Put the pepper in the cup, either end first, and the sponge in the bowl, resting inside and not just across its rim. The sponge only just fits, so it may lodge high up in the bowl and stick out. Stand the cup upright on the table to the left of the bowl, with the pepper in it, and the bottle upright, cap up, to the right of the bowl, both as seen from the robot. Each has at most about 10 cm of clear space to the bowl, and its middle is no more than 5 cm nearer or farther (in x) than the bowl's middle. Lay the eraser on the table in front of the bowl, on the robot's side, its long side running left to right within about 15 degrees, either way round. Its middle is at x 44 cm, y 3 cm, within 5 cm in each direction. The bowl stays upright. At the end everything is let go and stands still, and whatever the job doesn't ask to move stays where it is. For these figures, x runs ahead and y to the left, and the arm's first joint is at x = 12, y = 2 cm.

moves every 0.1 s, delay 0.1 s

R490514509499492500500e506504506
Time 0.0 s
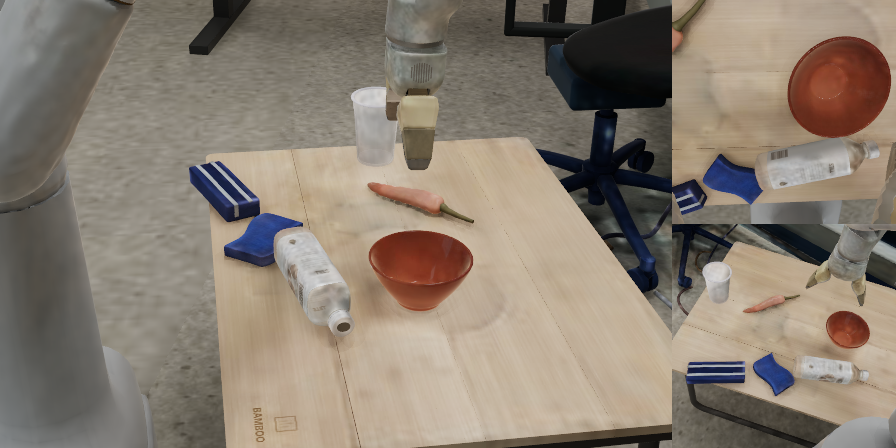C530 R524651558494600496488503599129e472537500

R462547532498472500500e519513521
R424578555498449501500e532525540
R396587561500436503500e537532551
R392572549502439504500e531531550
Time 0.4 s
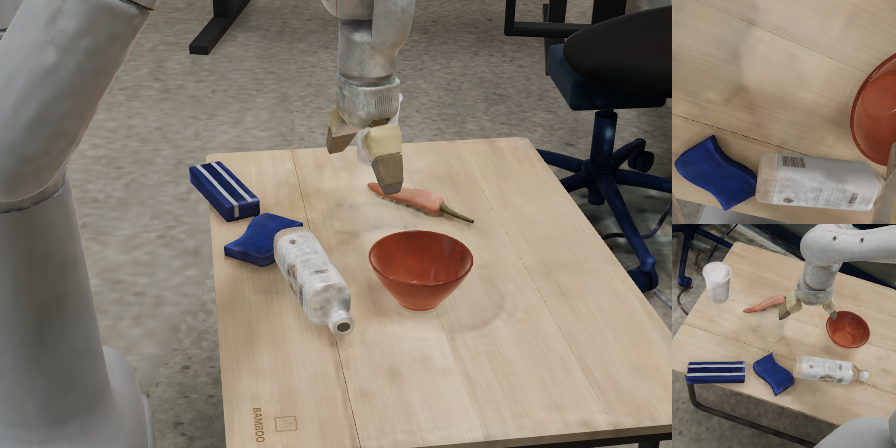C530 R499676576499600493432505573129e479543509

R420545528503459504500e520522536
R464518511501483503500e508510516
R492504502500496501500
hold
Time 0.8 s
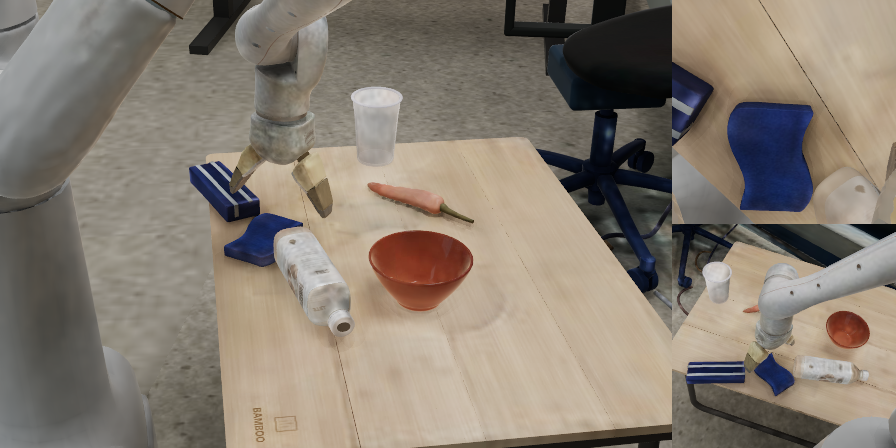C530 R479688583498600494410500544129e486549520

hold
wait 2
R500501500500500500471
R500501500500500500471
R500501500500500500484
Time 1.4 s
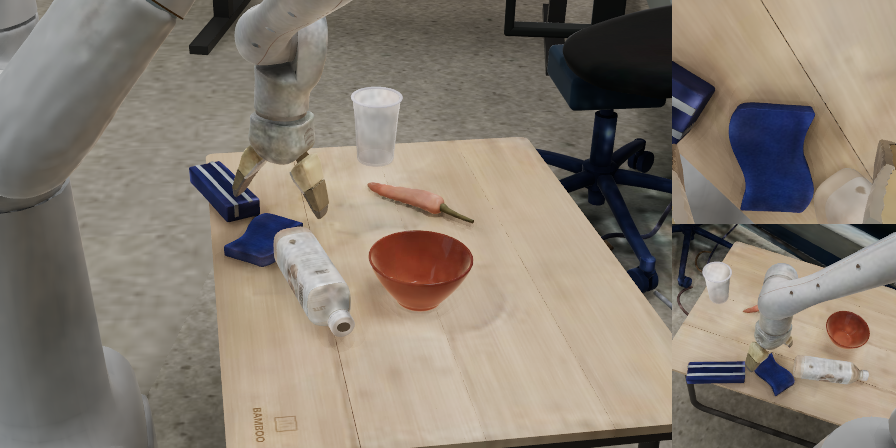C530 R479688583498600494410500544103e486549520

hold
hold
hold
R497509500e502502508
R491524500e506505523
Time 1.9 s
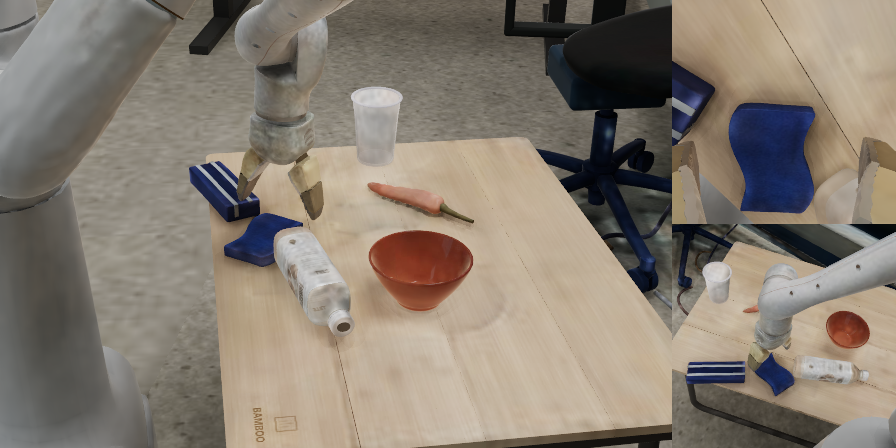C530 R479689583498600495411500545101e486550522

R488528499e507507528
R493516499e504504517
R498504499
hold
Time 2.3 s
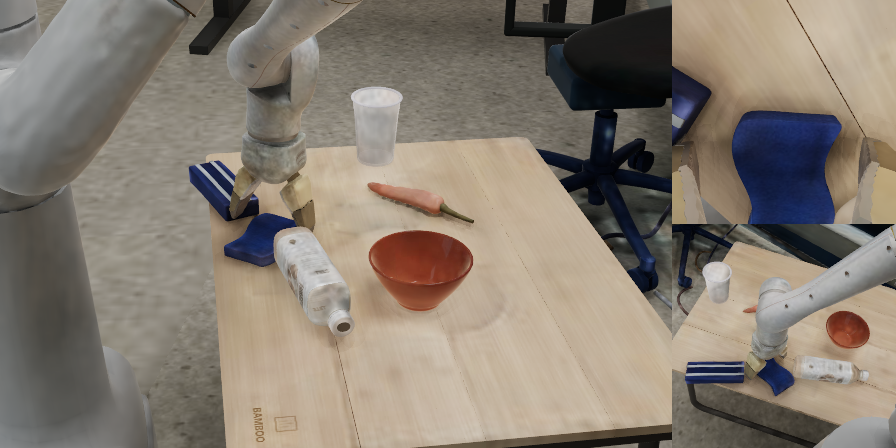C530 R476696583498600495410500544101e488551528

hold
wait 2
R501500500500500500460
R501499500500500500460
R500499500500500500460
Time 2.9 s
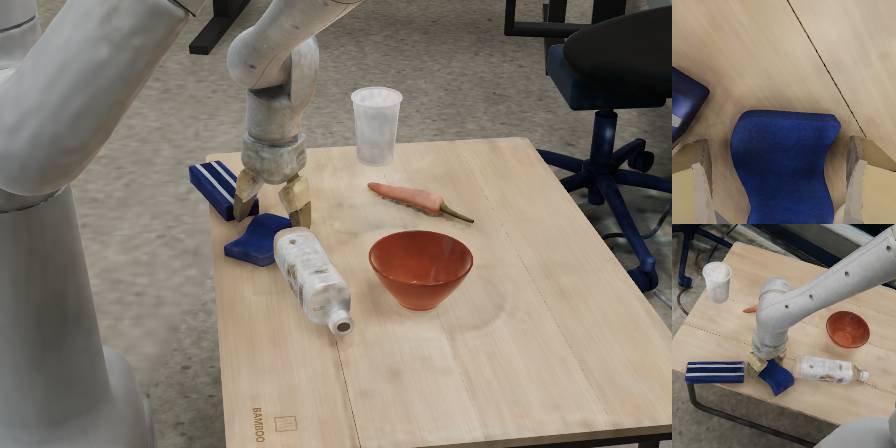C530 R476696583498600494410500544078e488551528

R500499501500500500460
R500500501500500500460
R500500500500500500460
R500500500500500500460
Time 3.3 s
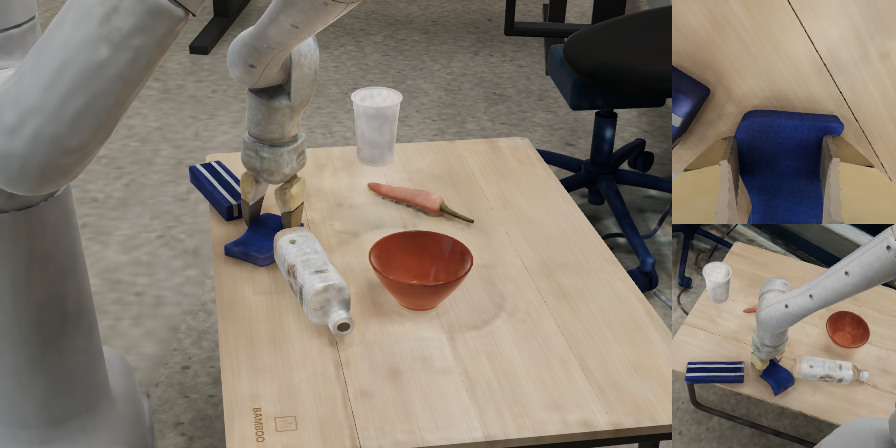C530 R476696583497600494410500544054e487550526

R498476506502500500460e490488486
R492433512504499499490e470468462
R490421512505499498490e462463456
R496455507503500498490e477479474
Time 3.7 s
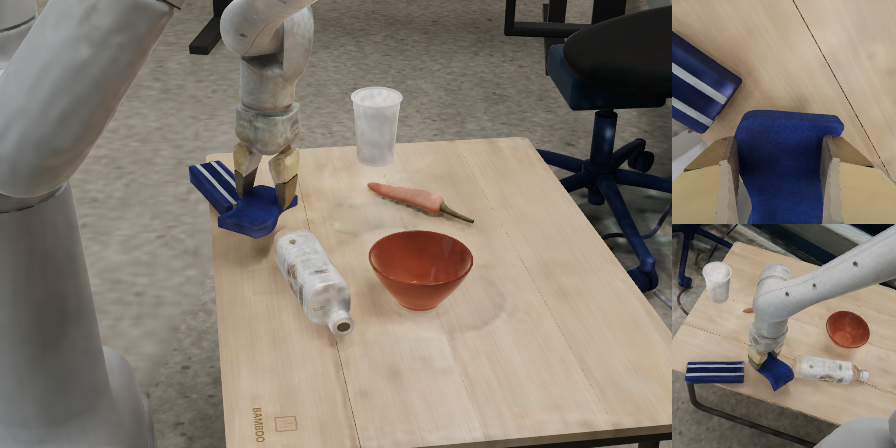C530 R473676586498600498410499543054e482544520

R500488502
hold
hold
hold
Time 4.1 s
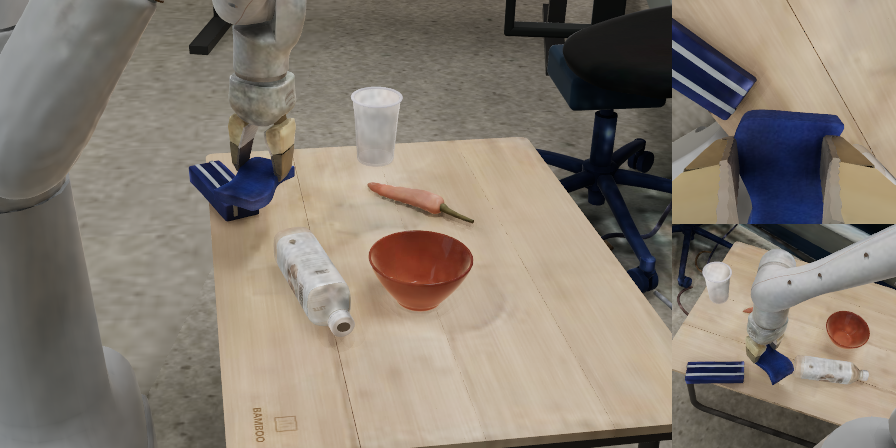C530 R473673587499600498410500543054e477541514

R501500500e500500498
R504500499502499501490e500501494
R508499498503498502490e499501489
R512498497504499503490e500502485
R517497497505498503490e500503481
R522496494506498503490e499504477
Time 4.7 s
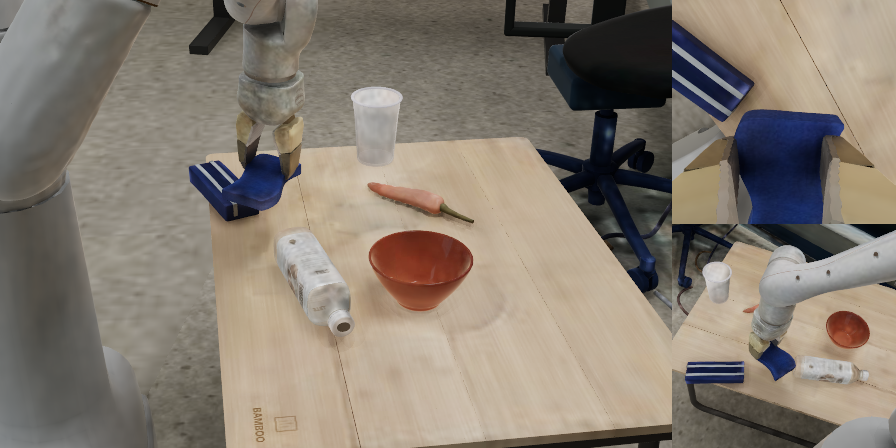C530 R477672587496600504408494539054e477541509

R526496493508498503490e497504473
R531495491509498502490e496505470
R534493488510498501490e495505468
R537492485511498500490e493505467
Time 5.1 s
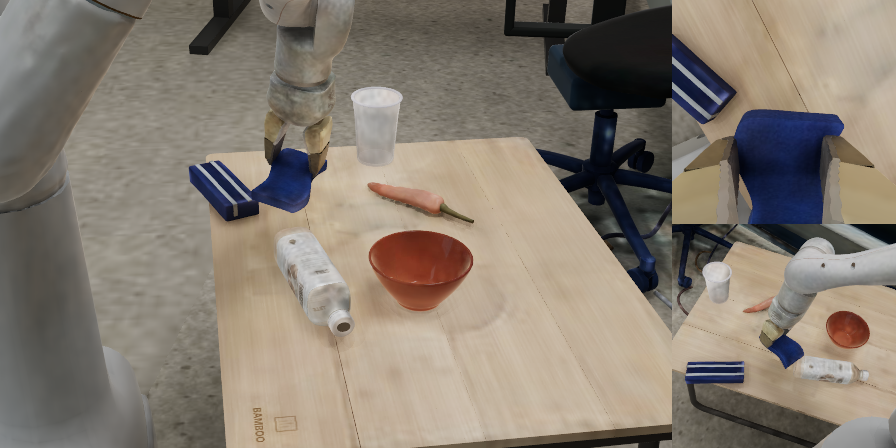C530 R488669584492598517406487532054e475543498

R541491482511499499490e491505466
R543491479511499497490e490506467
R544490476511499495490e488505467
R544490472510500494490e487505468
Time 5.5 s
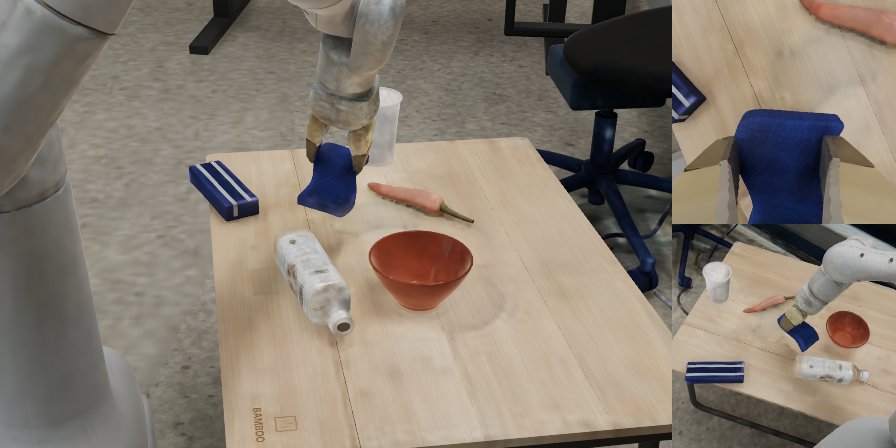C530 R505664577496594533404487525054e471545485

R542490470509500493490e487505470
R539490469508500493490e487505473
R535491470507501493490e487504476
R531493471506501493490e489504480
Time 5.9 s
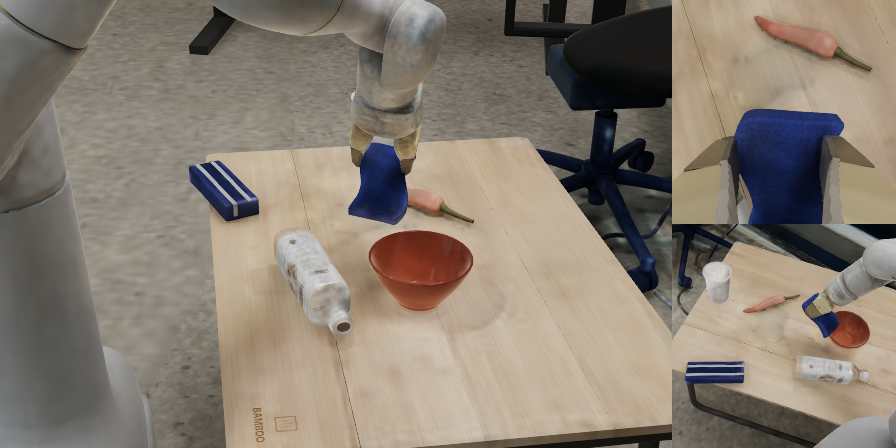C530 R519660568504590543403493522053e466546475

R525494475504501494490e491503484
R518496480502501496490e493503488
R510498488e496502493
R504500494e499501497
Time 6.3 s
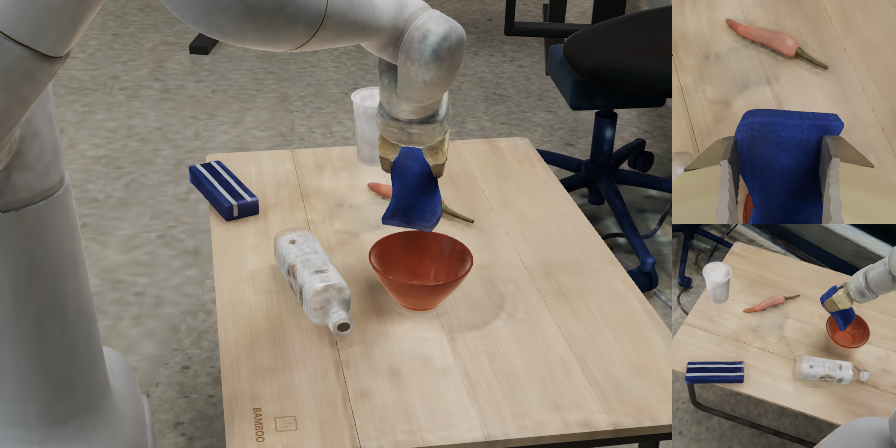C530 R528657559511587548403500522053e462547469

R501501498
R500502499
R500502499
R500502499
hold
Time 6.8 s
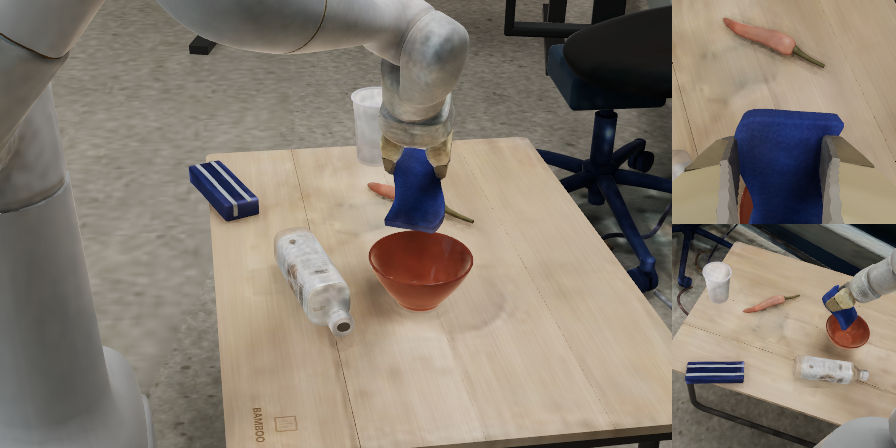C530 R529657558511587548403500523053e463548469

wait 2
R504521493e508510498
R509561480e524526497
R505572476e528530497
R498543486e516517499
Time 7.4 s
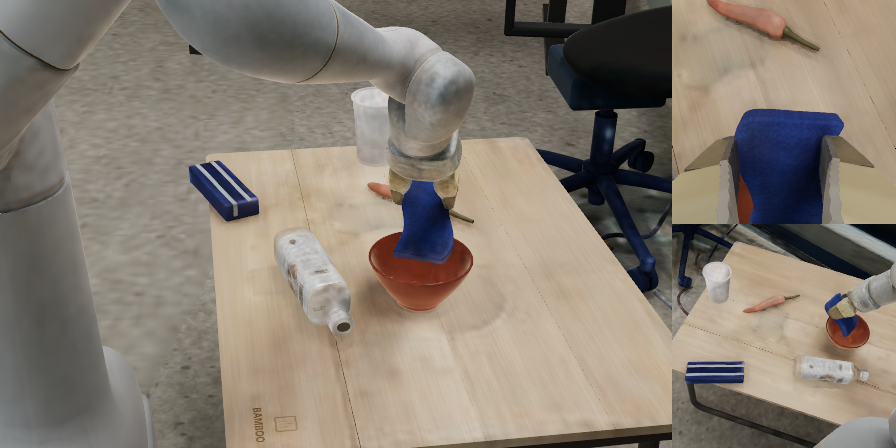C530 R532671553512587548403501523053e467552468

R498511498
hold
hold
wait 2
R500500500501500500540
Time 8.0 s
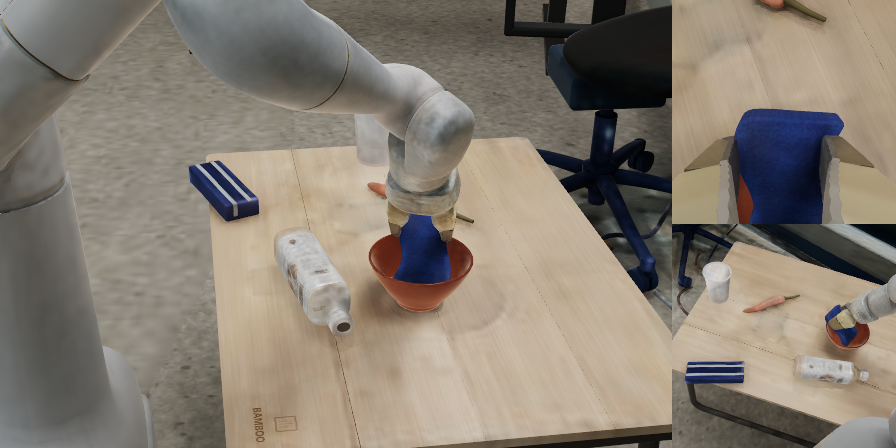C530 R531678551511587548403500523053e470556468

R500500500501500500540
R501500500500500500540
R501500501500500499521
R500500500500500499506
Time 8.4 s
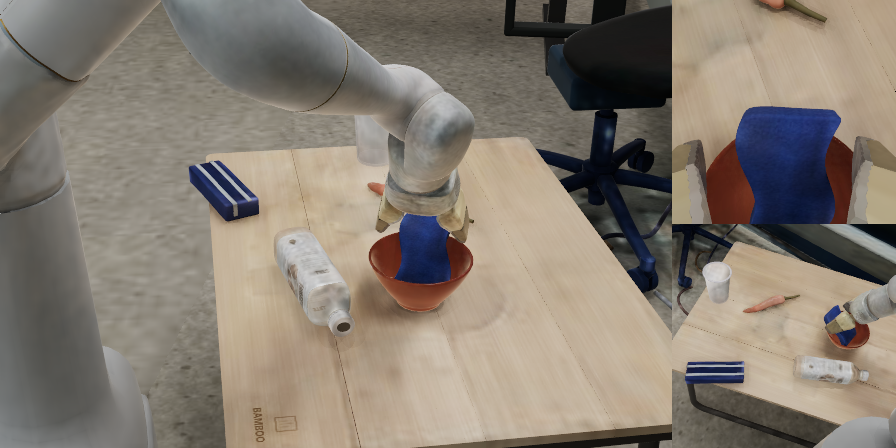C530 R532678552511587548403500523099e470556468

hold
hold
hold
R482489494499495500500e485491493
R446470482497487500500e457474482
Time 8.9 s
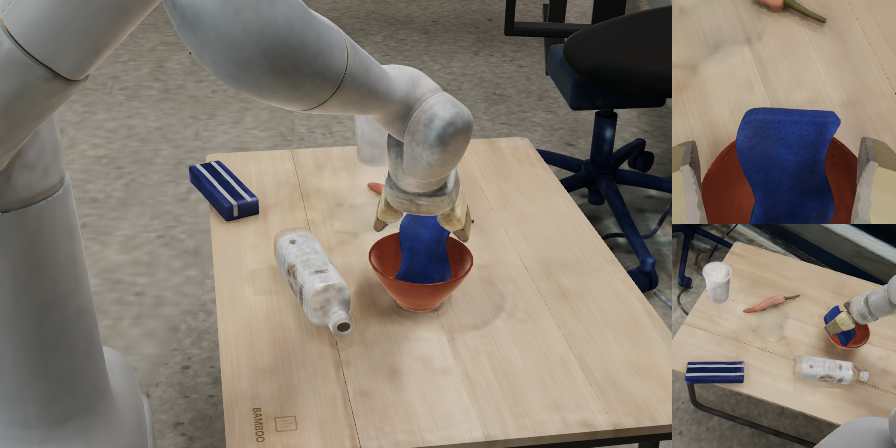C530 R530677551510587548402500521100e468555467

R438466478496486499500e449469481
R468480486498494499500e469482490
R493494497
hold
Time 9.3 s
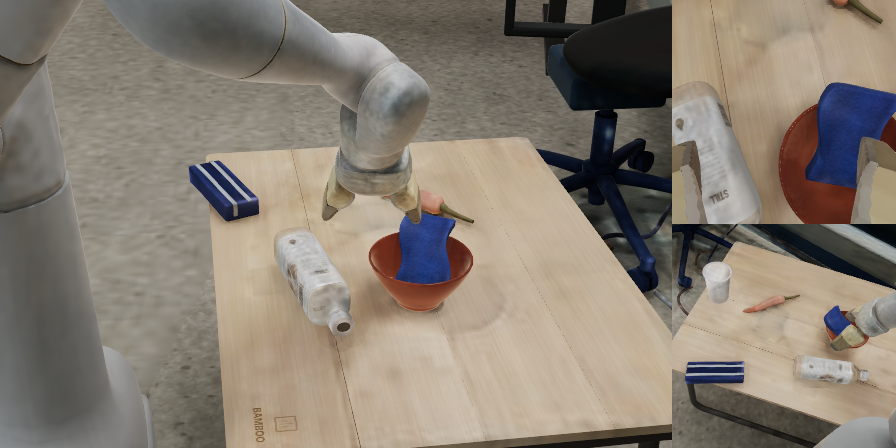C530 R513668545504589546400501508100e456547462

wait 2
R475510506496488500500e505500505
R431527511490464499500e512501513
R422529511489459499500e515502515
R459514506494479500500e509501509
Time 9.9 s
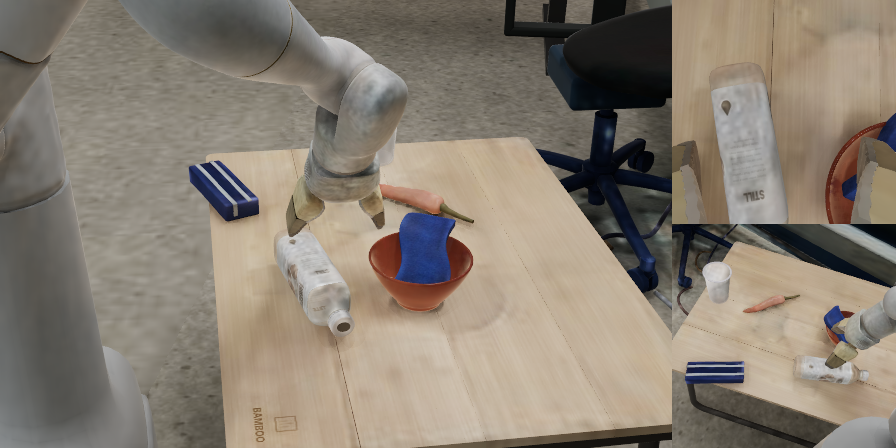C530 R492676547490593535405501470100e458547465

R490503502499495501500
hold
hold
hold
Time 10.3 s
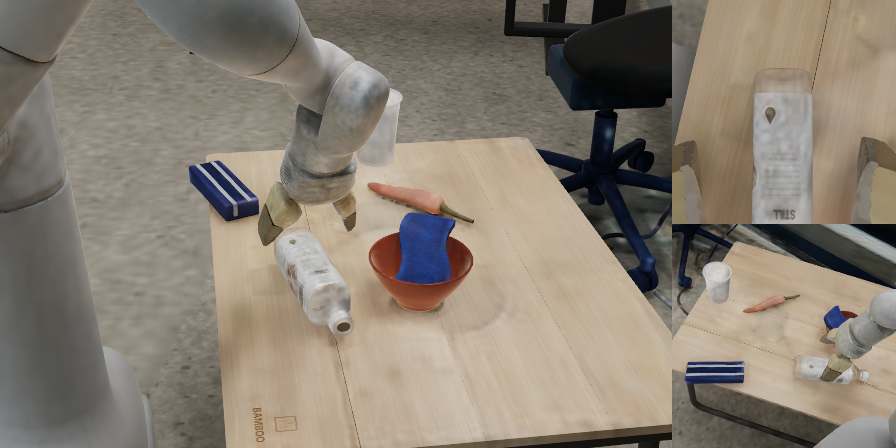C530 R490677548488593533406500466100e460549466

hold
R502514496e508506501
R504539488e521516503
R501546484e524519504
R497527490e514511503
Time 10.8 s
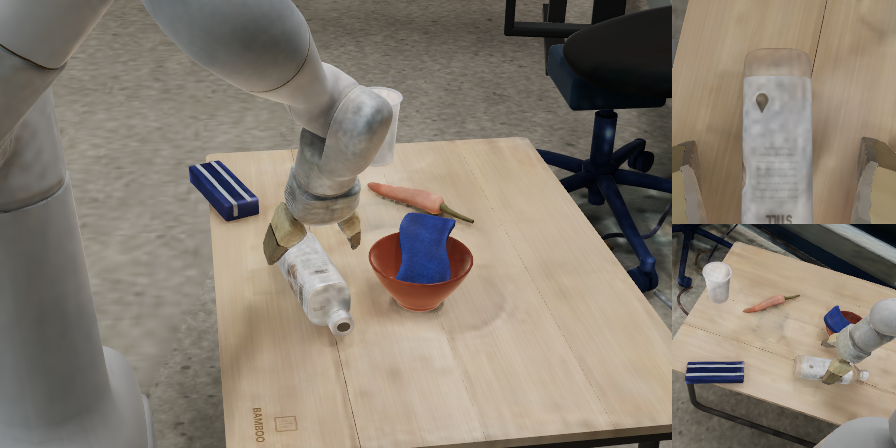C530 R491688544488593534406500466100e464551467

R498508497
hold
hold
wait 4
R500500500500500500460
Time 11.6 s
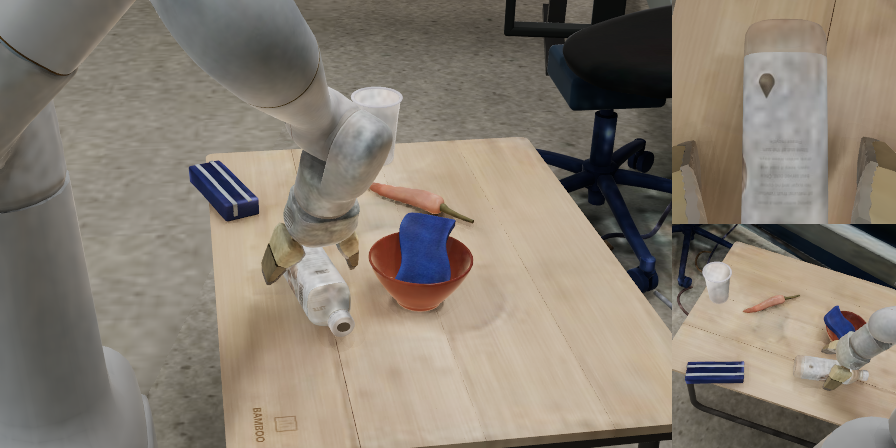C530 R491690544488593534406500466100e467553467

R500499500500500500460
R500499500500500500460
R500499500500500500460
R500499500500500500460
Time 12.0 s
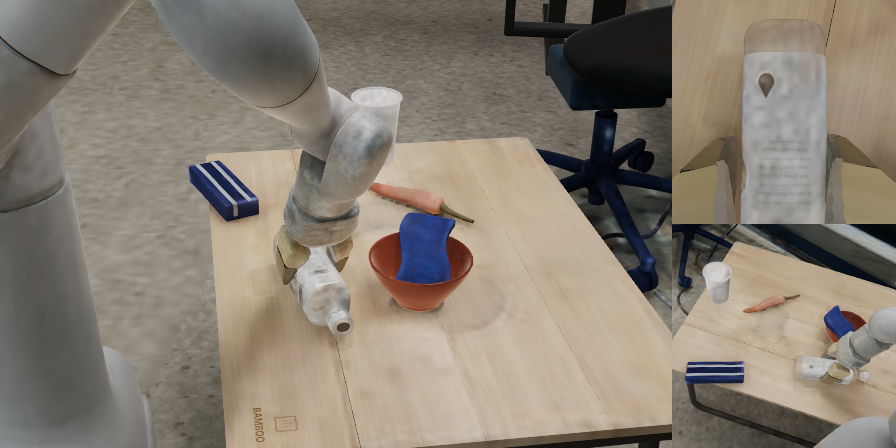C530 R491690544488593534406500466057e467553467

R500500500500500500460
R500500500500500500460
R498495496495498499490e498491508
R496483483483494497490e493470525
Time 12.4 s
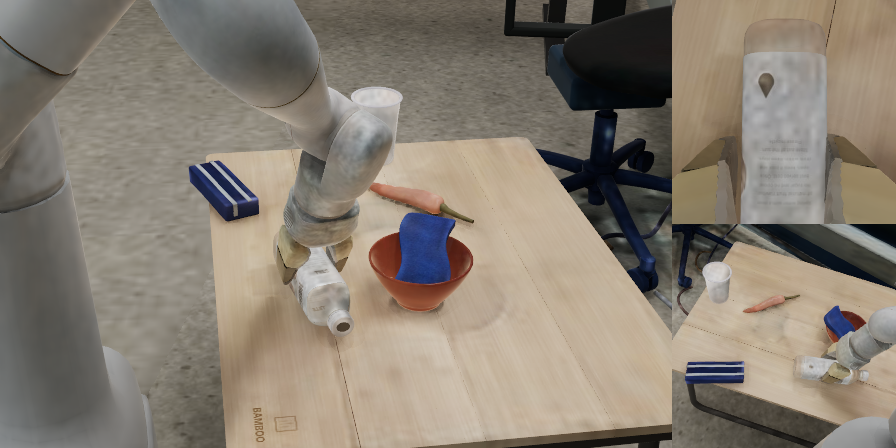C530 R490690543487594531406499465056e465549471

R501464469470490491490e482449543
R514443461463490483490e469438550
R526428463464493476490e459442544
R530427472472496474490e458455530
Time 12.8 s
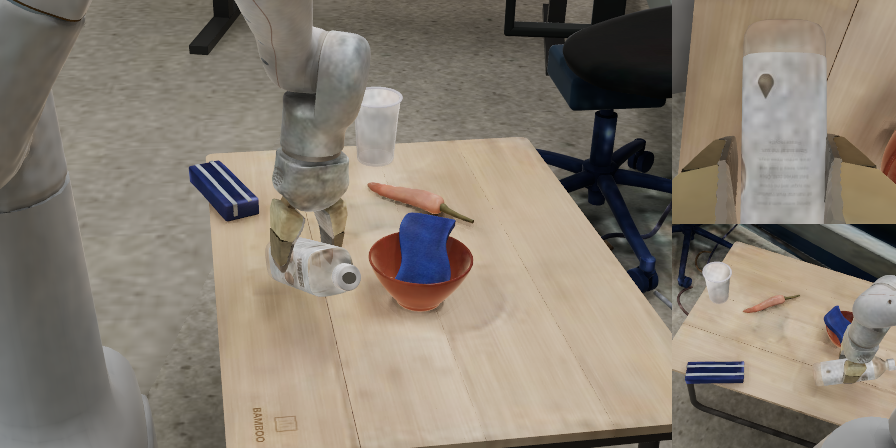C530 R493670526505598481409496458056e458533484

R523447486484497481490e469473515
R511476497494498492490e486489506
R503494501
hold
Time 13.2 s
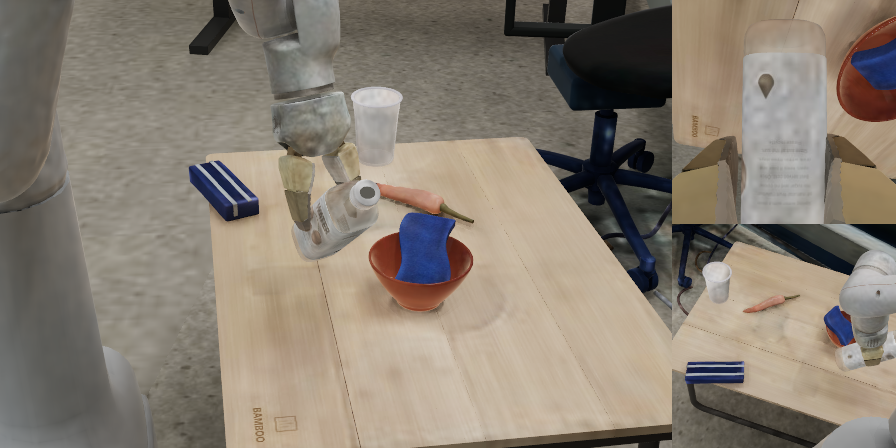C530 R499657522521592468411505455056e449524490

hold
hold
R505507492495501499490e512504507
R518522474483502497490e542515528
R534536457469500494490e573530558
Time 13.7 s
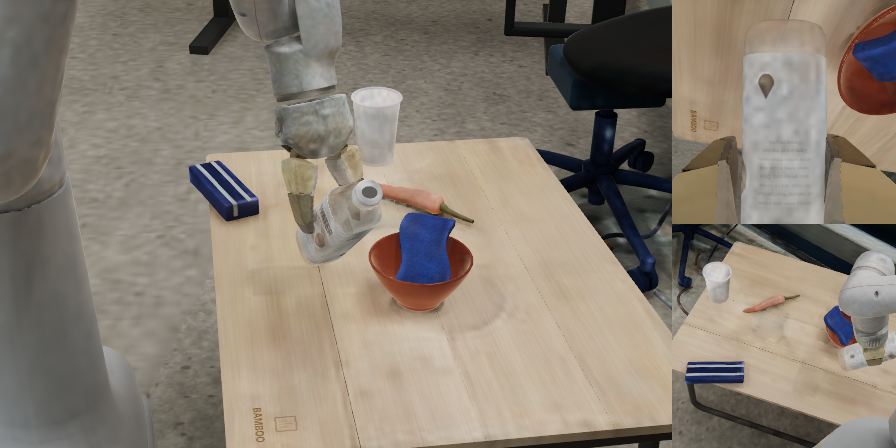C530 R503660516523587457410503457056e457528498

R547533456460496488490e586543586
R554519469459491482490e577551602
R552504489465487480490e555549598
R535498501478488486490e530535569
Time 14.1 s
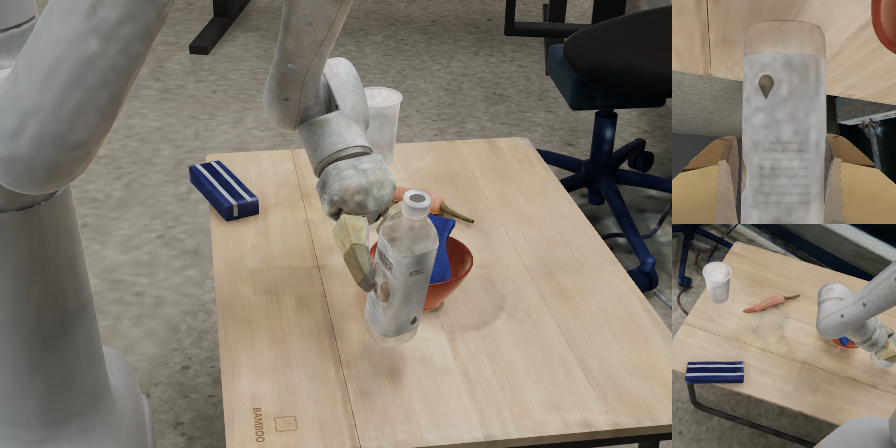C530 R525666502547544423414501449055e482541524

R513501503491494496490e511516531
R502501500
hold
hold
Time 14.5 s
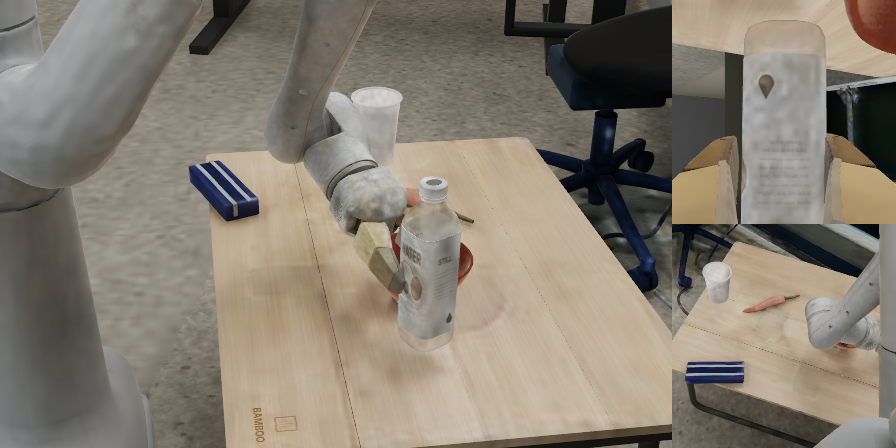C530 R528666503552536423417500444055e488549539

hold
R502510498e505508510
R506526494e512520527
R507529494e513524531
R504516497e507514518
R501504499
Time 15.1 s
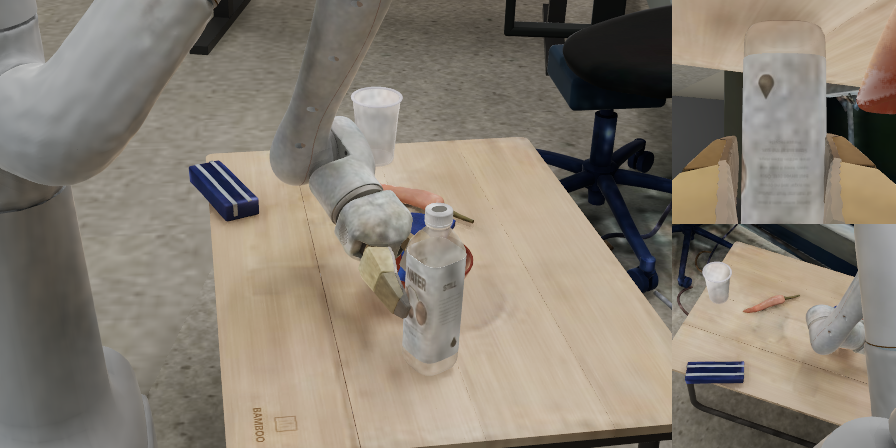C530 R530674501552536422417499444055e491554545

hold
hold
hold
R500501501500500499540
R500501501500500499540
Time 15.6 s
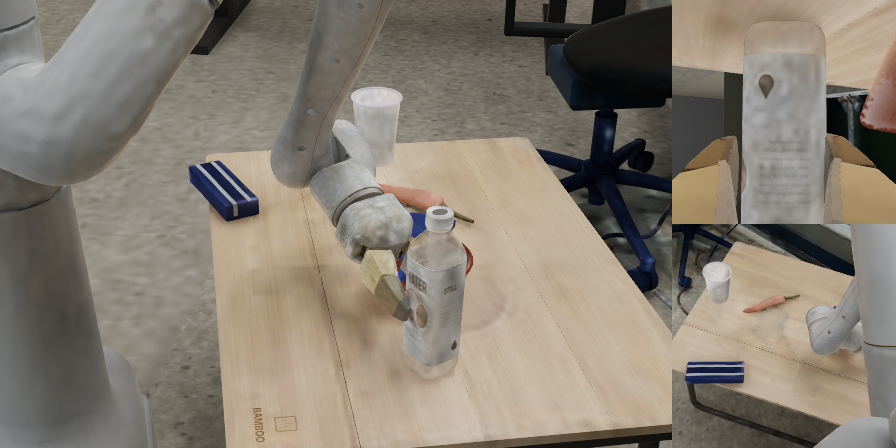C530 R530674501552535422417500444061e491554546

R500501501500500500539
R500500500500500500519e498499509
R500500500500500500505e498499509
hold
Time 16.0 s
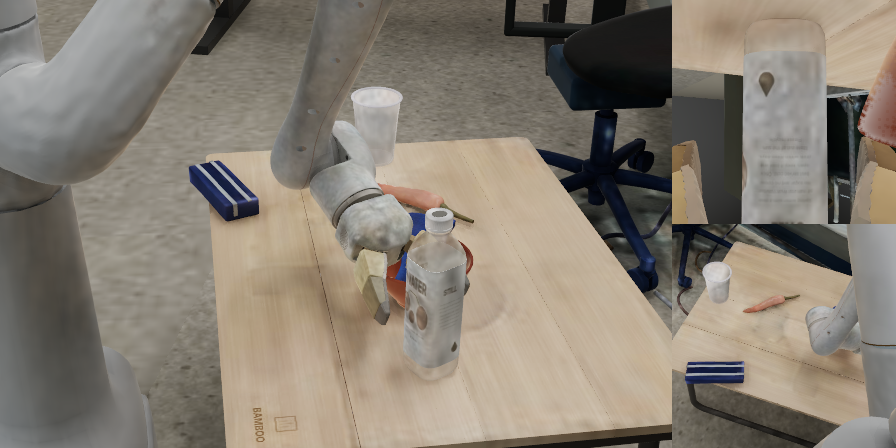C530 R530674501552535423417500444100e491554548

hold
hold
hold
hold
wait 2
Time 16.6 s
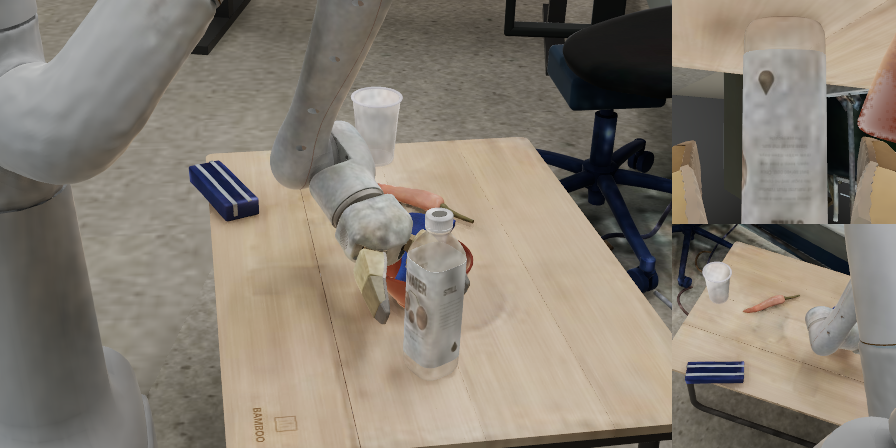C530 R530674501552535422417500444100e489552547

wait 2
R495501509504501502500e496493495
R479500532512503507500e485476484
R463495559520503512500e472458470
R455486575525501513500e464451462
R456480573524499511500e462456461
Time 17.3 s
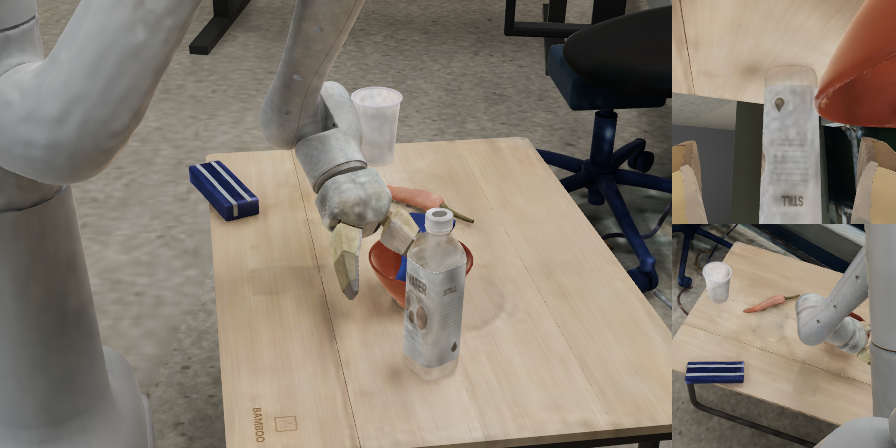C530 R515674520541560432414499448100e483543540

R470481550516498507500e472471472
R488489522507499503500e487487486
R498496506
R500499502
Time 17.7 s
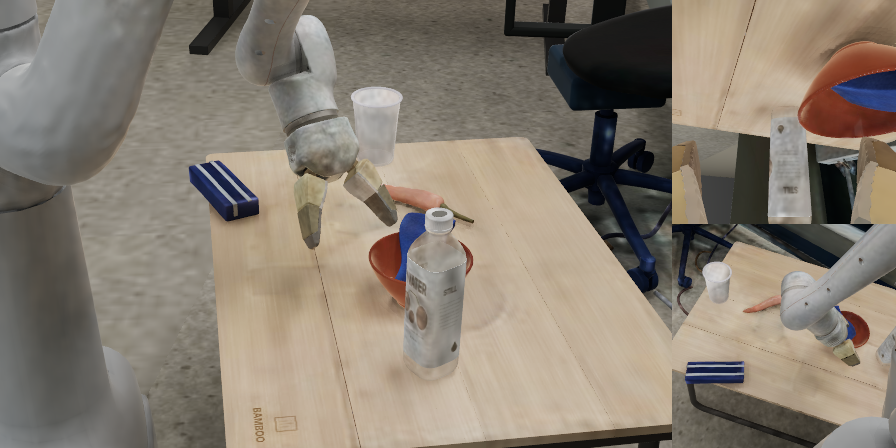C530 R508669533537572441415501447100e475534532

hold
hold
hold
R482517553511499503500e504506516
R421547664533499515500e512523553
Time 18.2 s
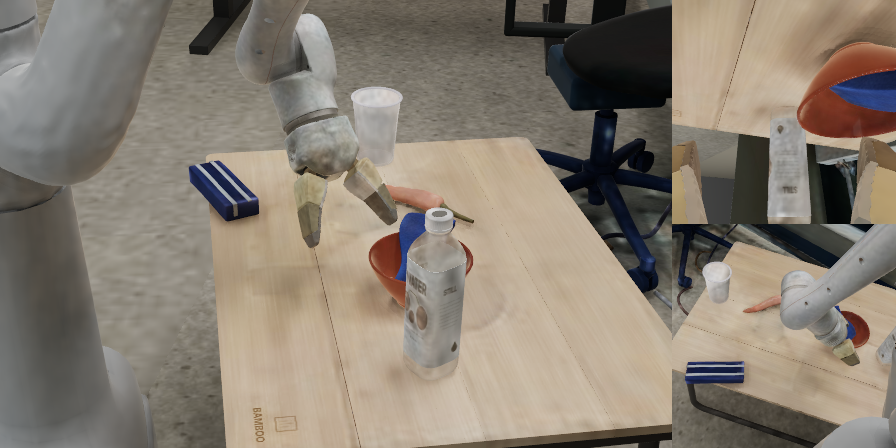C530 R506671540536576446415504448100e475535536

R430538636526498513500e510520547
R387527652528499521500e507526558
R417517602520502516500e504518538
R413507589516499516500e501518539
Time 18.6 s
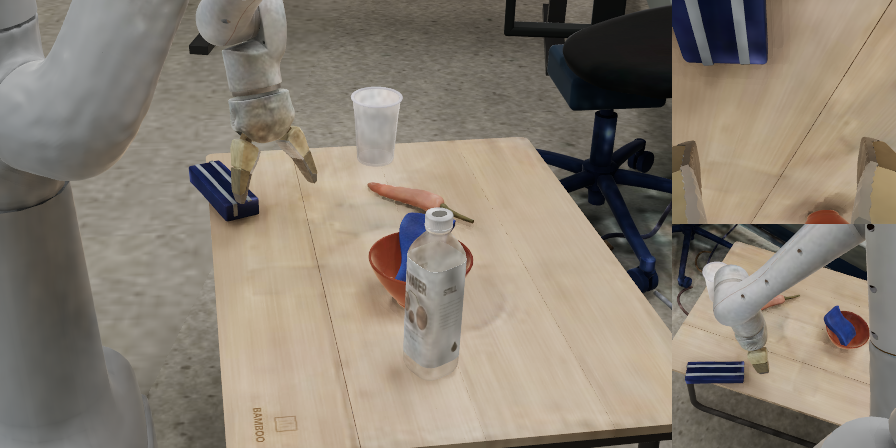C530 R468684600515597482414504450100e478542551

R455503542507502509500e501510519
R478501517502499504500
R500502498
hold
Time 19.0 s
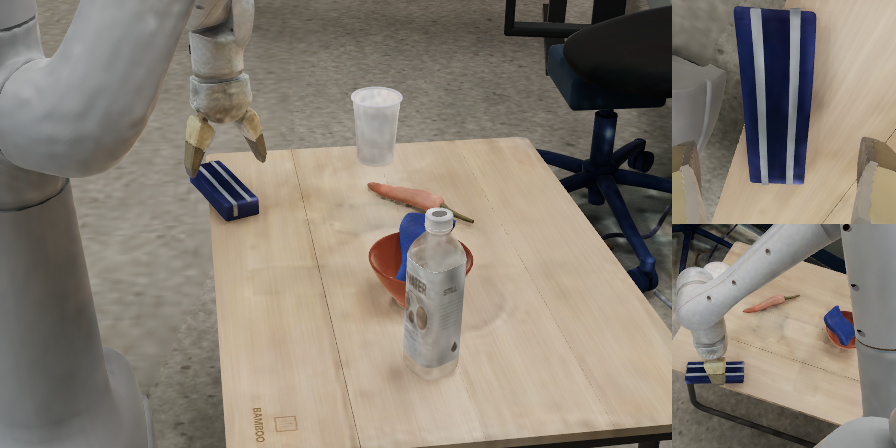C530 R457684610507599488413500451100e478547561

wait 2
R497511501e502506510
R492529506e504517526
R490534505e504521530
R493519501e502512517
R498505499
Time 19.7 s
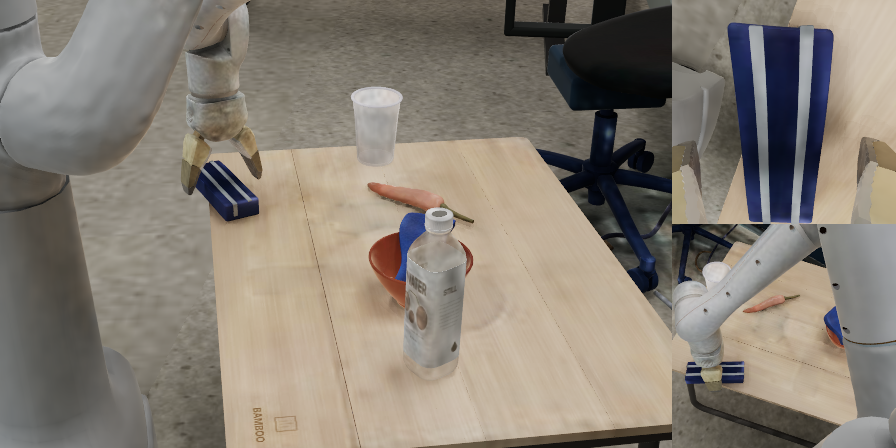C530 R454694612507599488413500451100e480551566

hold
hold
hold
R500500500500500500460
R500500500500500500460
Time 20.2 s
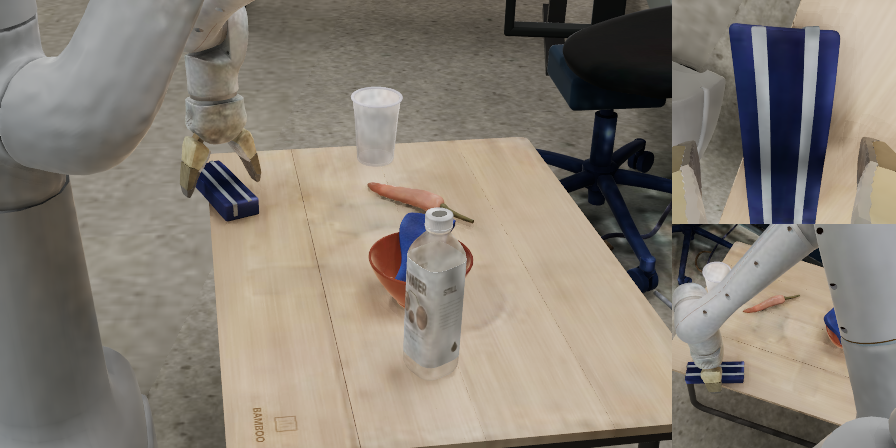C530 R454694612507599488413500451086e480551567

R500500500500500500460
R500500500500500500460
R500500500500500500460
R500500500500500500460
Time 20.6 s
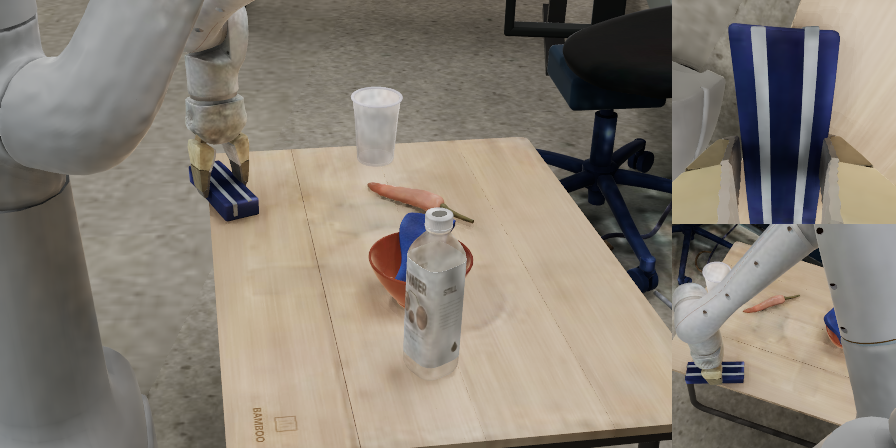C530 R454694612507599488413500451052e480551567

R500500500500500500460
R504489491500502500460e500492485
R512470474500505500490e498477457
R515464470501506500490e496473448
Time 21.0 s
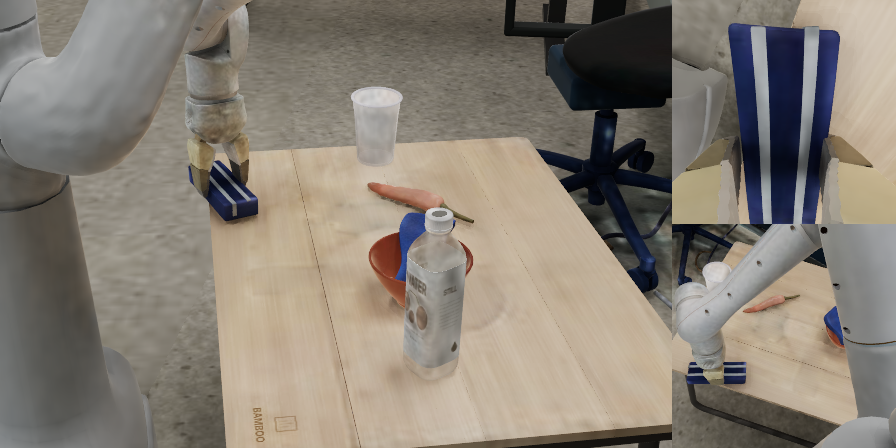C530 R455690607506599487412499453052e479549563

R510479484501503499490e496484469
R503493497
R500498501
hold
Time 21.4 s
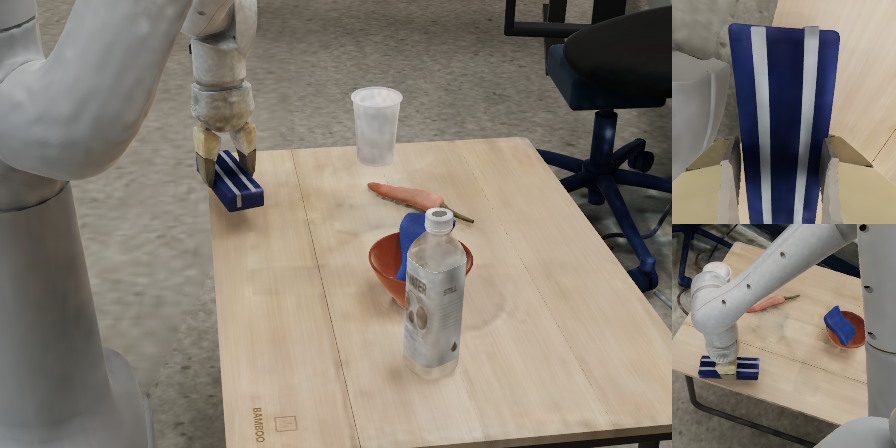C530 R458684603506599487410500456052e479544553

R500498501
R500498501
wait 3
R511502484500503500490e501496486
R536506442500511500490e500486454
R557509388500520499490e493476419
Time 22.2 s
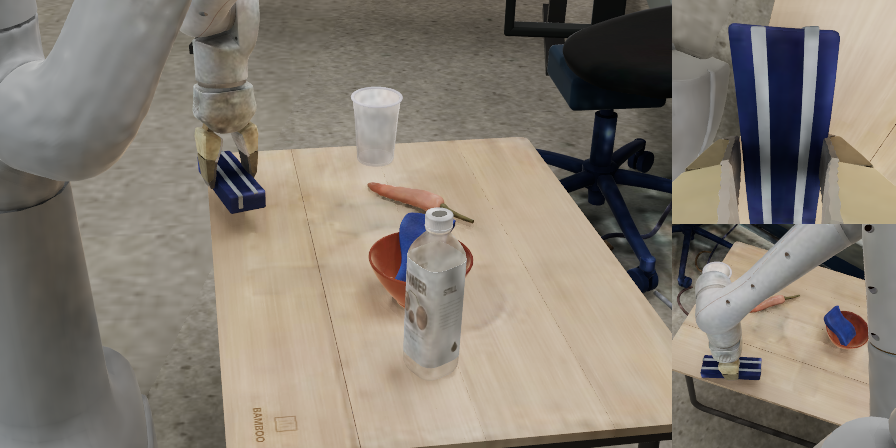C530 R461685598505599488409500459052e478542547

R556507355499525499490e481471401
R535503357499525500490e473474409
R514501400500519500490e476483439
R504500456500509499490e488493474
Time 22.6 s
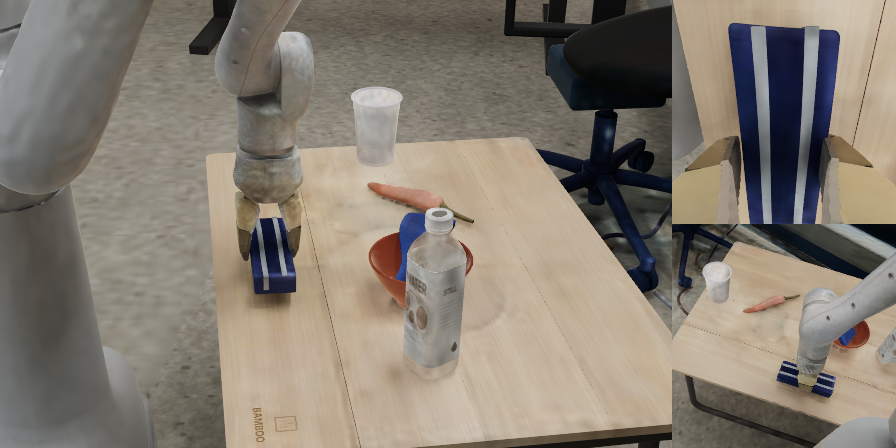C530 R478688542501599487400500491052e472533516

R501500491
hold
hold
hold
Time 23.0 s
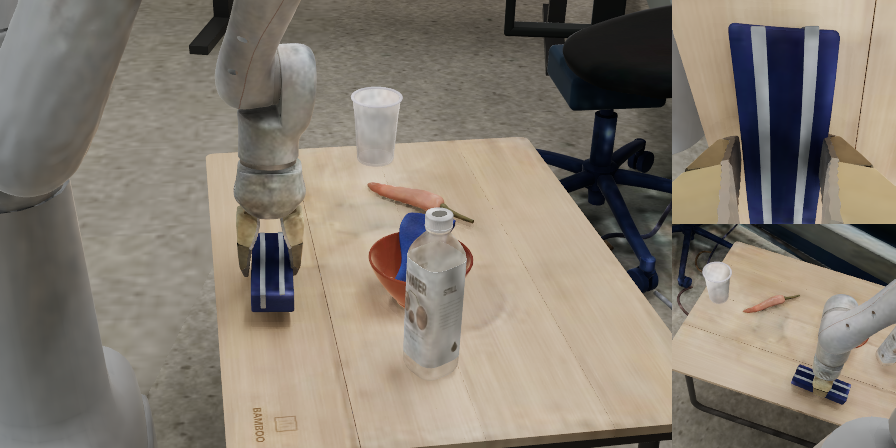C530 R478688540501599487400500493052e470532511

R500506497e505504502
R501518493e515513504
R500523491e519517504
R498514494e512511503
R499504499
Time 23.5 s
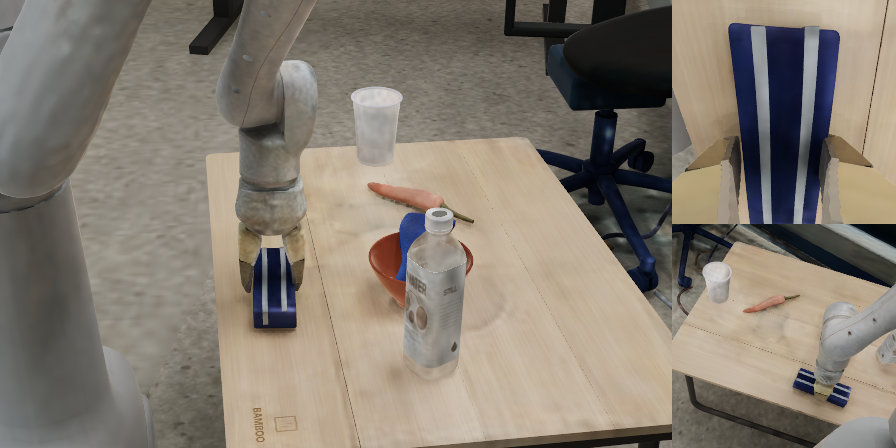C530 R478694538502599487400501493052e474535512

hold
hold
hold
R500501500500500500540
R499501500500500500540
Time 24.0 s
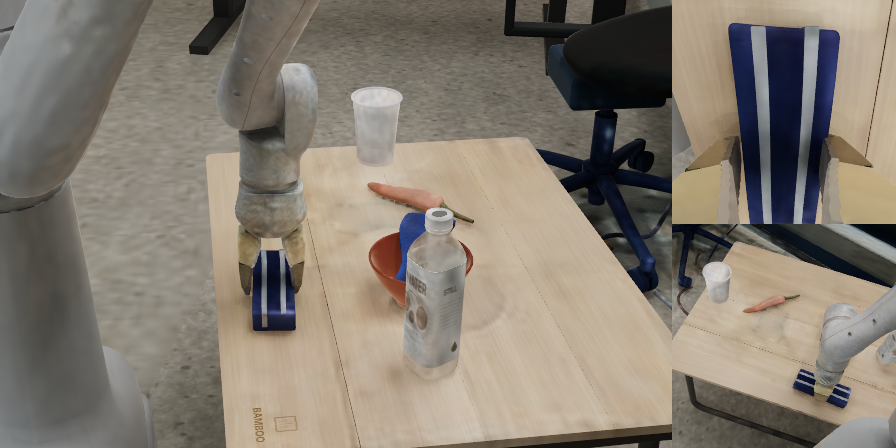C530 R478694538502599487400501493055e474536512

R499501500500500500540
R500501500500500500540
R500500500500500500534
R500500500500500500520
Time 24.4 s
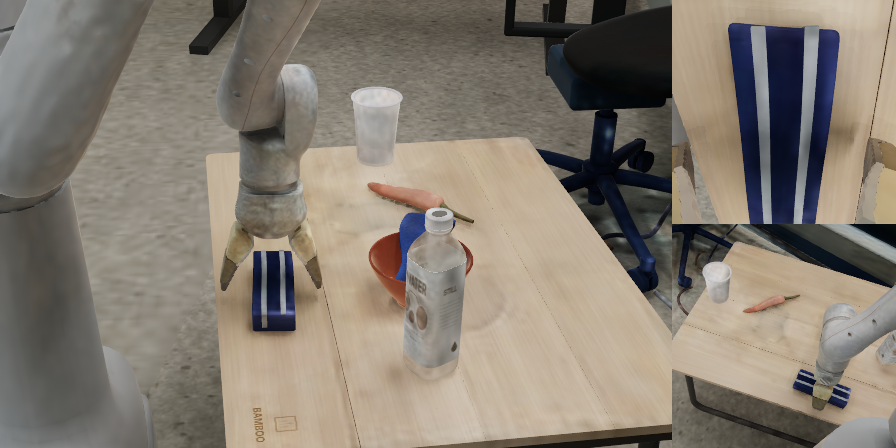C530 R478694538501599487400501493121e474536512

R500500500500500500506
hold
hold
R505498509e501500504
R519491531500498499500e503500513
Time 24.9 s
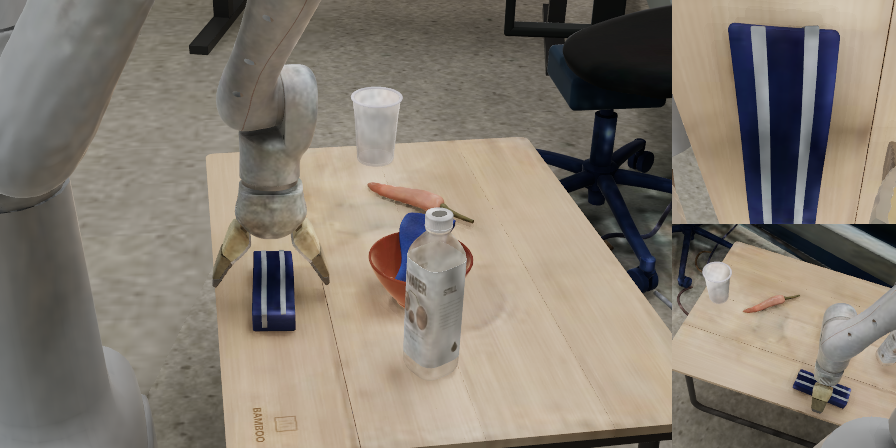C530 R479694539501599487400500493126e475536513

R535482557500496499500e505500522
R542474575501495500500e506501529
R539470578502495501500e505500531
R530471569503496501500e503500527
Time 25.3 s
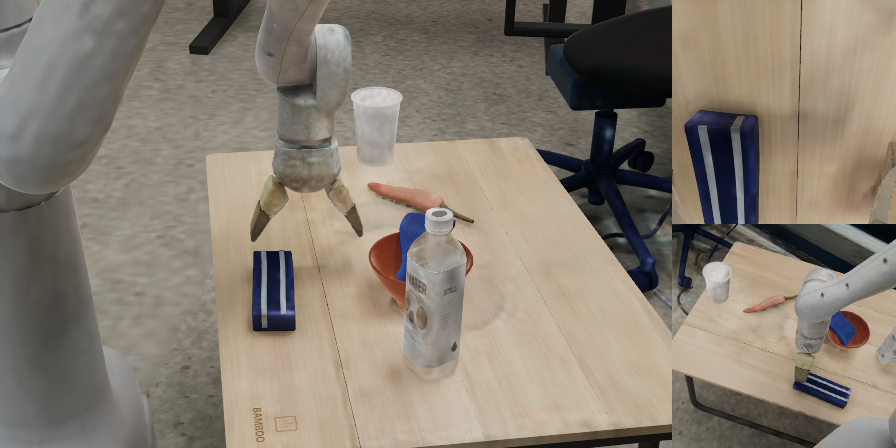C530 R494684566502599488401500486126e476536521

R519480545502497501500e502500518
R508492519e501501508
R502499503
hold
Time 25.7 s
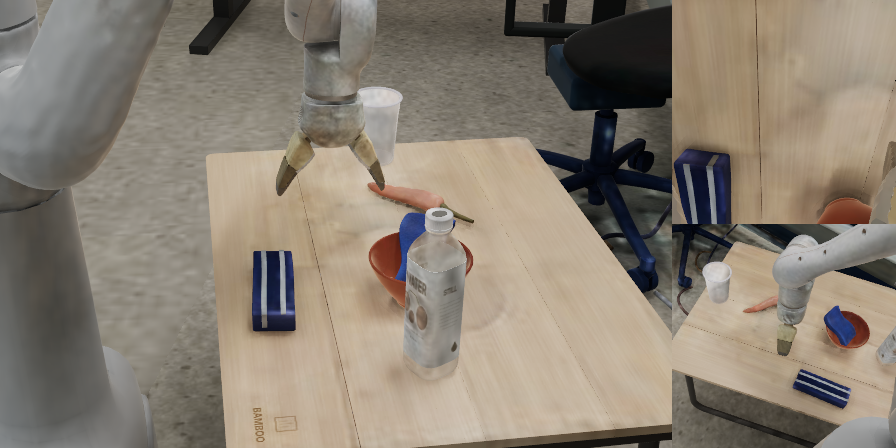C530 R499679577501599490401500483126e477536527

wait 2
R502499505e501501504
R508497521501498500500e504504512
R515493542502495501500e507508524
R521490560502492502500e510512536
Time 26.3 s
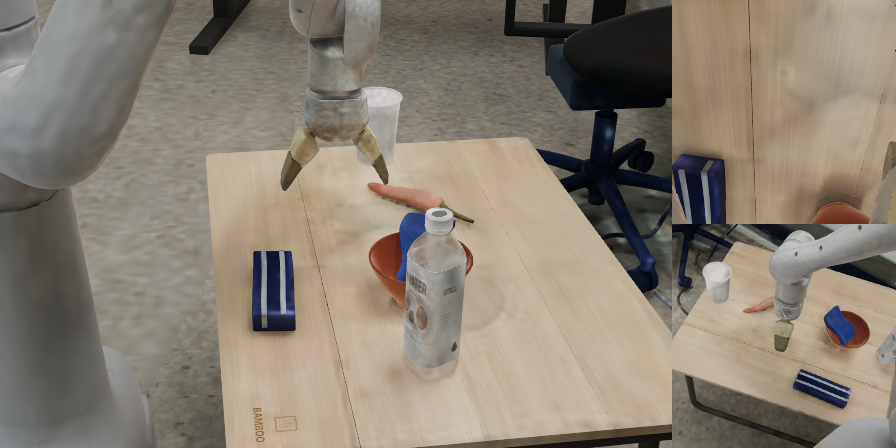C530 R502677585501600491402499480126e479538533

R524487573502491502500e510515545
R523485580503490501500e508517550
R521484583504488501500e505517553
R518482581503487501500e501518553
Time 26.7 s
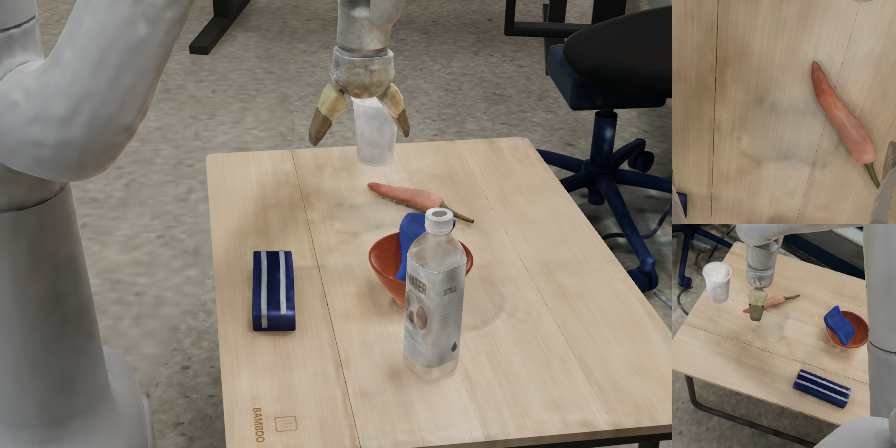C530 R511671612500600495406498467126e481543547

R513482575503488500500e498517550
R508484565503489500500e496515543
R504487549502491500500e496512533
R501492530501495500500e497507521
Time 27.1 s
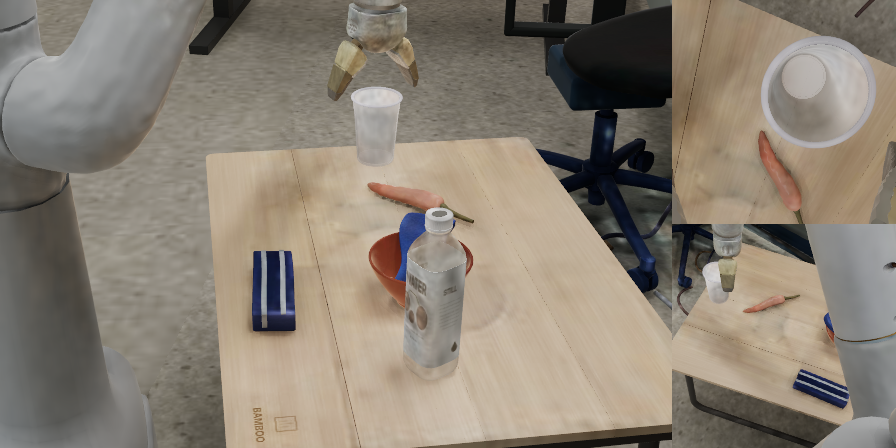C530 R517663643500600500413500450126e481549566

R500497512e498503508
R501500503
hold
hold
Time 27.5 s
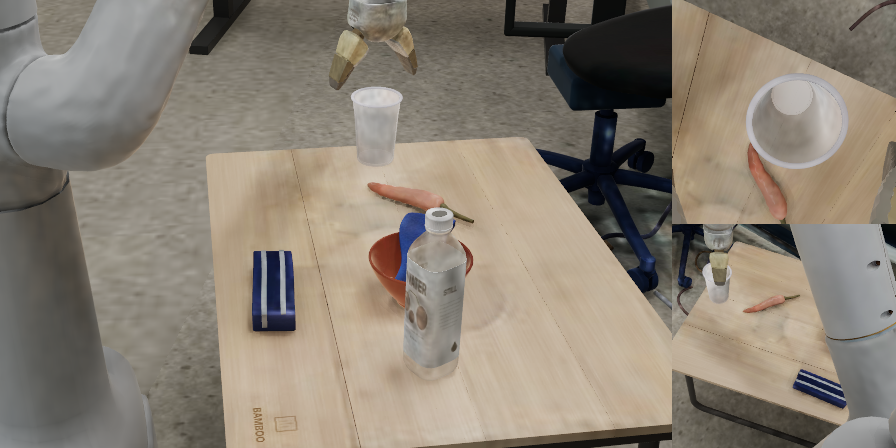C530 R517662646500600500414500449126e481552570

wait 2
R501511504e504508503
R503531511e513525508
R502538511e516530509
R500523504e509517504
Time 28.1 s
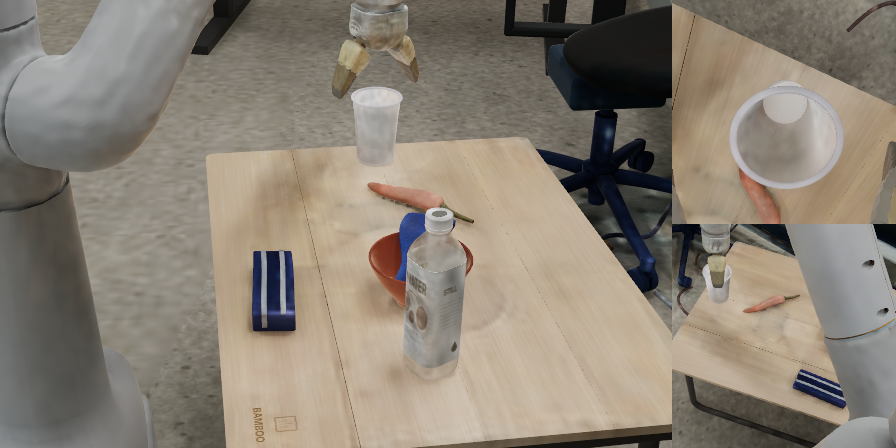C530 R518671650500600500414500449126e483556572

R500506500
hold
hold
hold
R500499500501500500460
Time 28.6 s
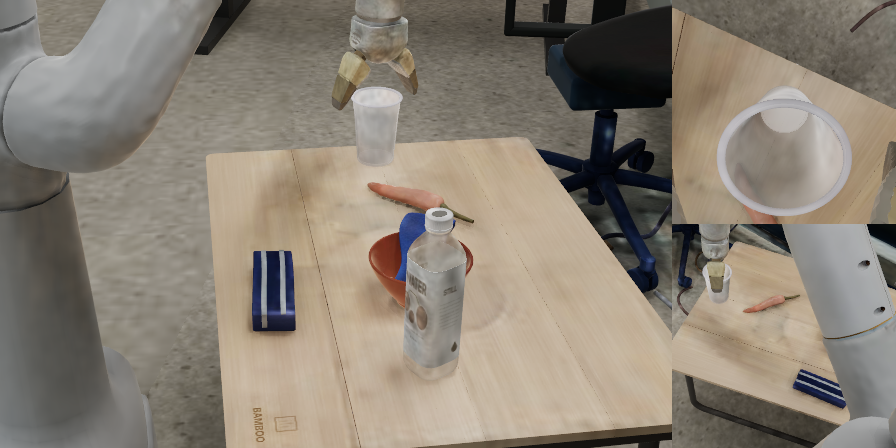C530 R518673650500600500414500449126e485559573

R500499500500500500460
R500499500500500500460
R500499501500500500460
R500499501500500500460
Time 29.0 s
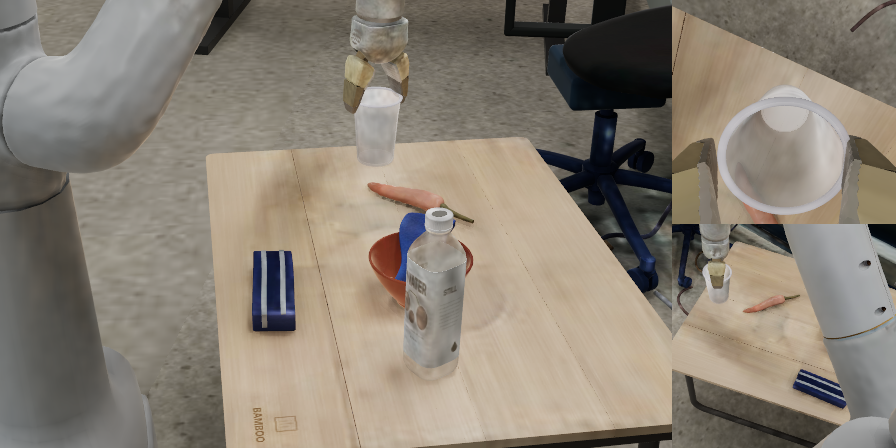C530 R518673649500600500414500449077e485559572

R500500500500500500460
R500500500500500500460
R500500500500500500460
R501486486500499500490e501490483
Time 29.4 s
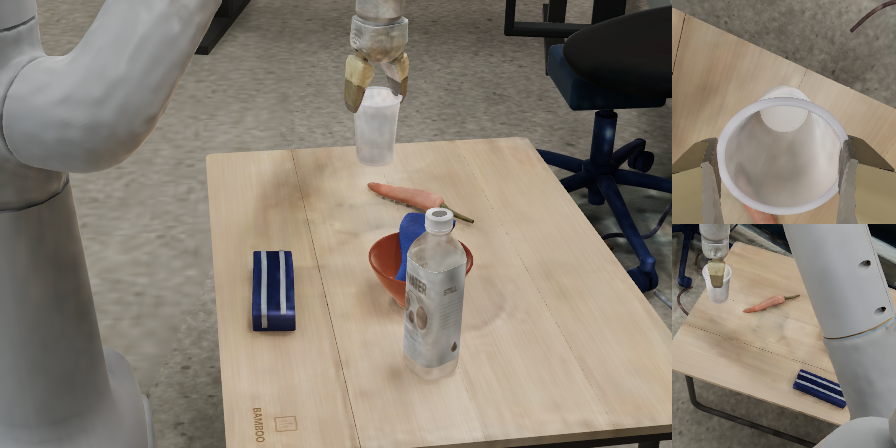C530 R518673650500600500414500449077e485557569

R504460460500496500490e502474453
R507452453501495500490e501470444
R506471473e500483466
R500492493
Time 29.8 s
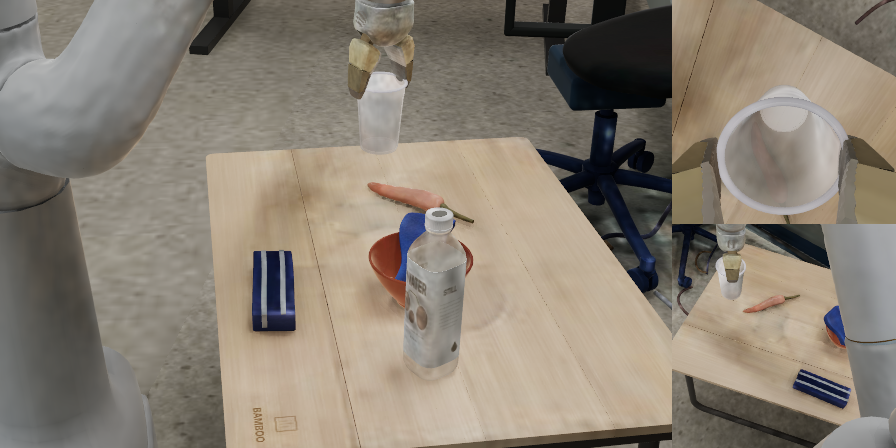C530 R520659636500600500416500445077e485551559

hold
hold
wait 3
R505500484500499500490e501496488
R514500446500496500490e501487459
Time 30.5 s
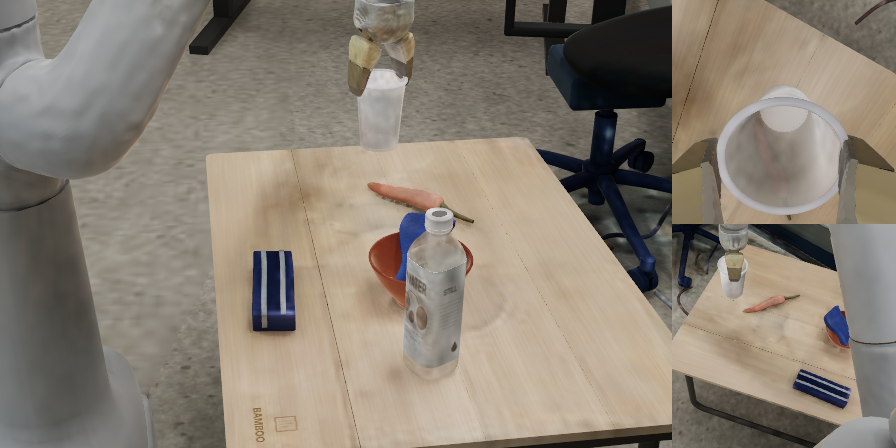C530 R519659635500600500417500444077e485550554

R521499403500492500490e497477426
R519497378500491499490e488472409
R510497384500493499490e481474414
R502497421500496499490e482483442
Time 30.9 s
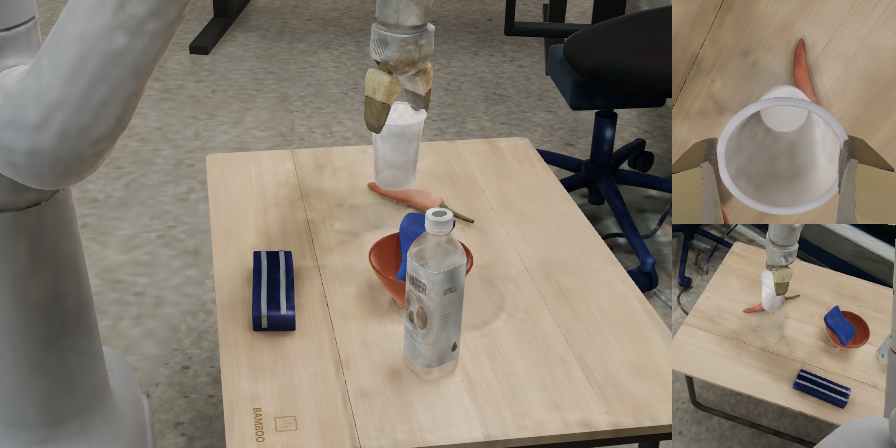C530 R525660591500600500426500433077e483542529

R500498467e491493475
R500499494
hold
hold
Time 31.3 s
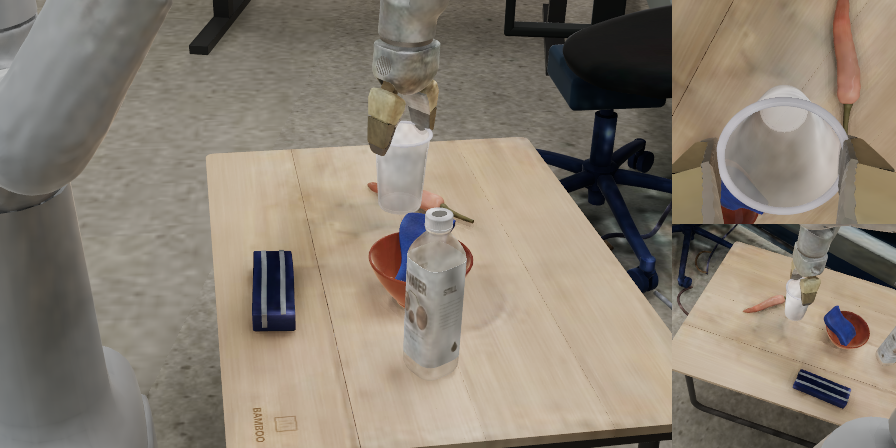C530 R525659583500600500427500432077e480540517

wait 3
R500514496e505506498
R500540487e514518495
R497548482e517522493
R496528487e510513496
R497508496
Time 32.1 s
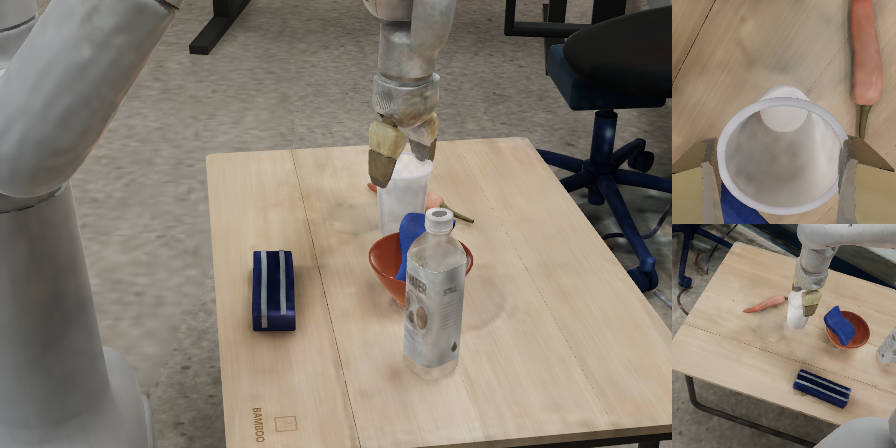C530 R525672579501600500427501432077e483544516

hold
hold
hold
R499501500500501501540
R499501500500500501540
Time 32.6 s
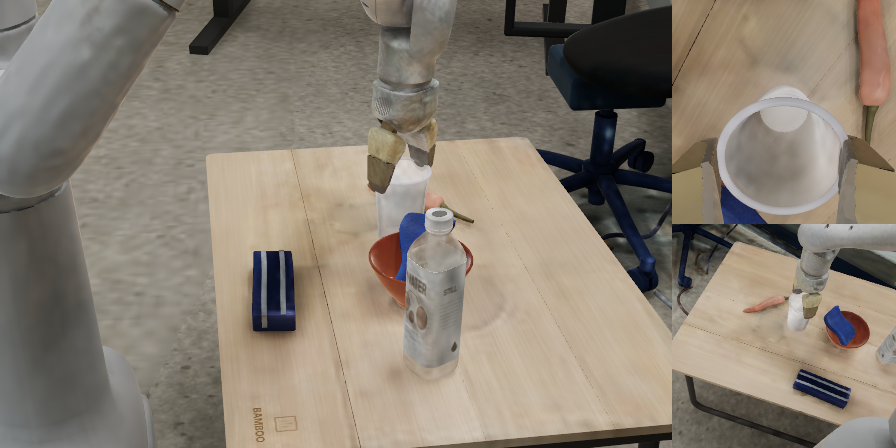C530 R524672579500600500427500432082e484545516

R500501499500500500540
R501501499500500500522
R500501500500500500507
R500500500
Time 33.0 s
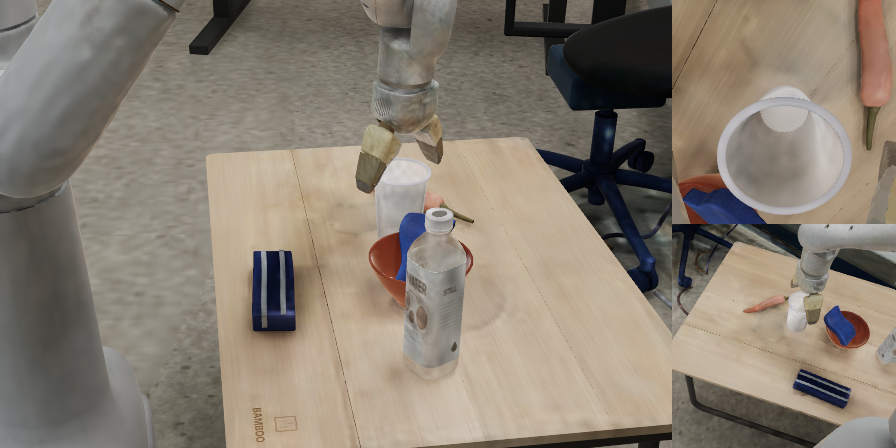C530 R524673579500600500427500432124e484545516

hold
hold
R504494512501499501500e502501507
R512479538502497502500e504501524
R515468561503494503500e506502539
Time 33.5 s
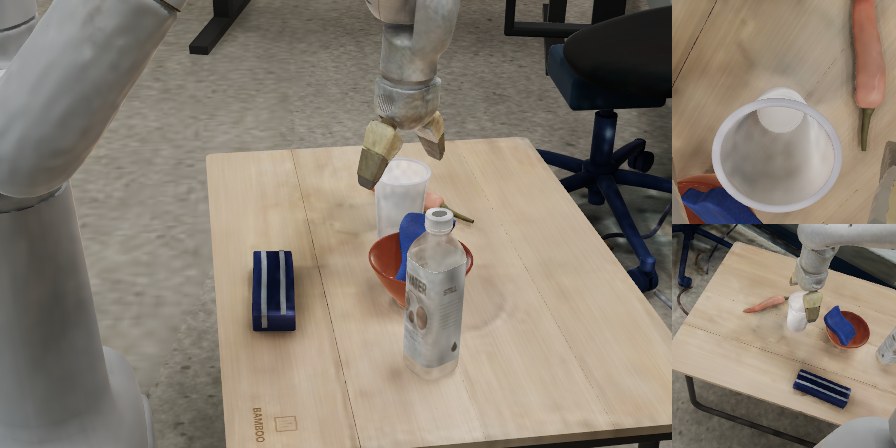C530 R526670582499600501427500431124e484545518

R510472556503494503500e504502535
R504487527502497501500e502501517
R501498506
hold
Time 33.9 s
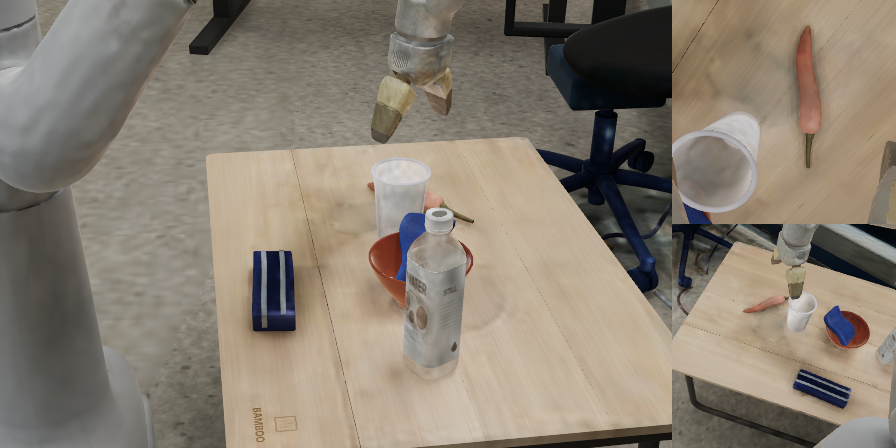C530 R529662598496600504431500427124e486546529

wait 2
R504502510501498502500e504505509
R511506531503494504500e512516526
R512509538503494504500e513520531
R505508521502497502500e507512519
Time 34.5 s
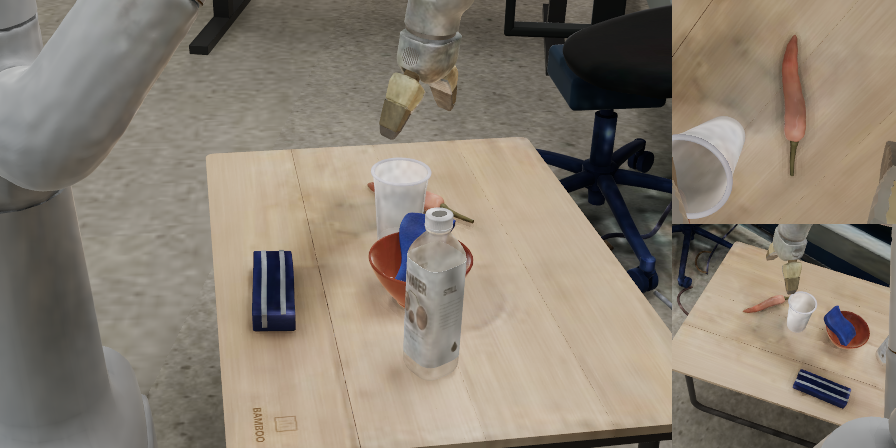C530 R532662605492599507435500424124e488548532

R501503505
hold
hold
hold
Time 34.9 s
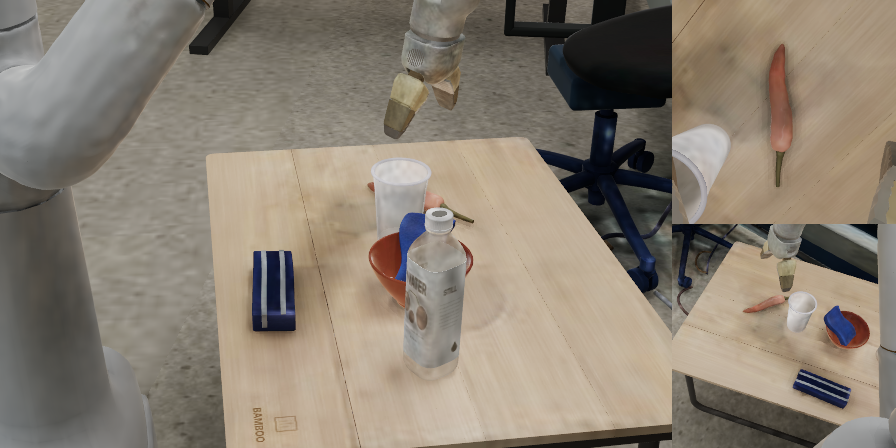C530 R533664609491599508436500423124e490551536

R499500501500500500460
R499500500500500500460
R500500500500500500468
R500500500500500500488
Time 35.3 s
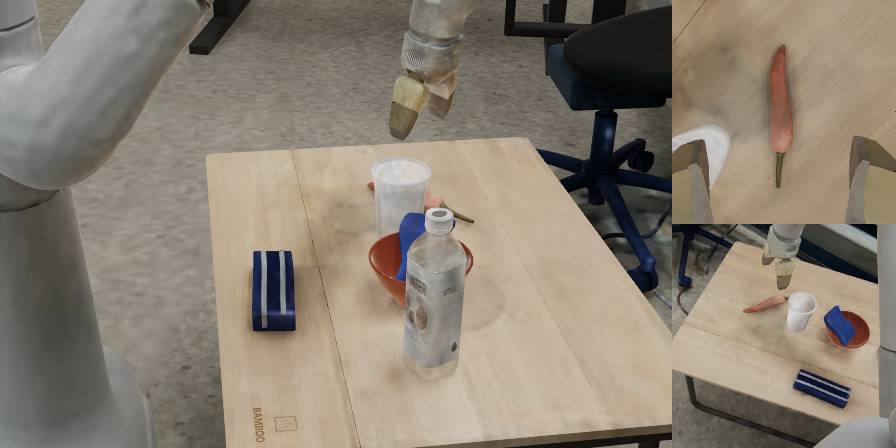C530 R533664609491599508436500423082e490551536

hold
hold
hold
R505519498e507510504
R515563490e520532508
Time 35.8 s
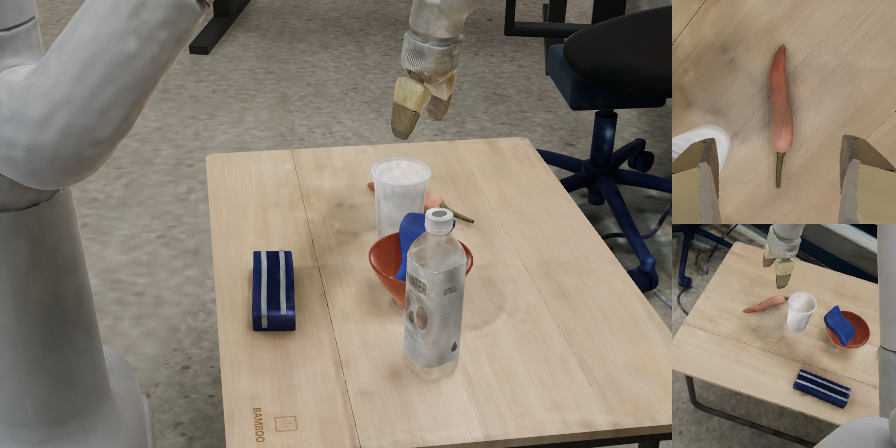C530 R534666609492599509437501423079e492555537

R519599478e530552510
R512588474e525548507
R503543484e512524502
R501512495
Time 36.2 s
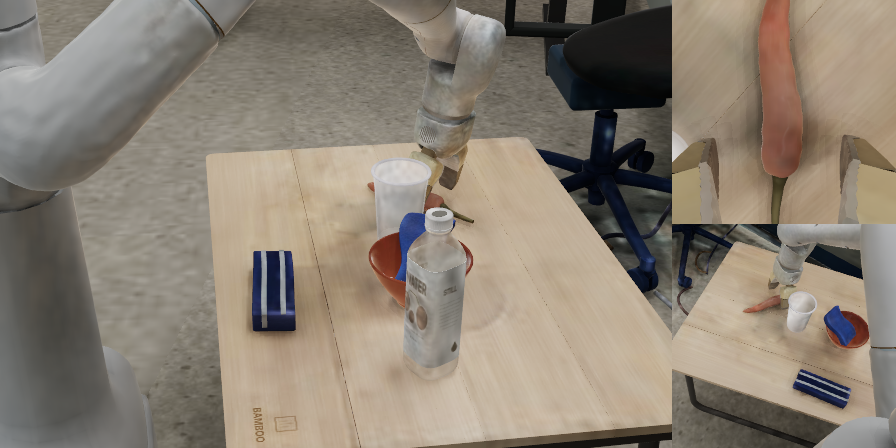C530 R539695602491599508437500423079e498566540

R501502499
R501502499
hold
hold
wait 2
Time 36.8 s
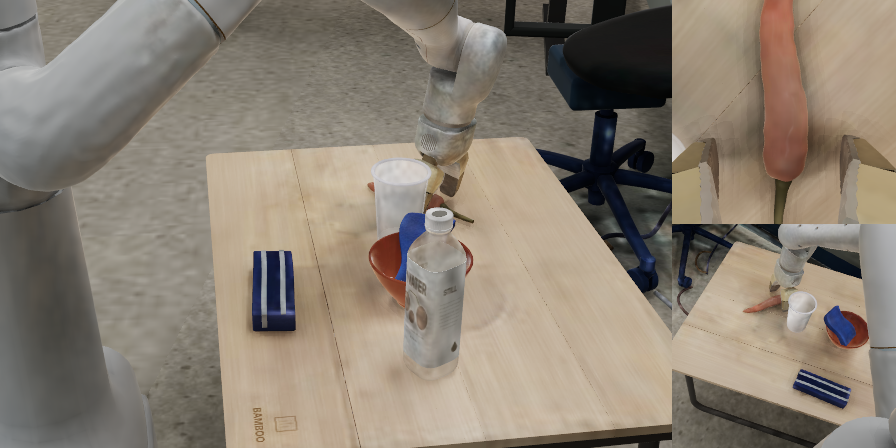C530 R539696602491599508436500423079e499567540

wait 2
R500500500500500500460
R500499500500500500460
R500499500500500500460
R500499500500500500460
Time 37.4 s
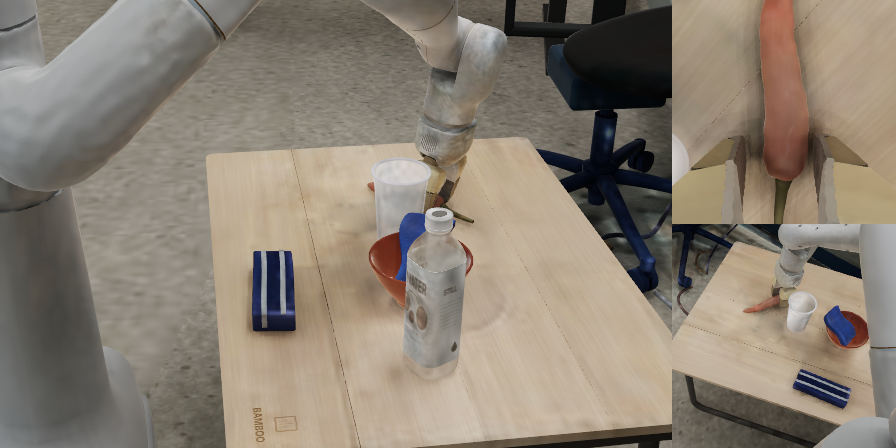C530 R539696602491599508436500423034e499568539

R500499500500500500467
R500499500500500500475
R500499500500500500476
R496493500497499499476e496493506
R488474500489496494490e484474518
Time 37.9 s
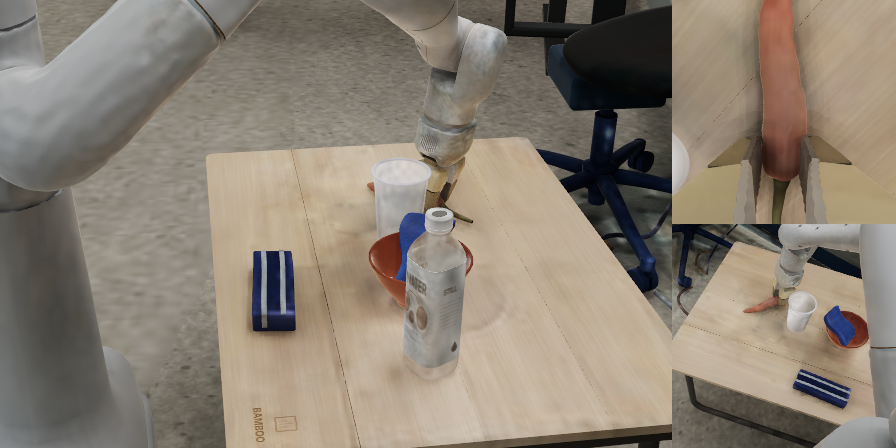C530 R539695601491599506437499423026e496563542

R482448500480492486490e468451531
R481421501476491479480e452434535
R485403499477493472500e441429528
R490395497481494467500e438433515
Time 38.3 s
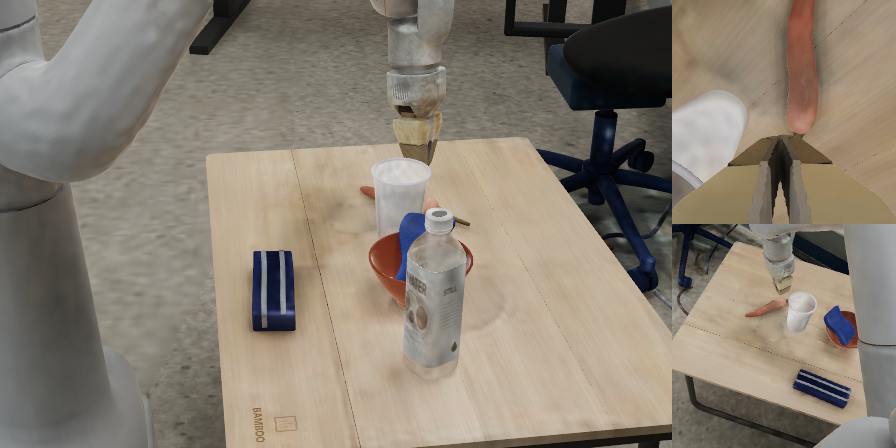C530 R533667597520594473441489420000e485548551

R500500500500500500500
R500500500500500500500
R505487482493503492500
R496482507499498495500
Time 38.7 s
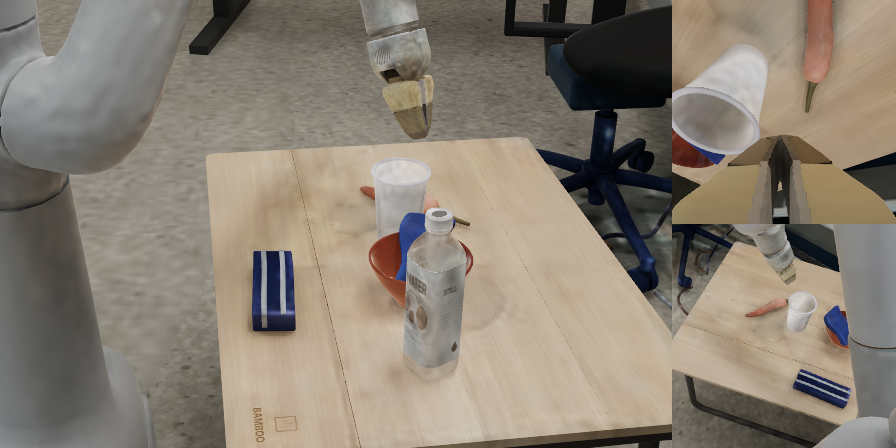C530 R532657596531589467441491420000e477539554

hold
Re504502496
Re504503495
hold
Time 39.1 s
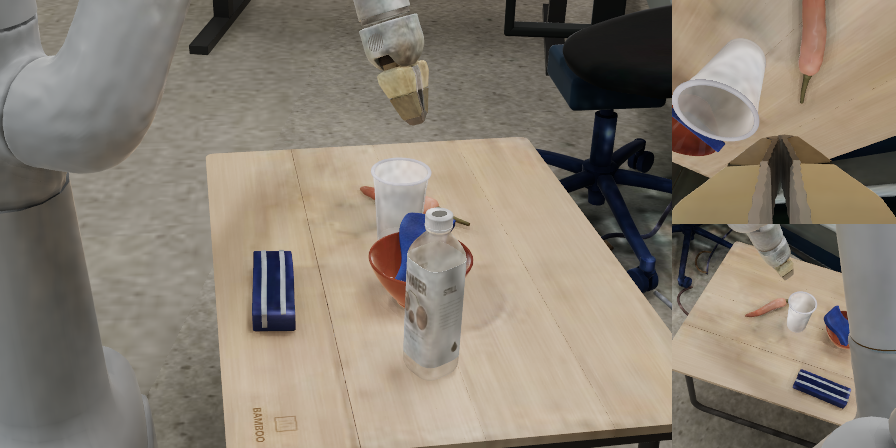C530 R532656596532589467441491420000e475537554

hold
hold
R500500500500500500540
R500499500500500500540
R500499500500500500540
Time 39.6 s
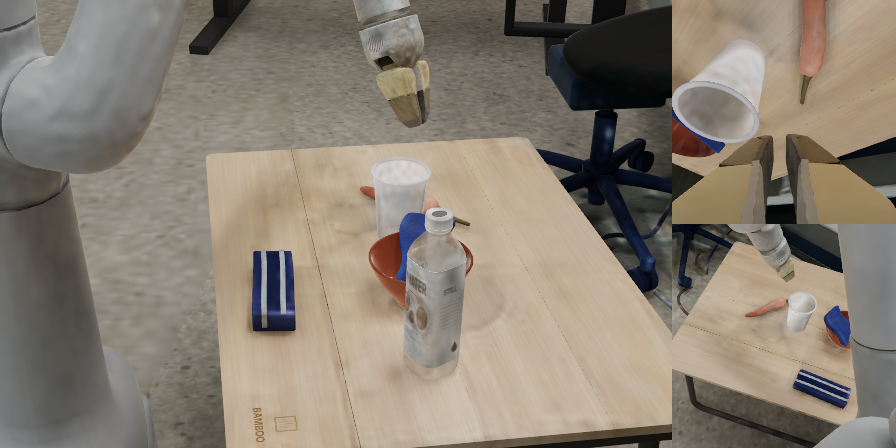C530 R532657596532589466441491420031e476537553

R500500500500500500531
R500500500500500500518
R500500500500500500507
hold
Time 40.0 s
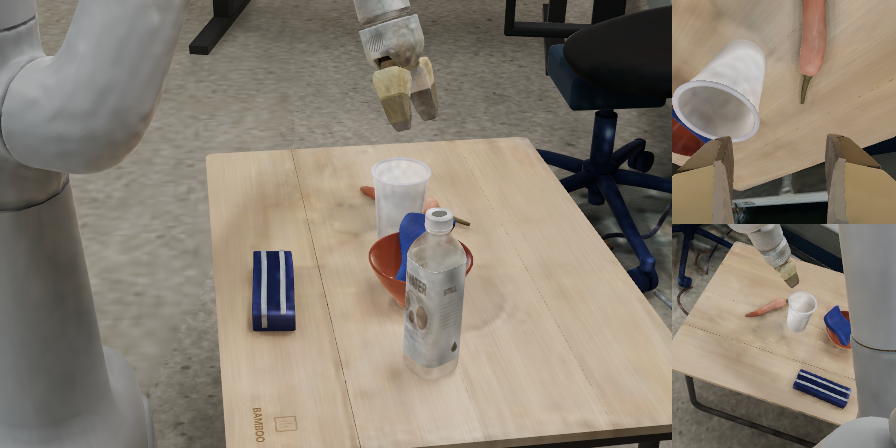C530 R532657596532589466441491420061e476538553

hold
R499505503503500504500e505504496
R495518511509501515500e517514486
R494527519518503524500e529526474
R500526523526504527500e534533463
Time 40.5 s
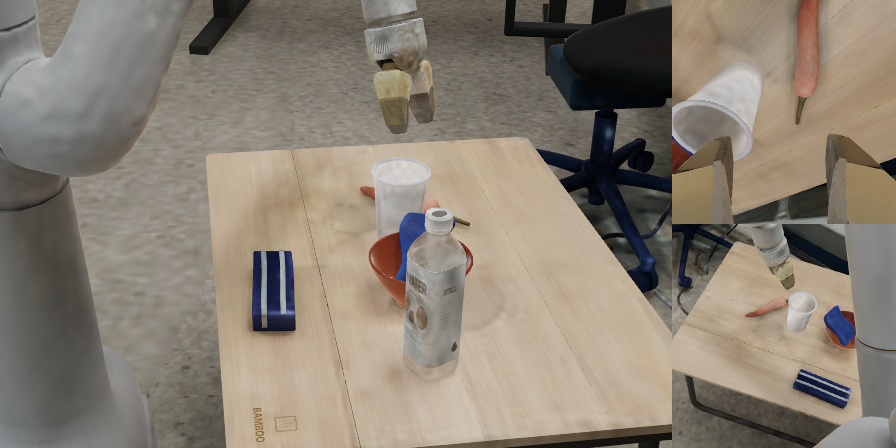C530 R529662602513597480442491419062e481543547

R508515520527505522500e531533460
R512507511519505513500e521524470
R507503503508502506500e509512487
R501501501
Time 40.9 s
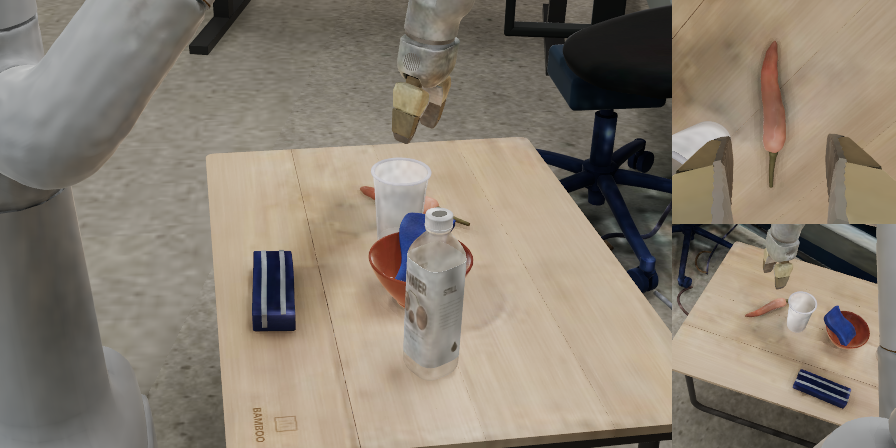C530 R532666608491599507440500420062e490552537

hold
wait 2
R506531493e509514502
R516587475e525541504
R514604463e528550502
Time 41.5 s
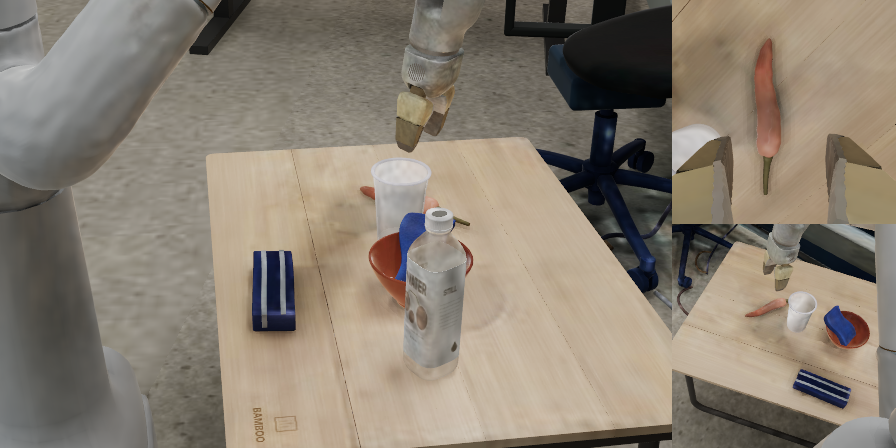C530 R536680606492599509441502420062e493557537

R504561472498501501500e516529499
R500516491
hold
hold
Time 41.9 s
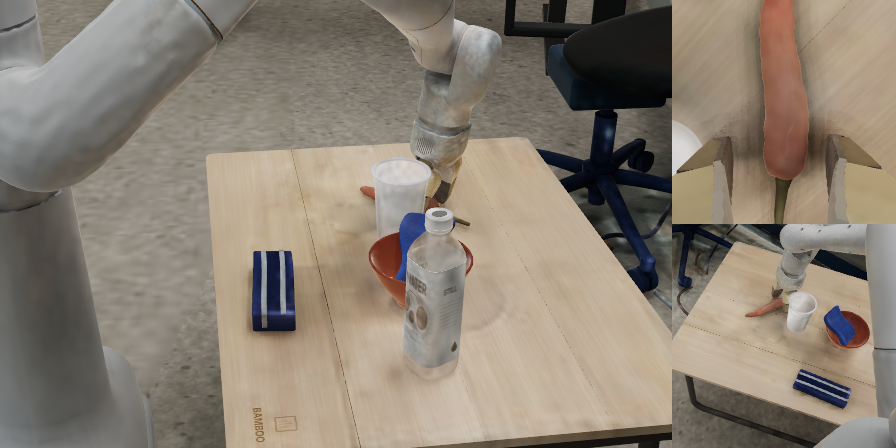C530 R537696600491599507440500420062e499566537

hold
R500499499500500500460
R500499500500500500460
R500499500500500500460
R500499500500500500472
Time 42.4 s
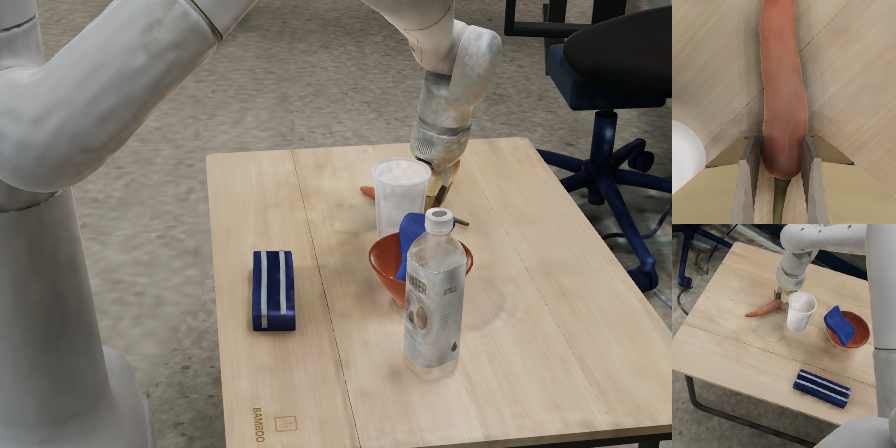C530 R537696599491599507440500420026e499566537

R500499500500500500475
R500499500500500500476
R500500500500500500476
R498490501496499498490e495491507
R493462504488495490490e480468520
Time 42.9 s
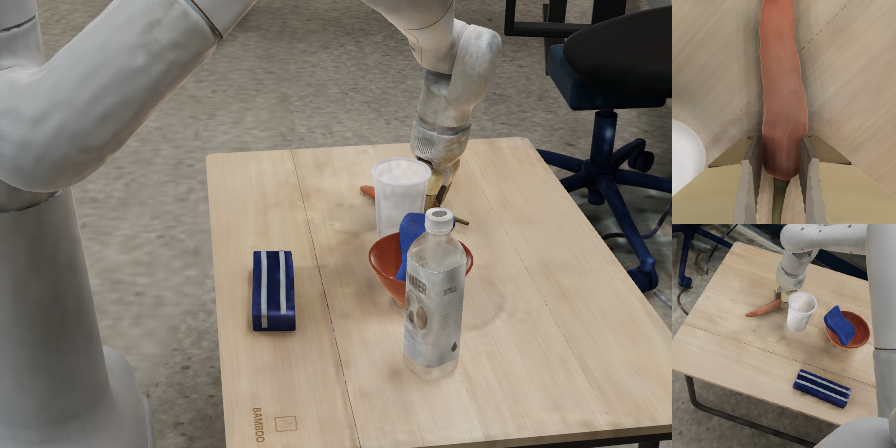C530 R537694598492600505440499420025e495561540

R492425511480491479490e461442532
R494394518478491470490e446429532
R497382521483493465490e441431521
R498392519490495467490e448445507
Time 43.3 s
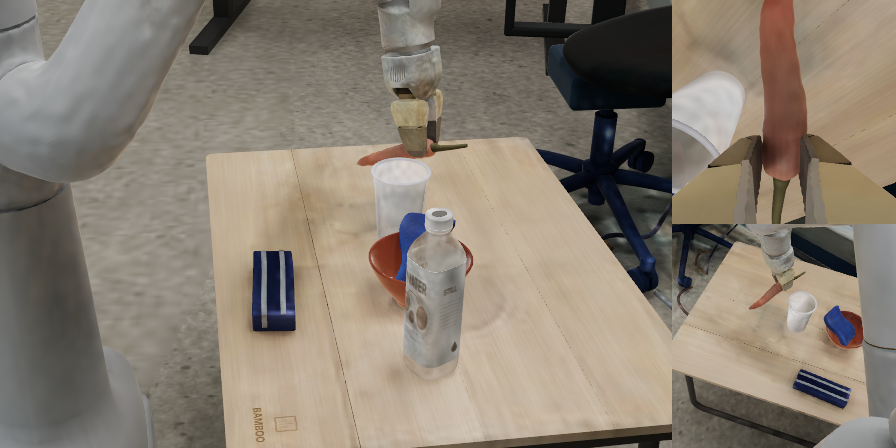C530 R535658601530592475445495416025e482543547

R498426514496497477490e465465500
R498468508500498491490e485485499
R499493503
R501499500
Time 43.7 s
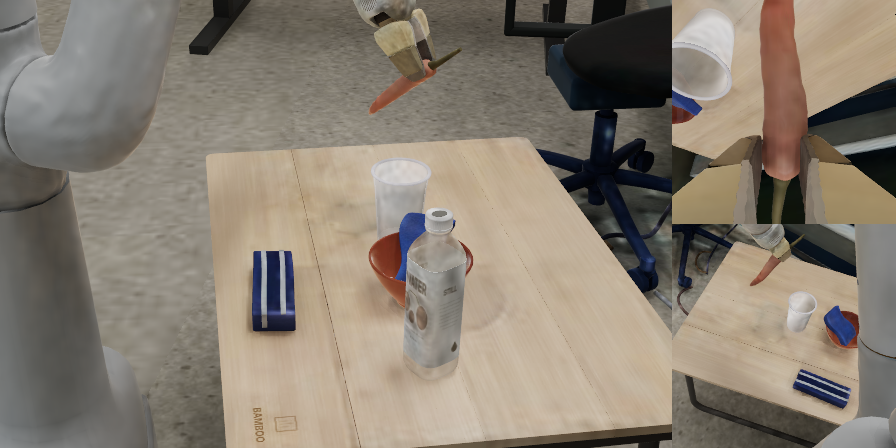C530 R535639604548583473447503415025e470531549

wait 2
R498500493497500497490e498499501
R493497474490500491490e494495501
R490489454483498482490e489491500
R491478447481496475490e486489498
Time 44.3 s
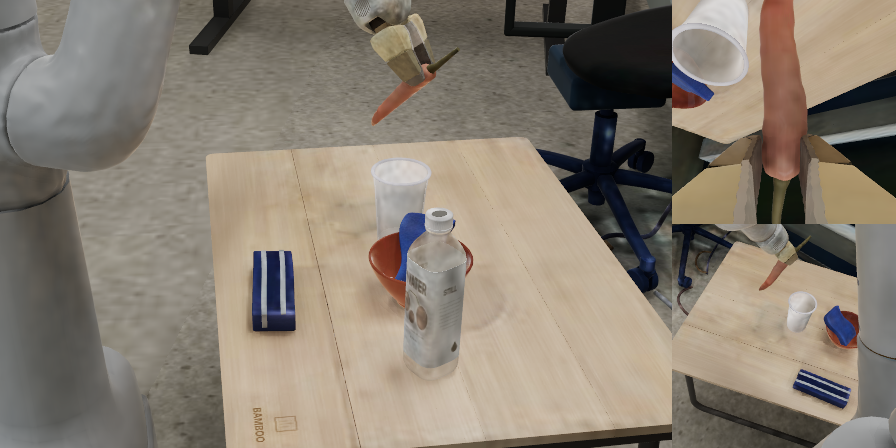C530 R533637592559571462447499415025e468529549

R495468453483494471490e486489498
R499465467487492473490e488491498
R500475483493493483490e492494498
R499489495498496493490e496497498
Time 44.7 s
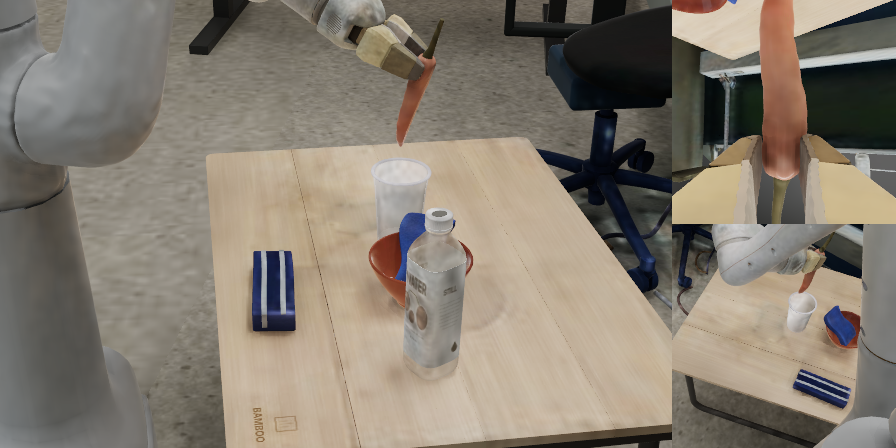C530 R532625577582538457454500411025e464526548

R499497501
hold
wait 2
R500510502e504505509
R500538504e513518531
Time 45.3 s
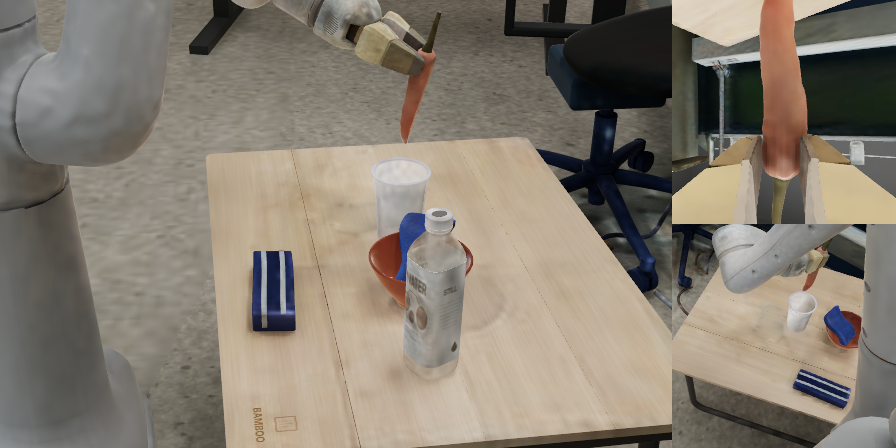C530 R532625577584536459455502411025e465528552

R499570503e522535553
R496588496e527549563
R493585490497500502490e525552557
R494560488497500502490e518539538
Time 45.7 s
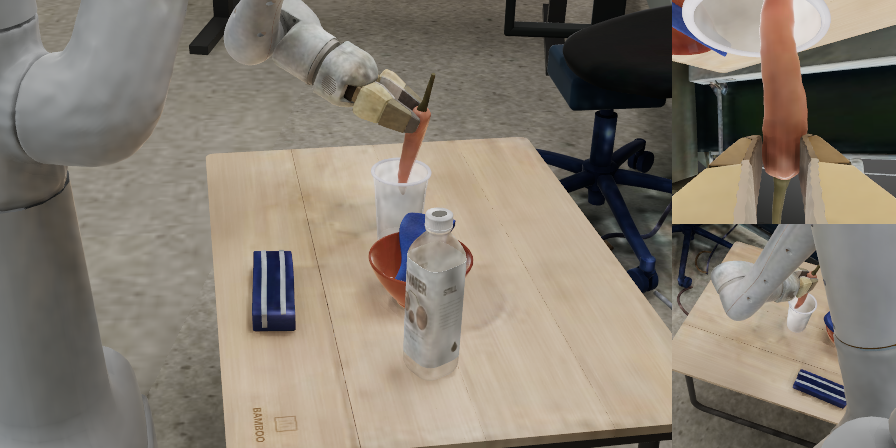C530 R531651578584536459455503411025e471538566

R497527492e508519516
R500507496
R500502499
R500502499
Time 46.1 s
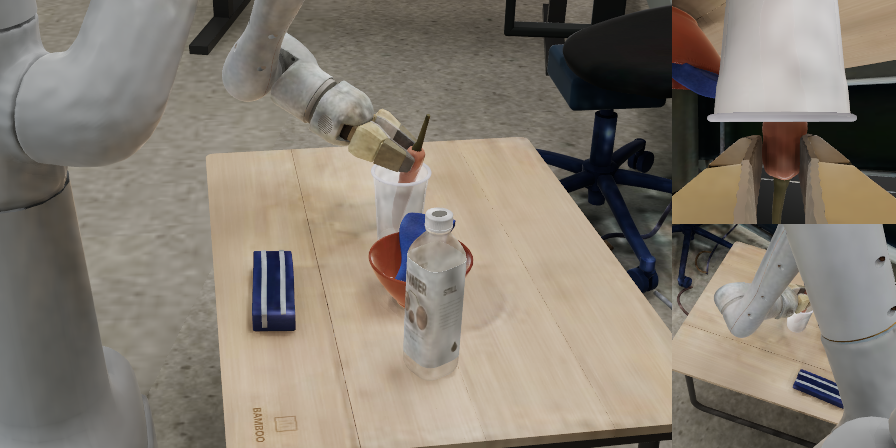C530 R530662576583536459456500410025e475546574

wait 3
R500501499500500500540
R500501500500500500540
R500500500500500500540
R500500500500500500540
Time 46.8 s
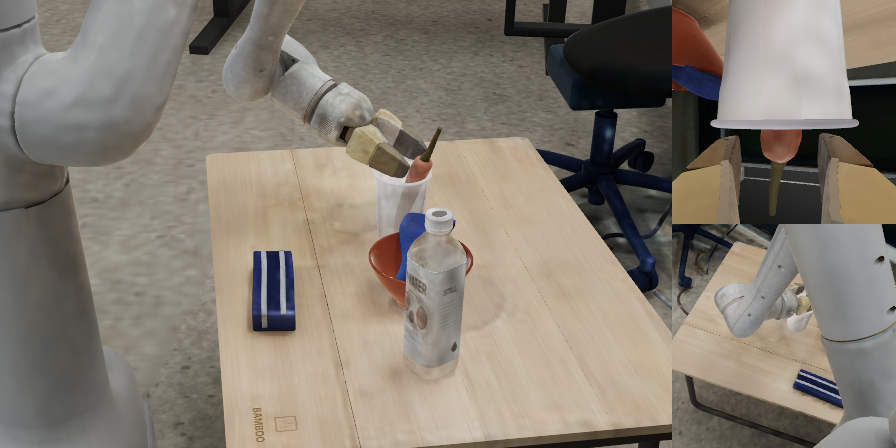C530 R530662576583536459455500410066e475547574

R500500500500500500534
R500500500500500500520
R500500500500500500506
hold
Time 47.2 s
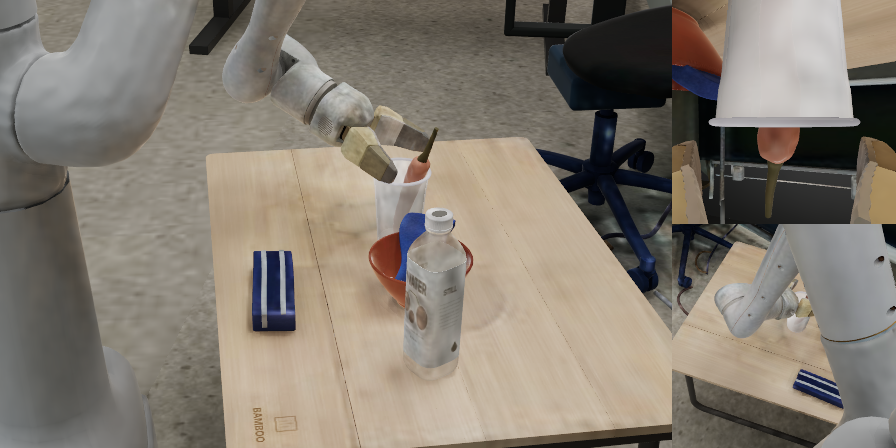C530 R530662576583536459455500410100e474546573

hold
R498486504e497491491
R495461509e491475473
R495453509e489471467
R498473505e493483480
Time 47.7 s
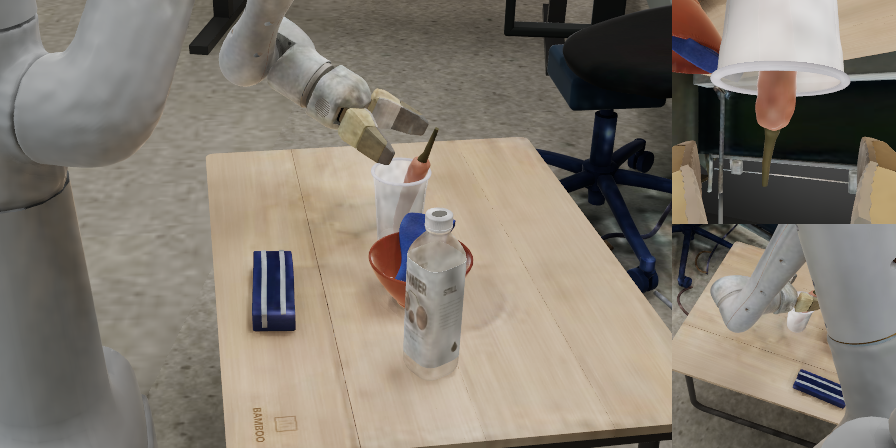C530 R529651578583536458456499410100e473542569

R499492502
hold
hold
hold
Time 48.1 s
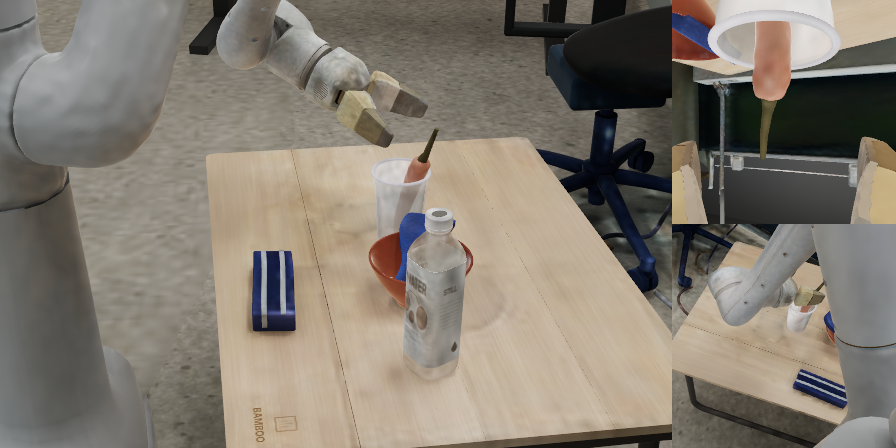C530 R529649578583536459455500410100e472539565

hold
hold
hold
hold
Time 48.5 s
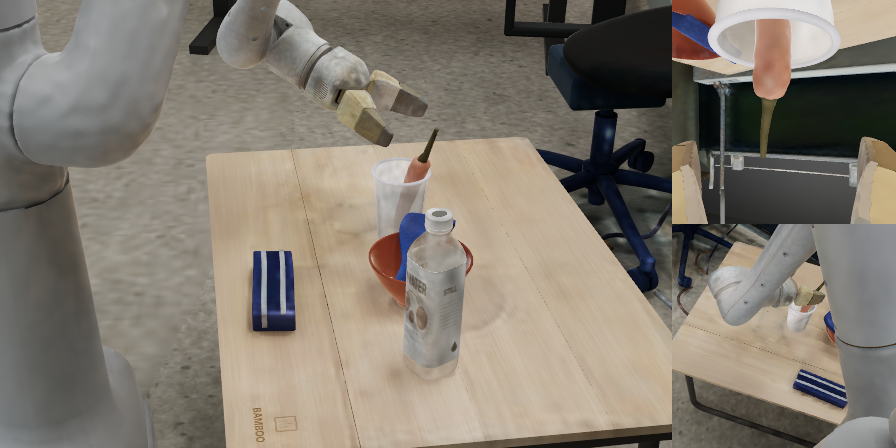C530 R529649578583536458455500411100e472539565

hold
hold
hold
hold
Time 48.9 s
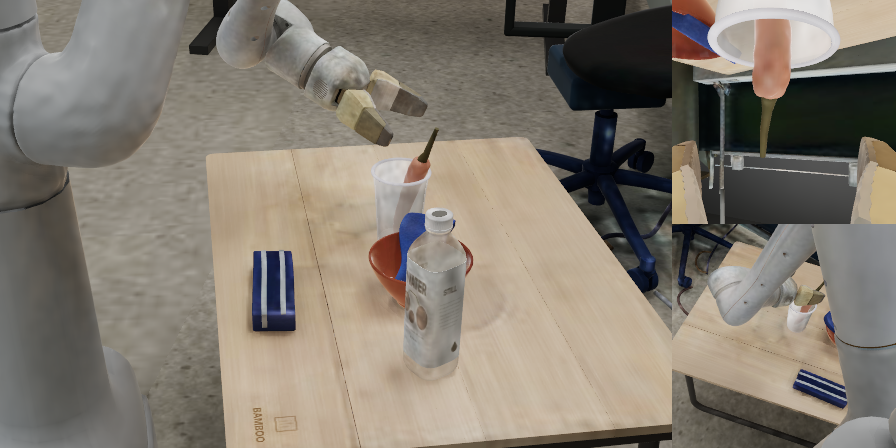C530 R528649578583536459455500410100e472539565

hold
hold
hold
hold
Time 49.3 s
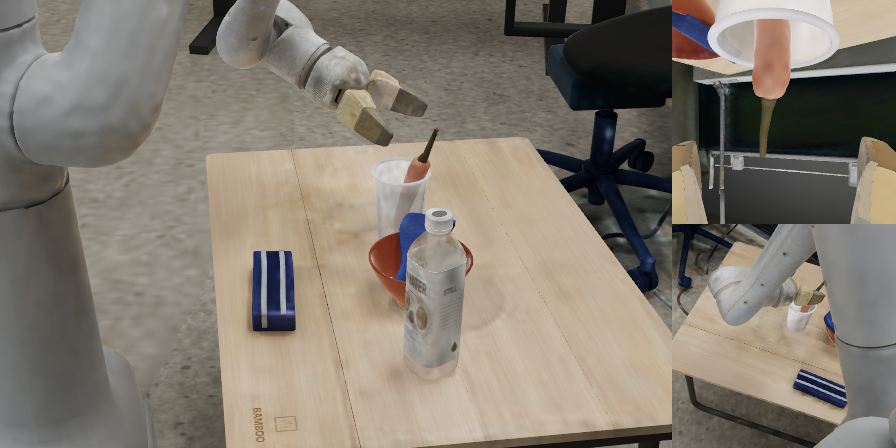C530 R528649579583536459455500410100e472539565

done
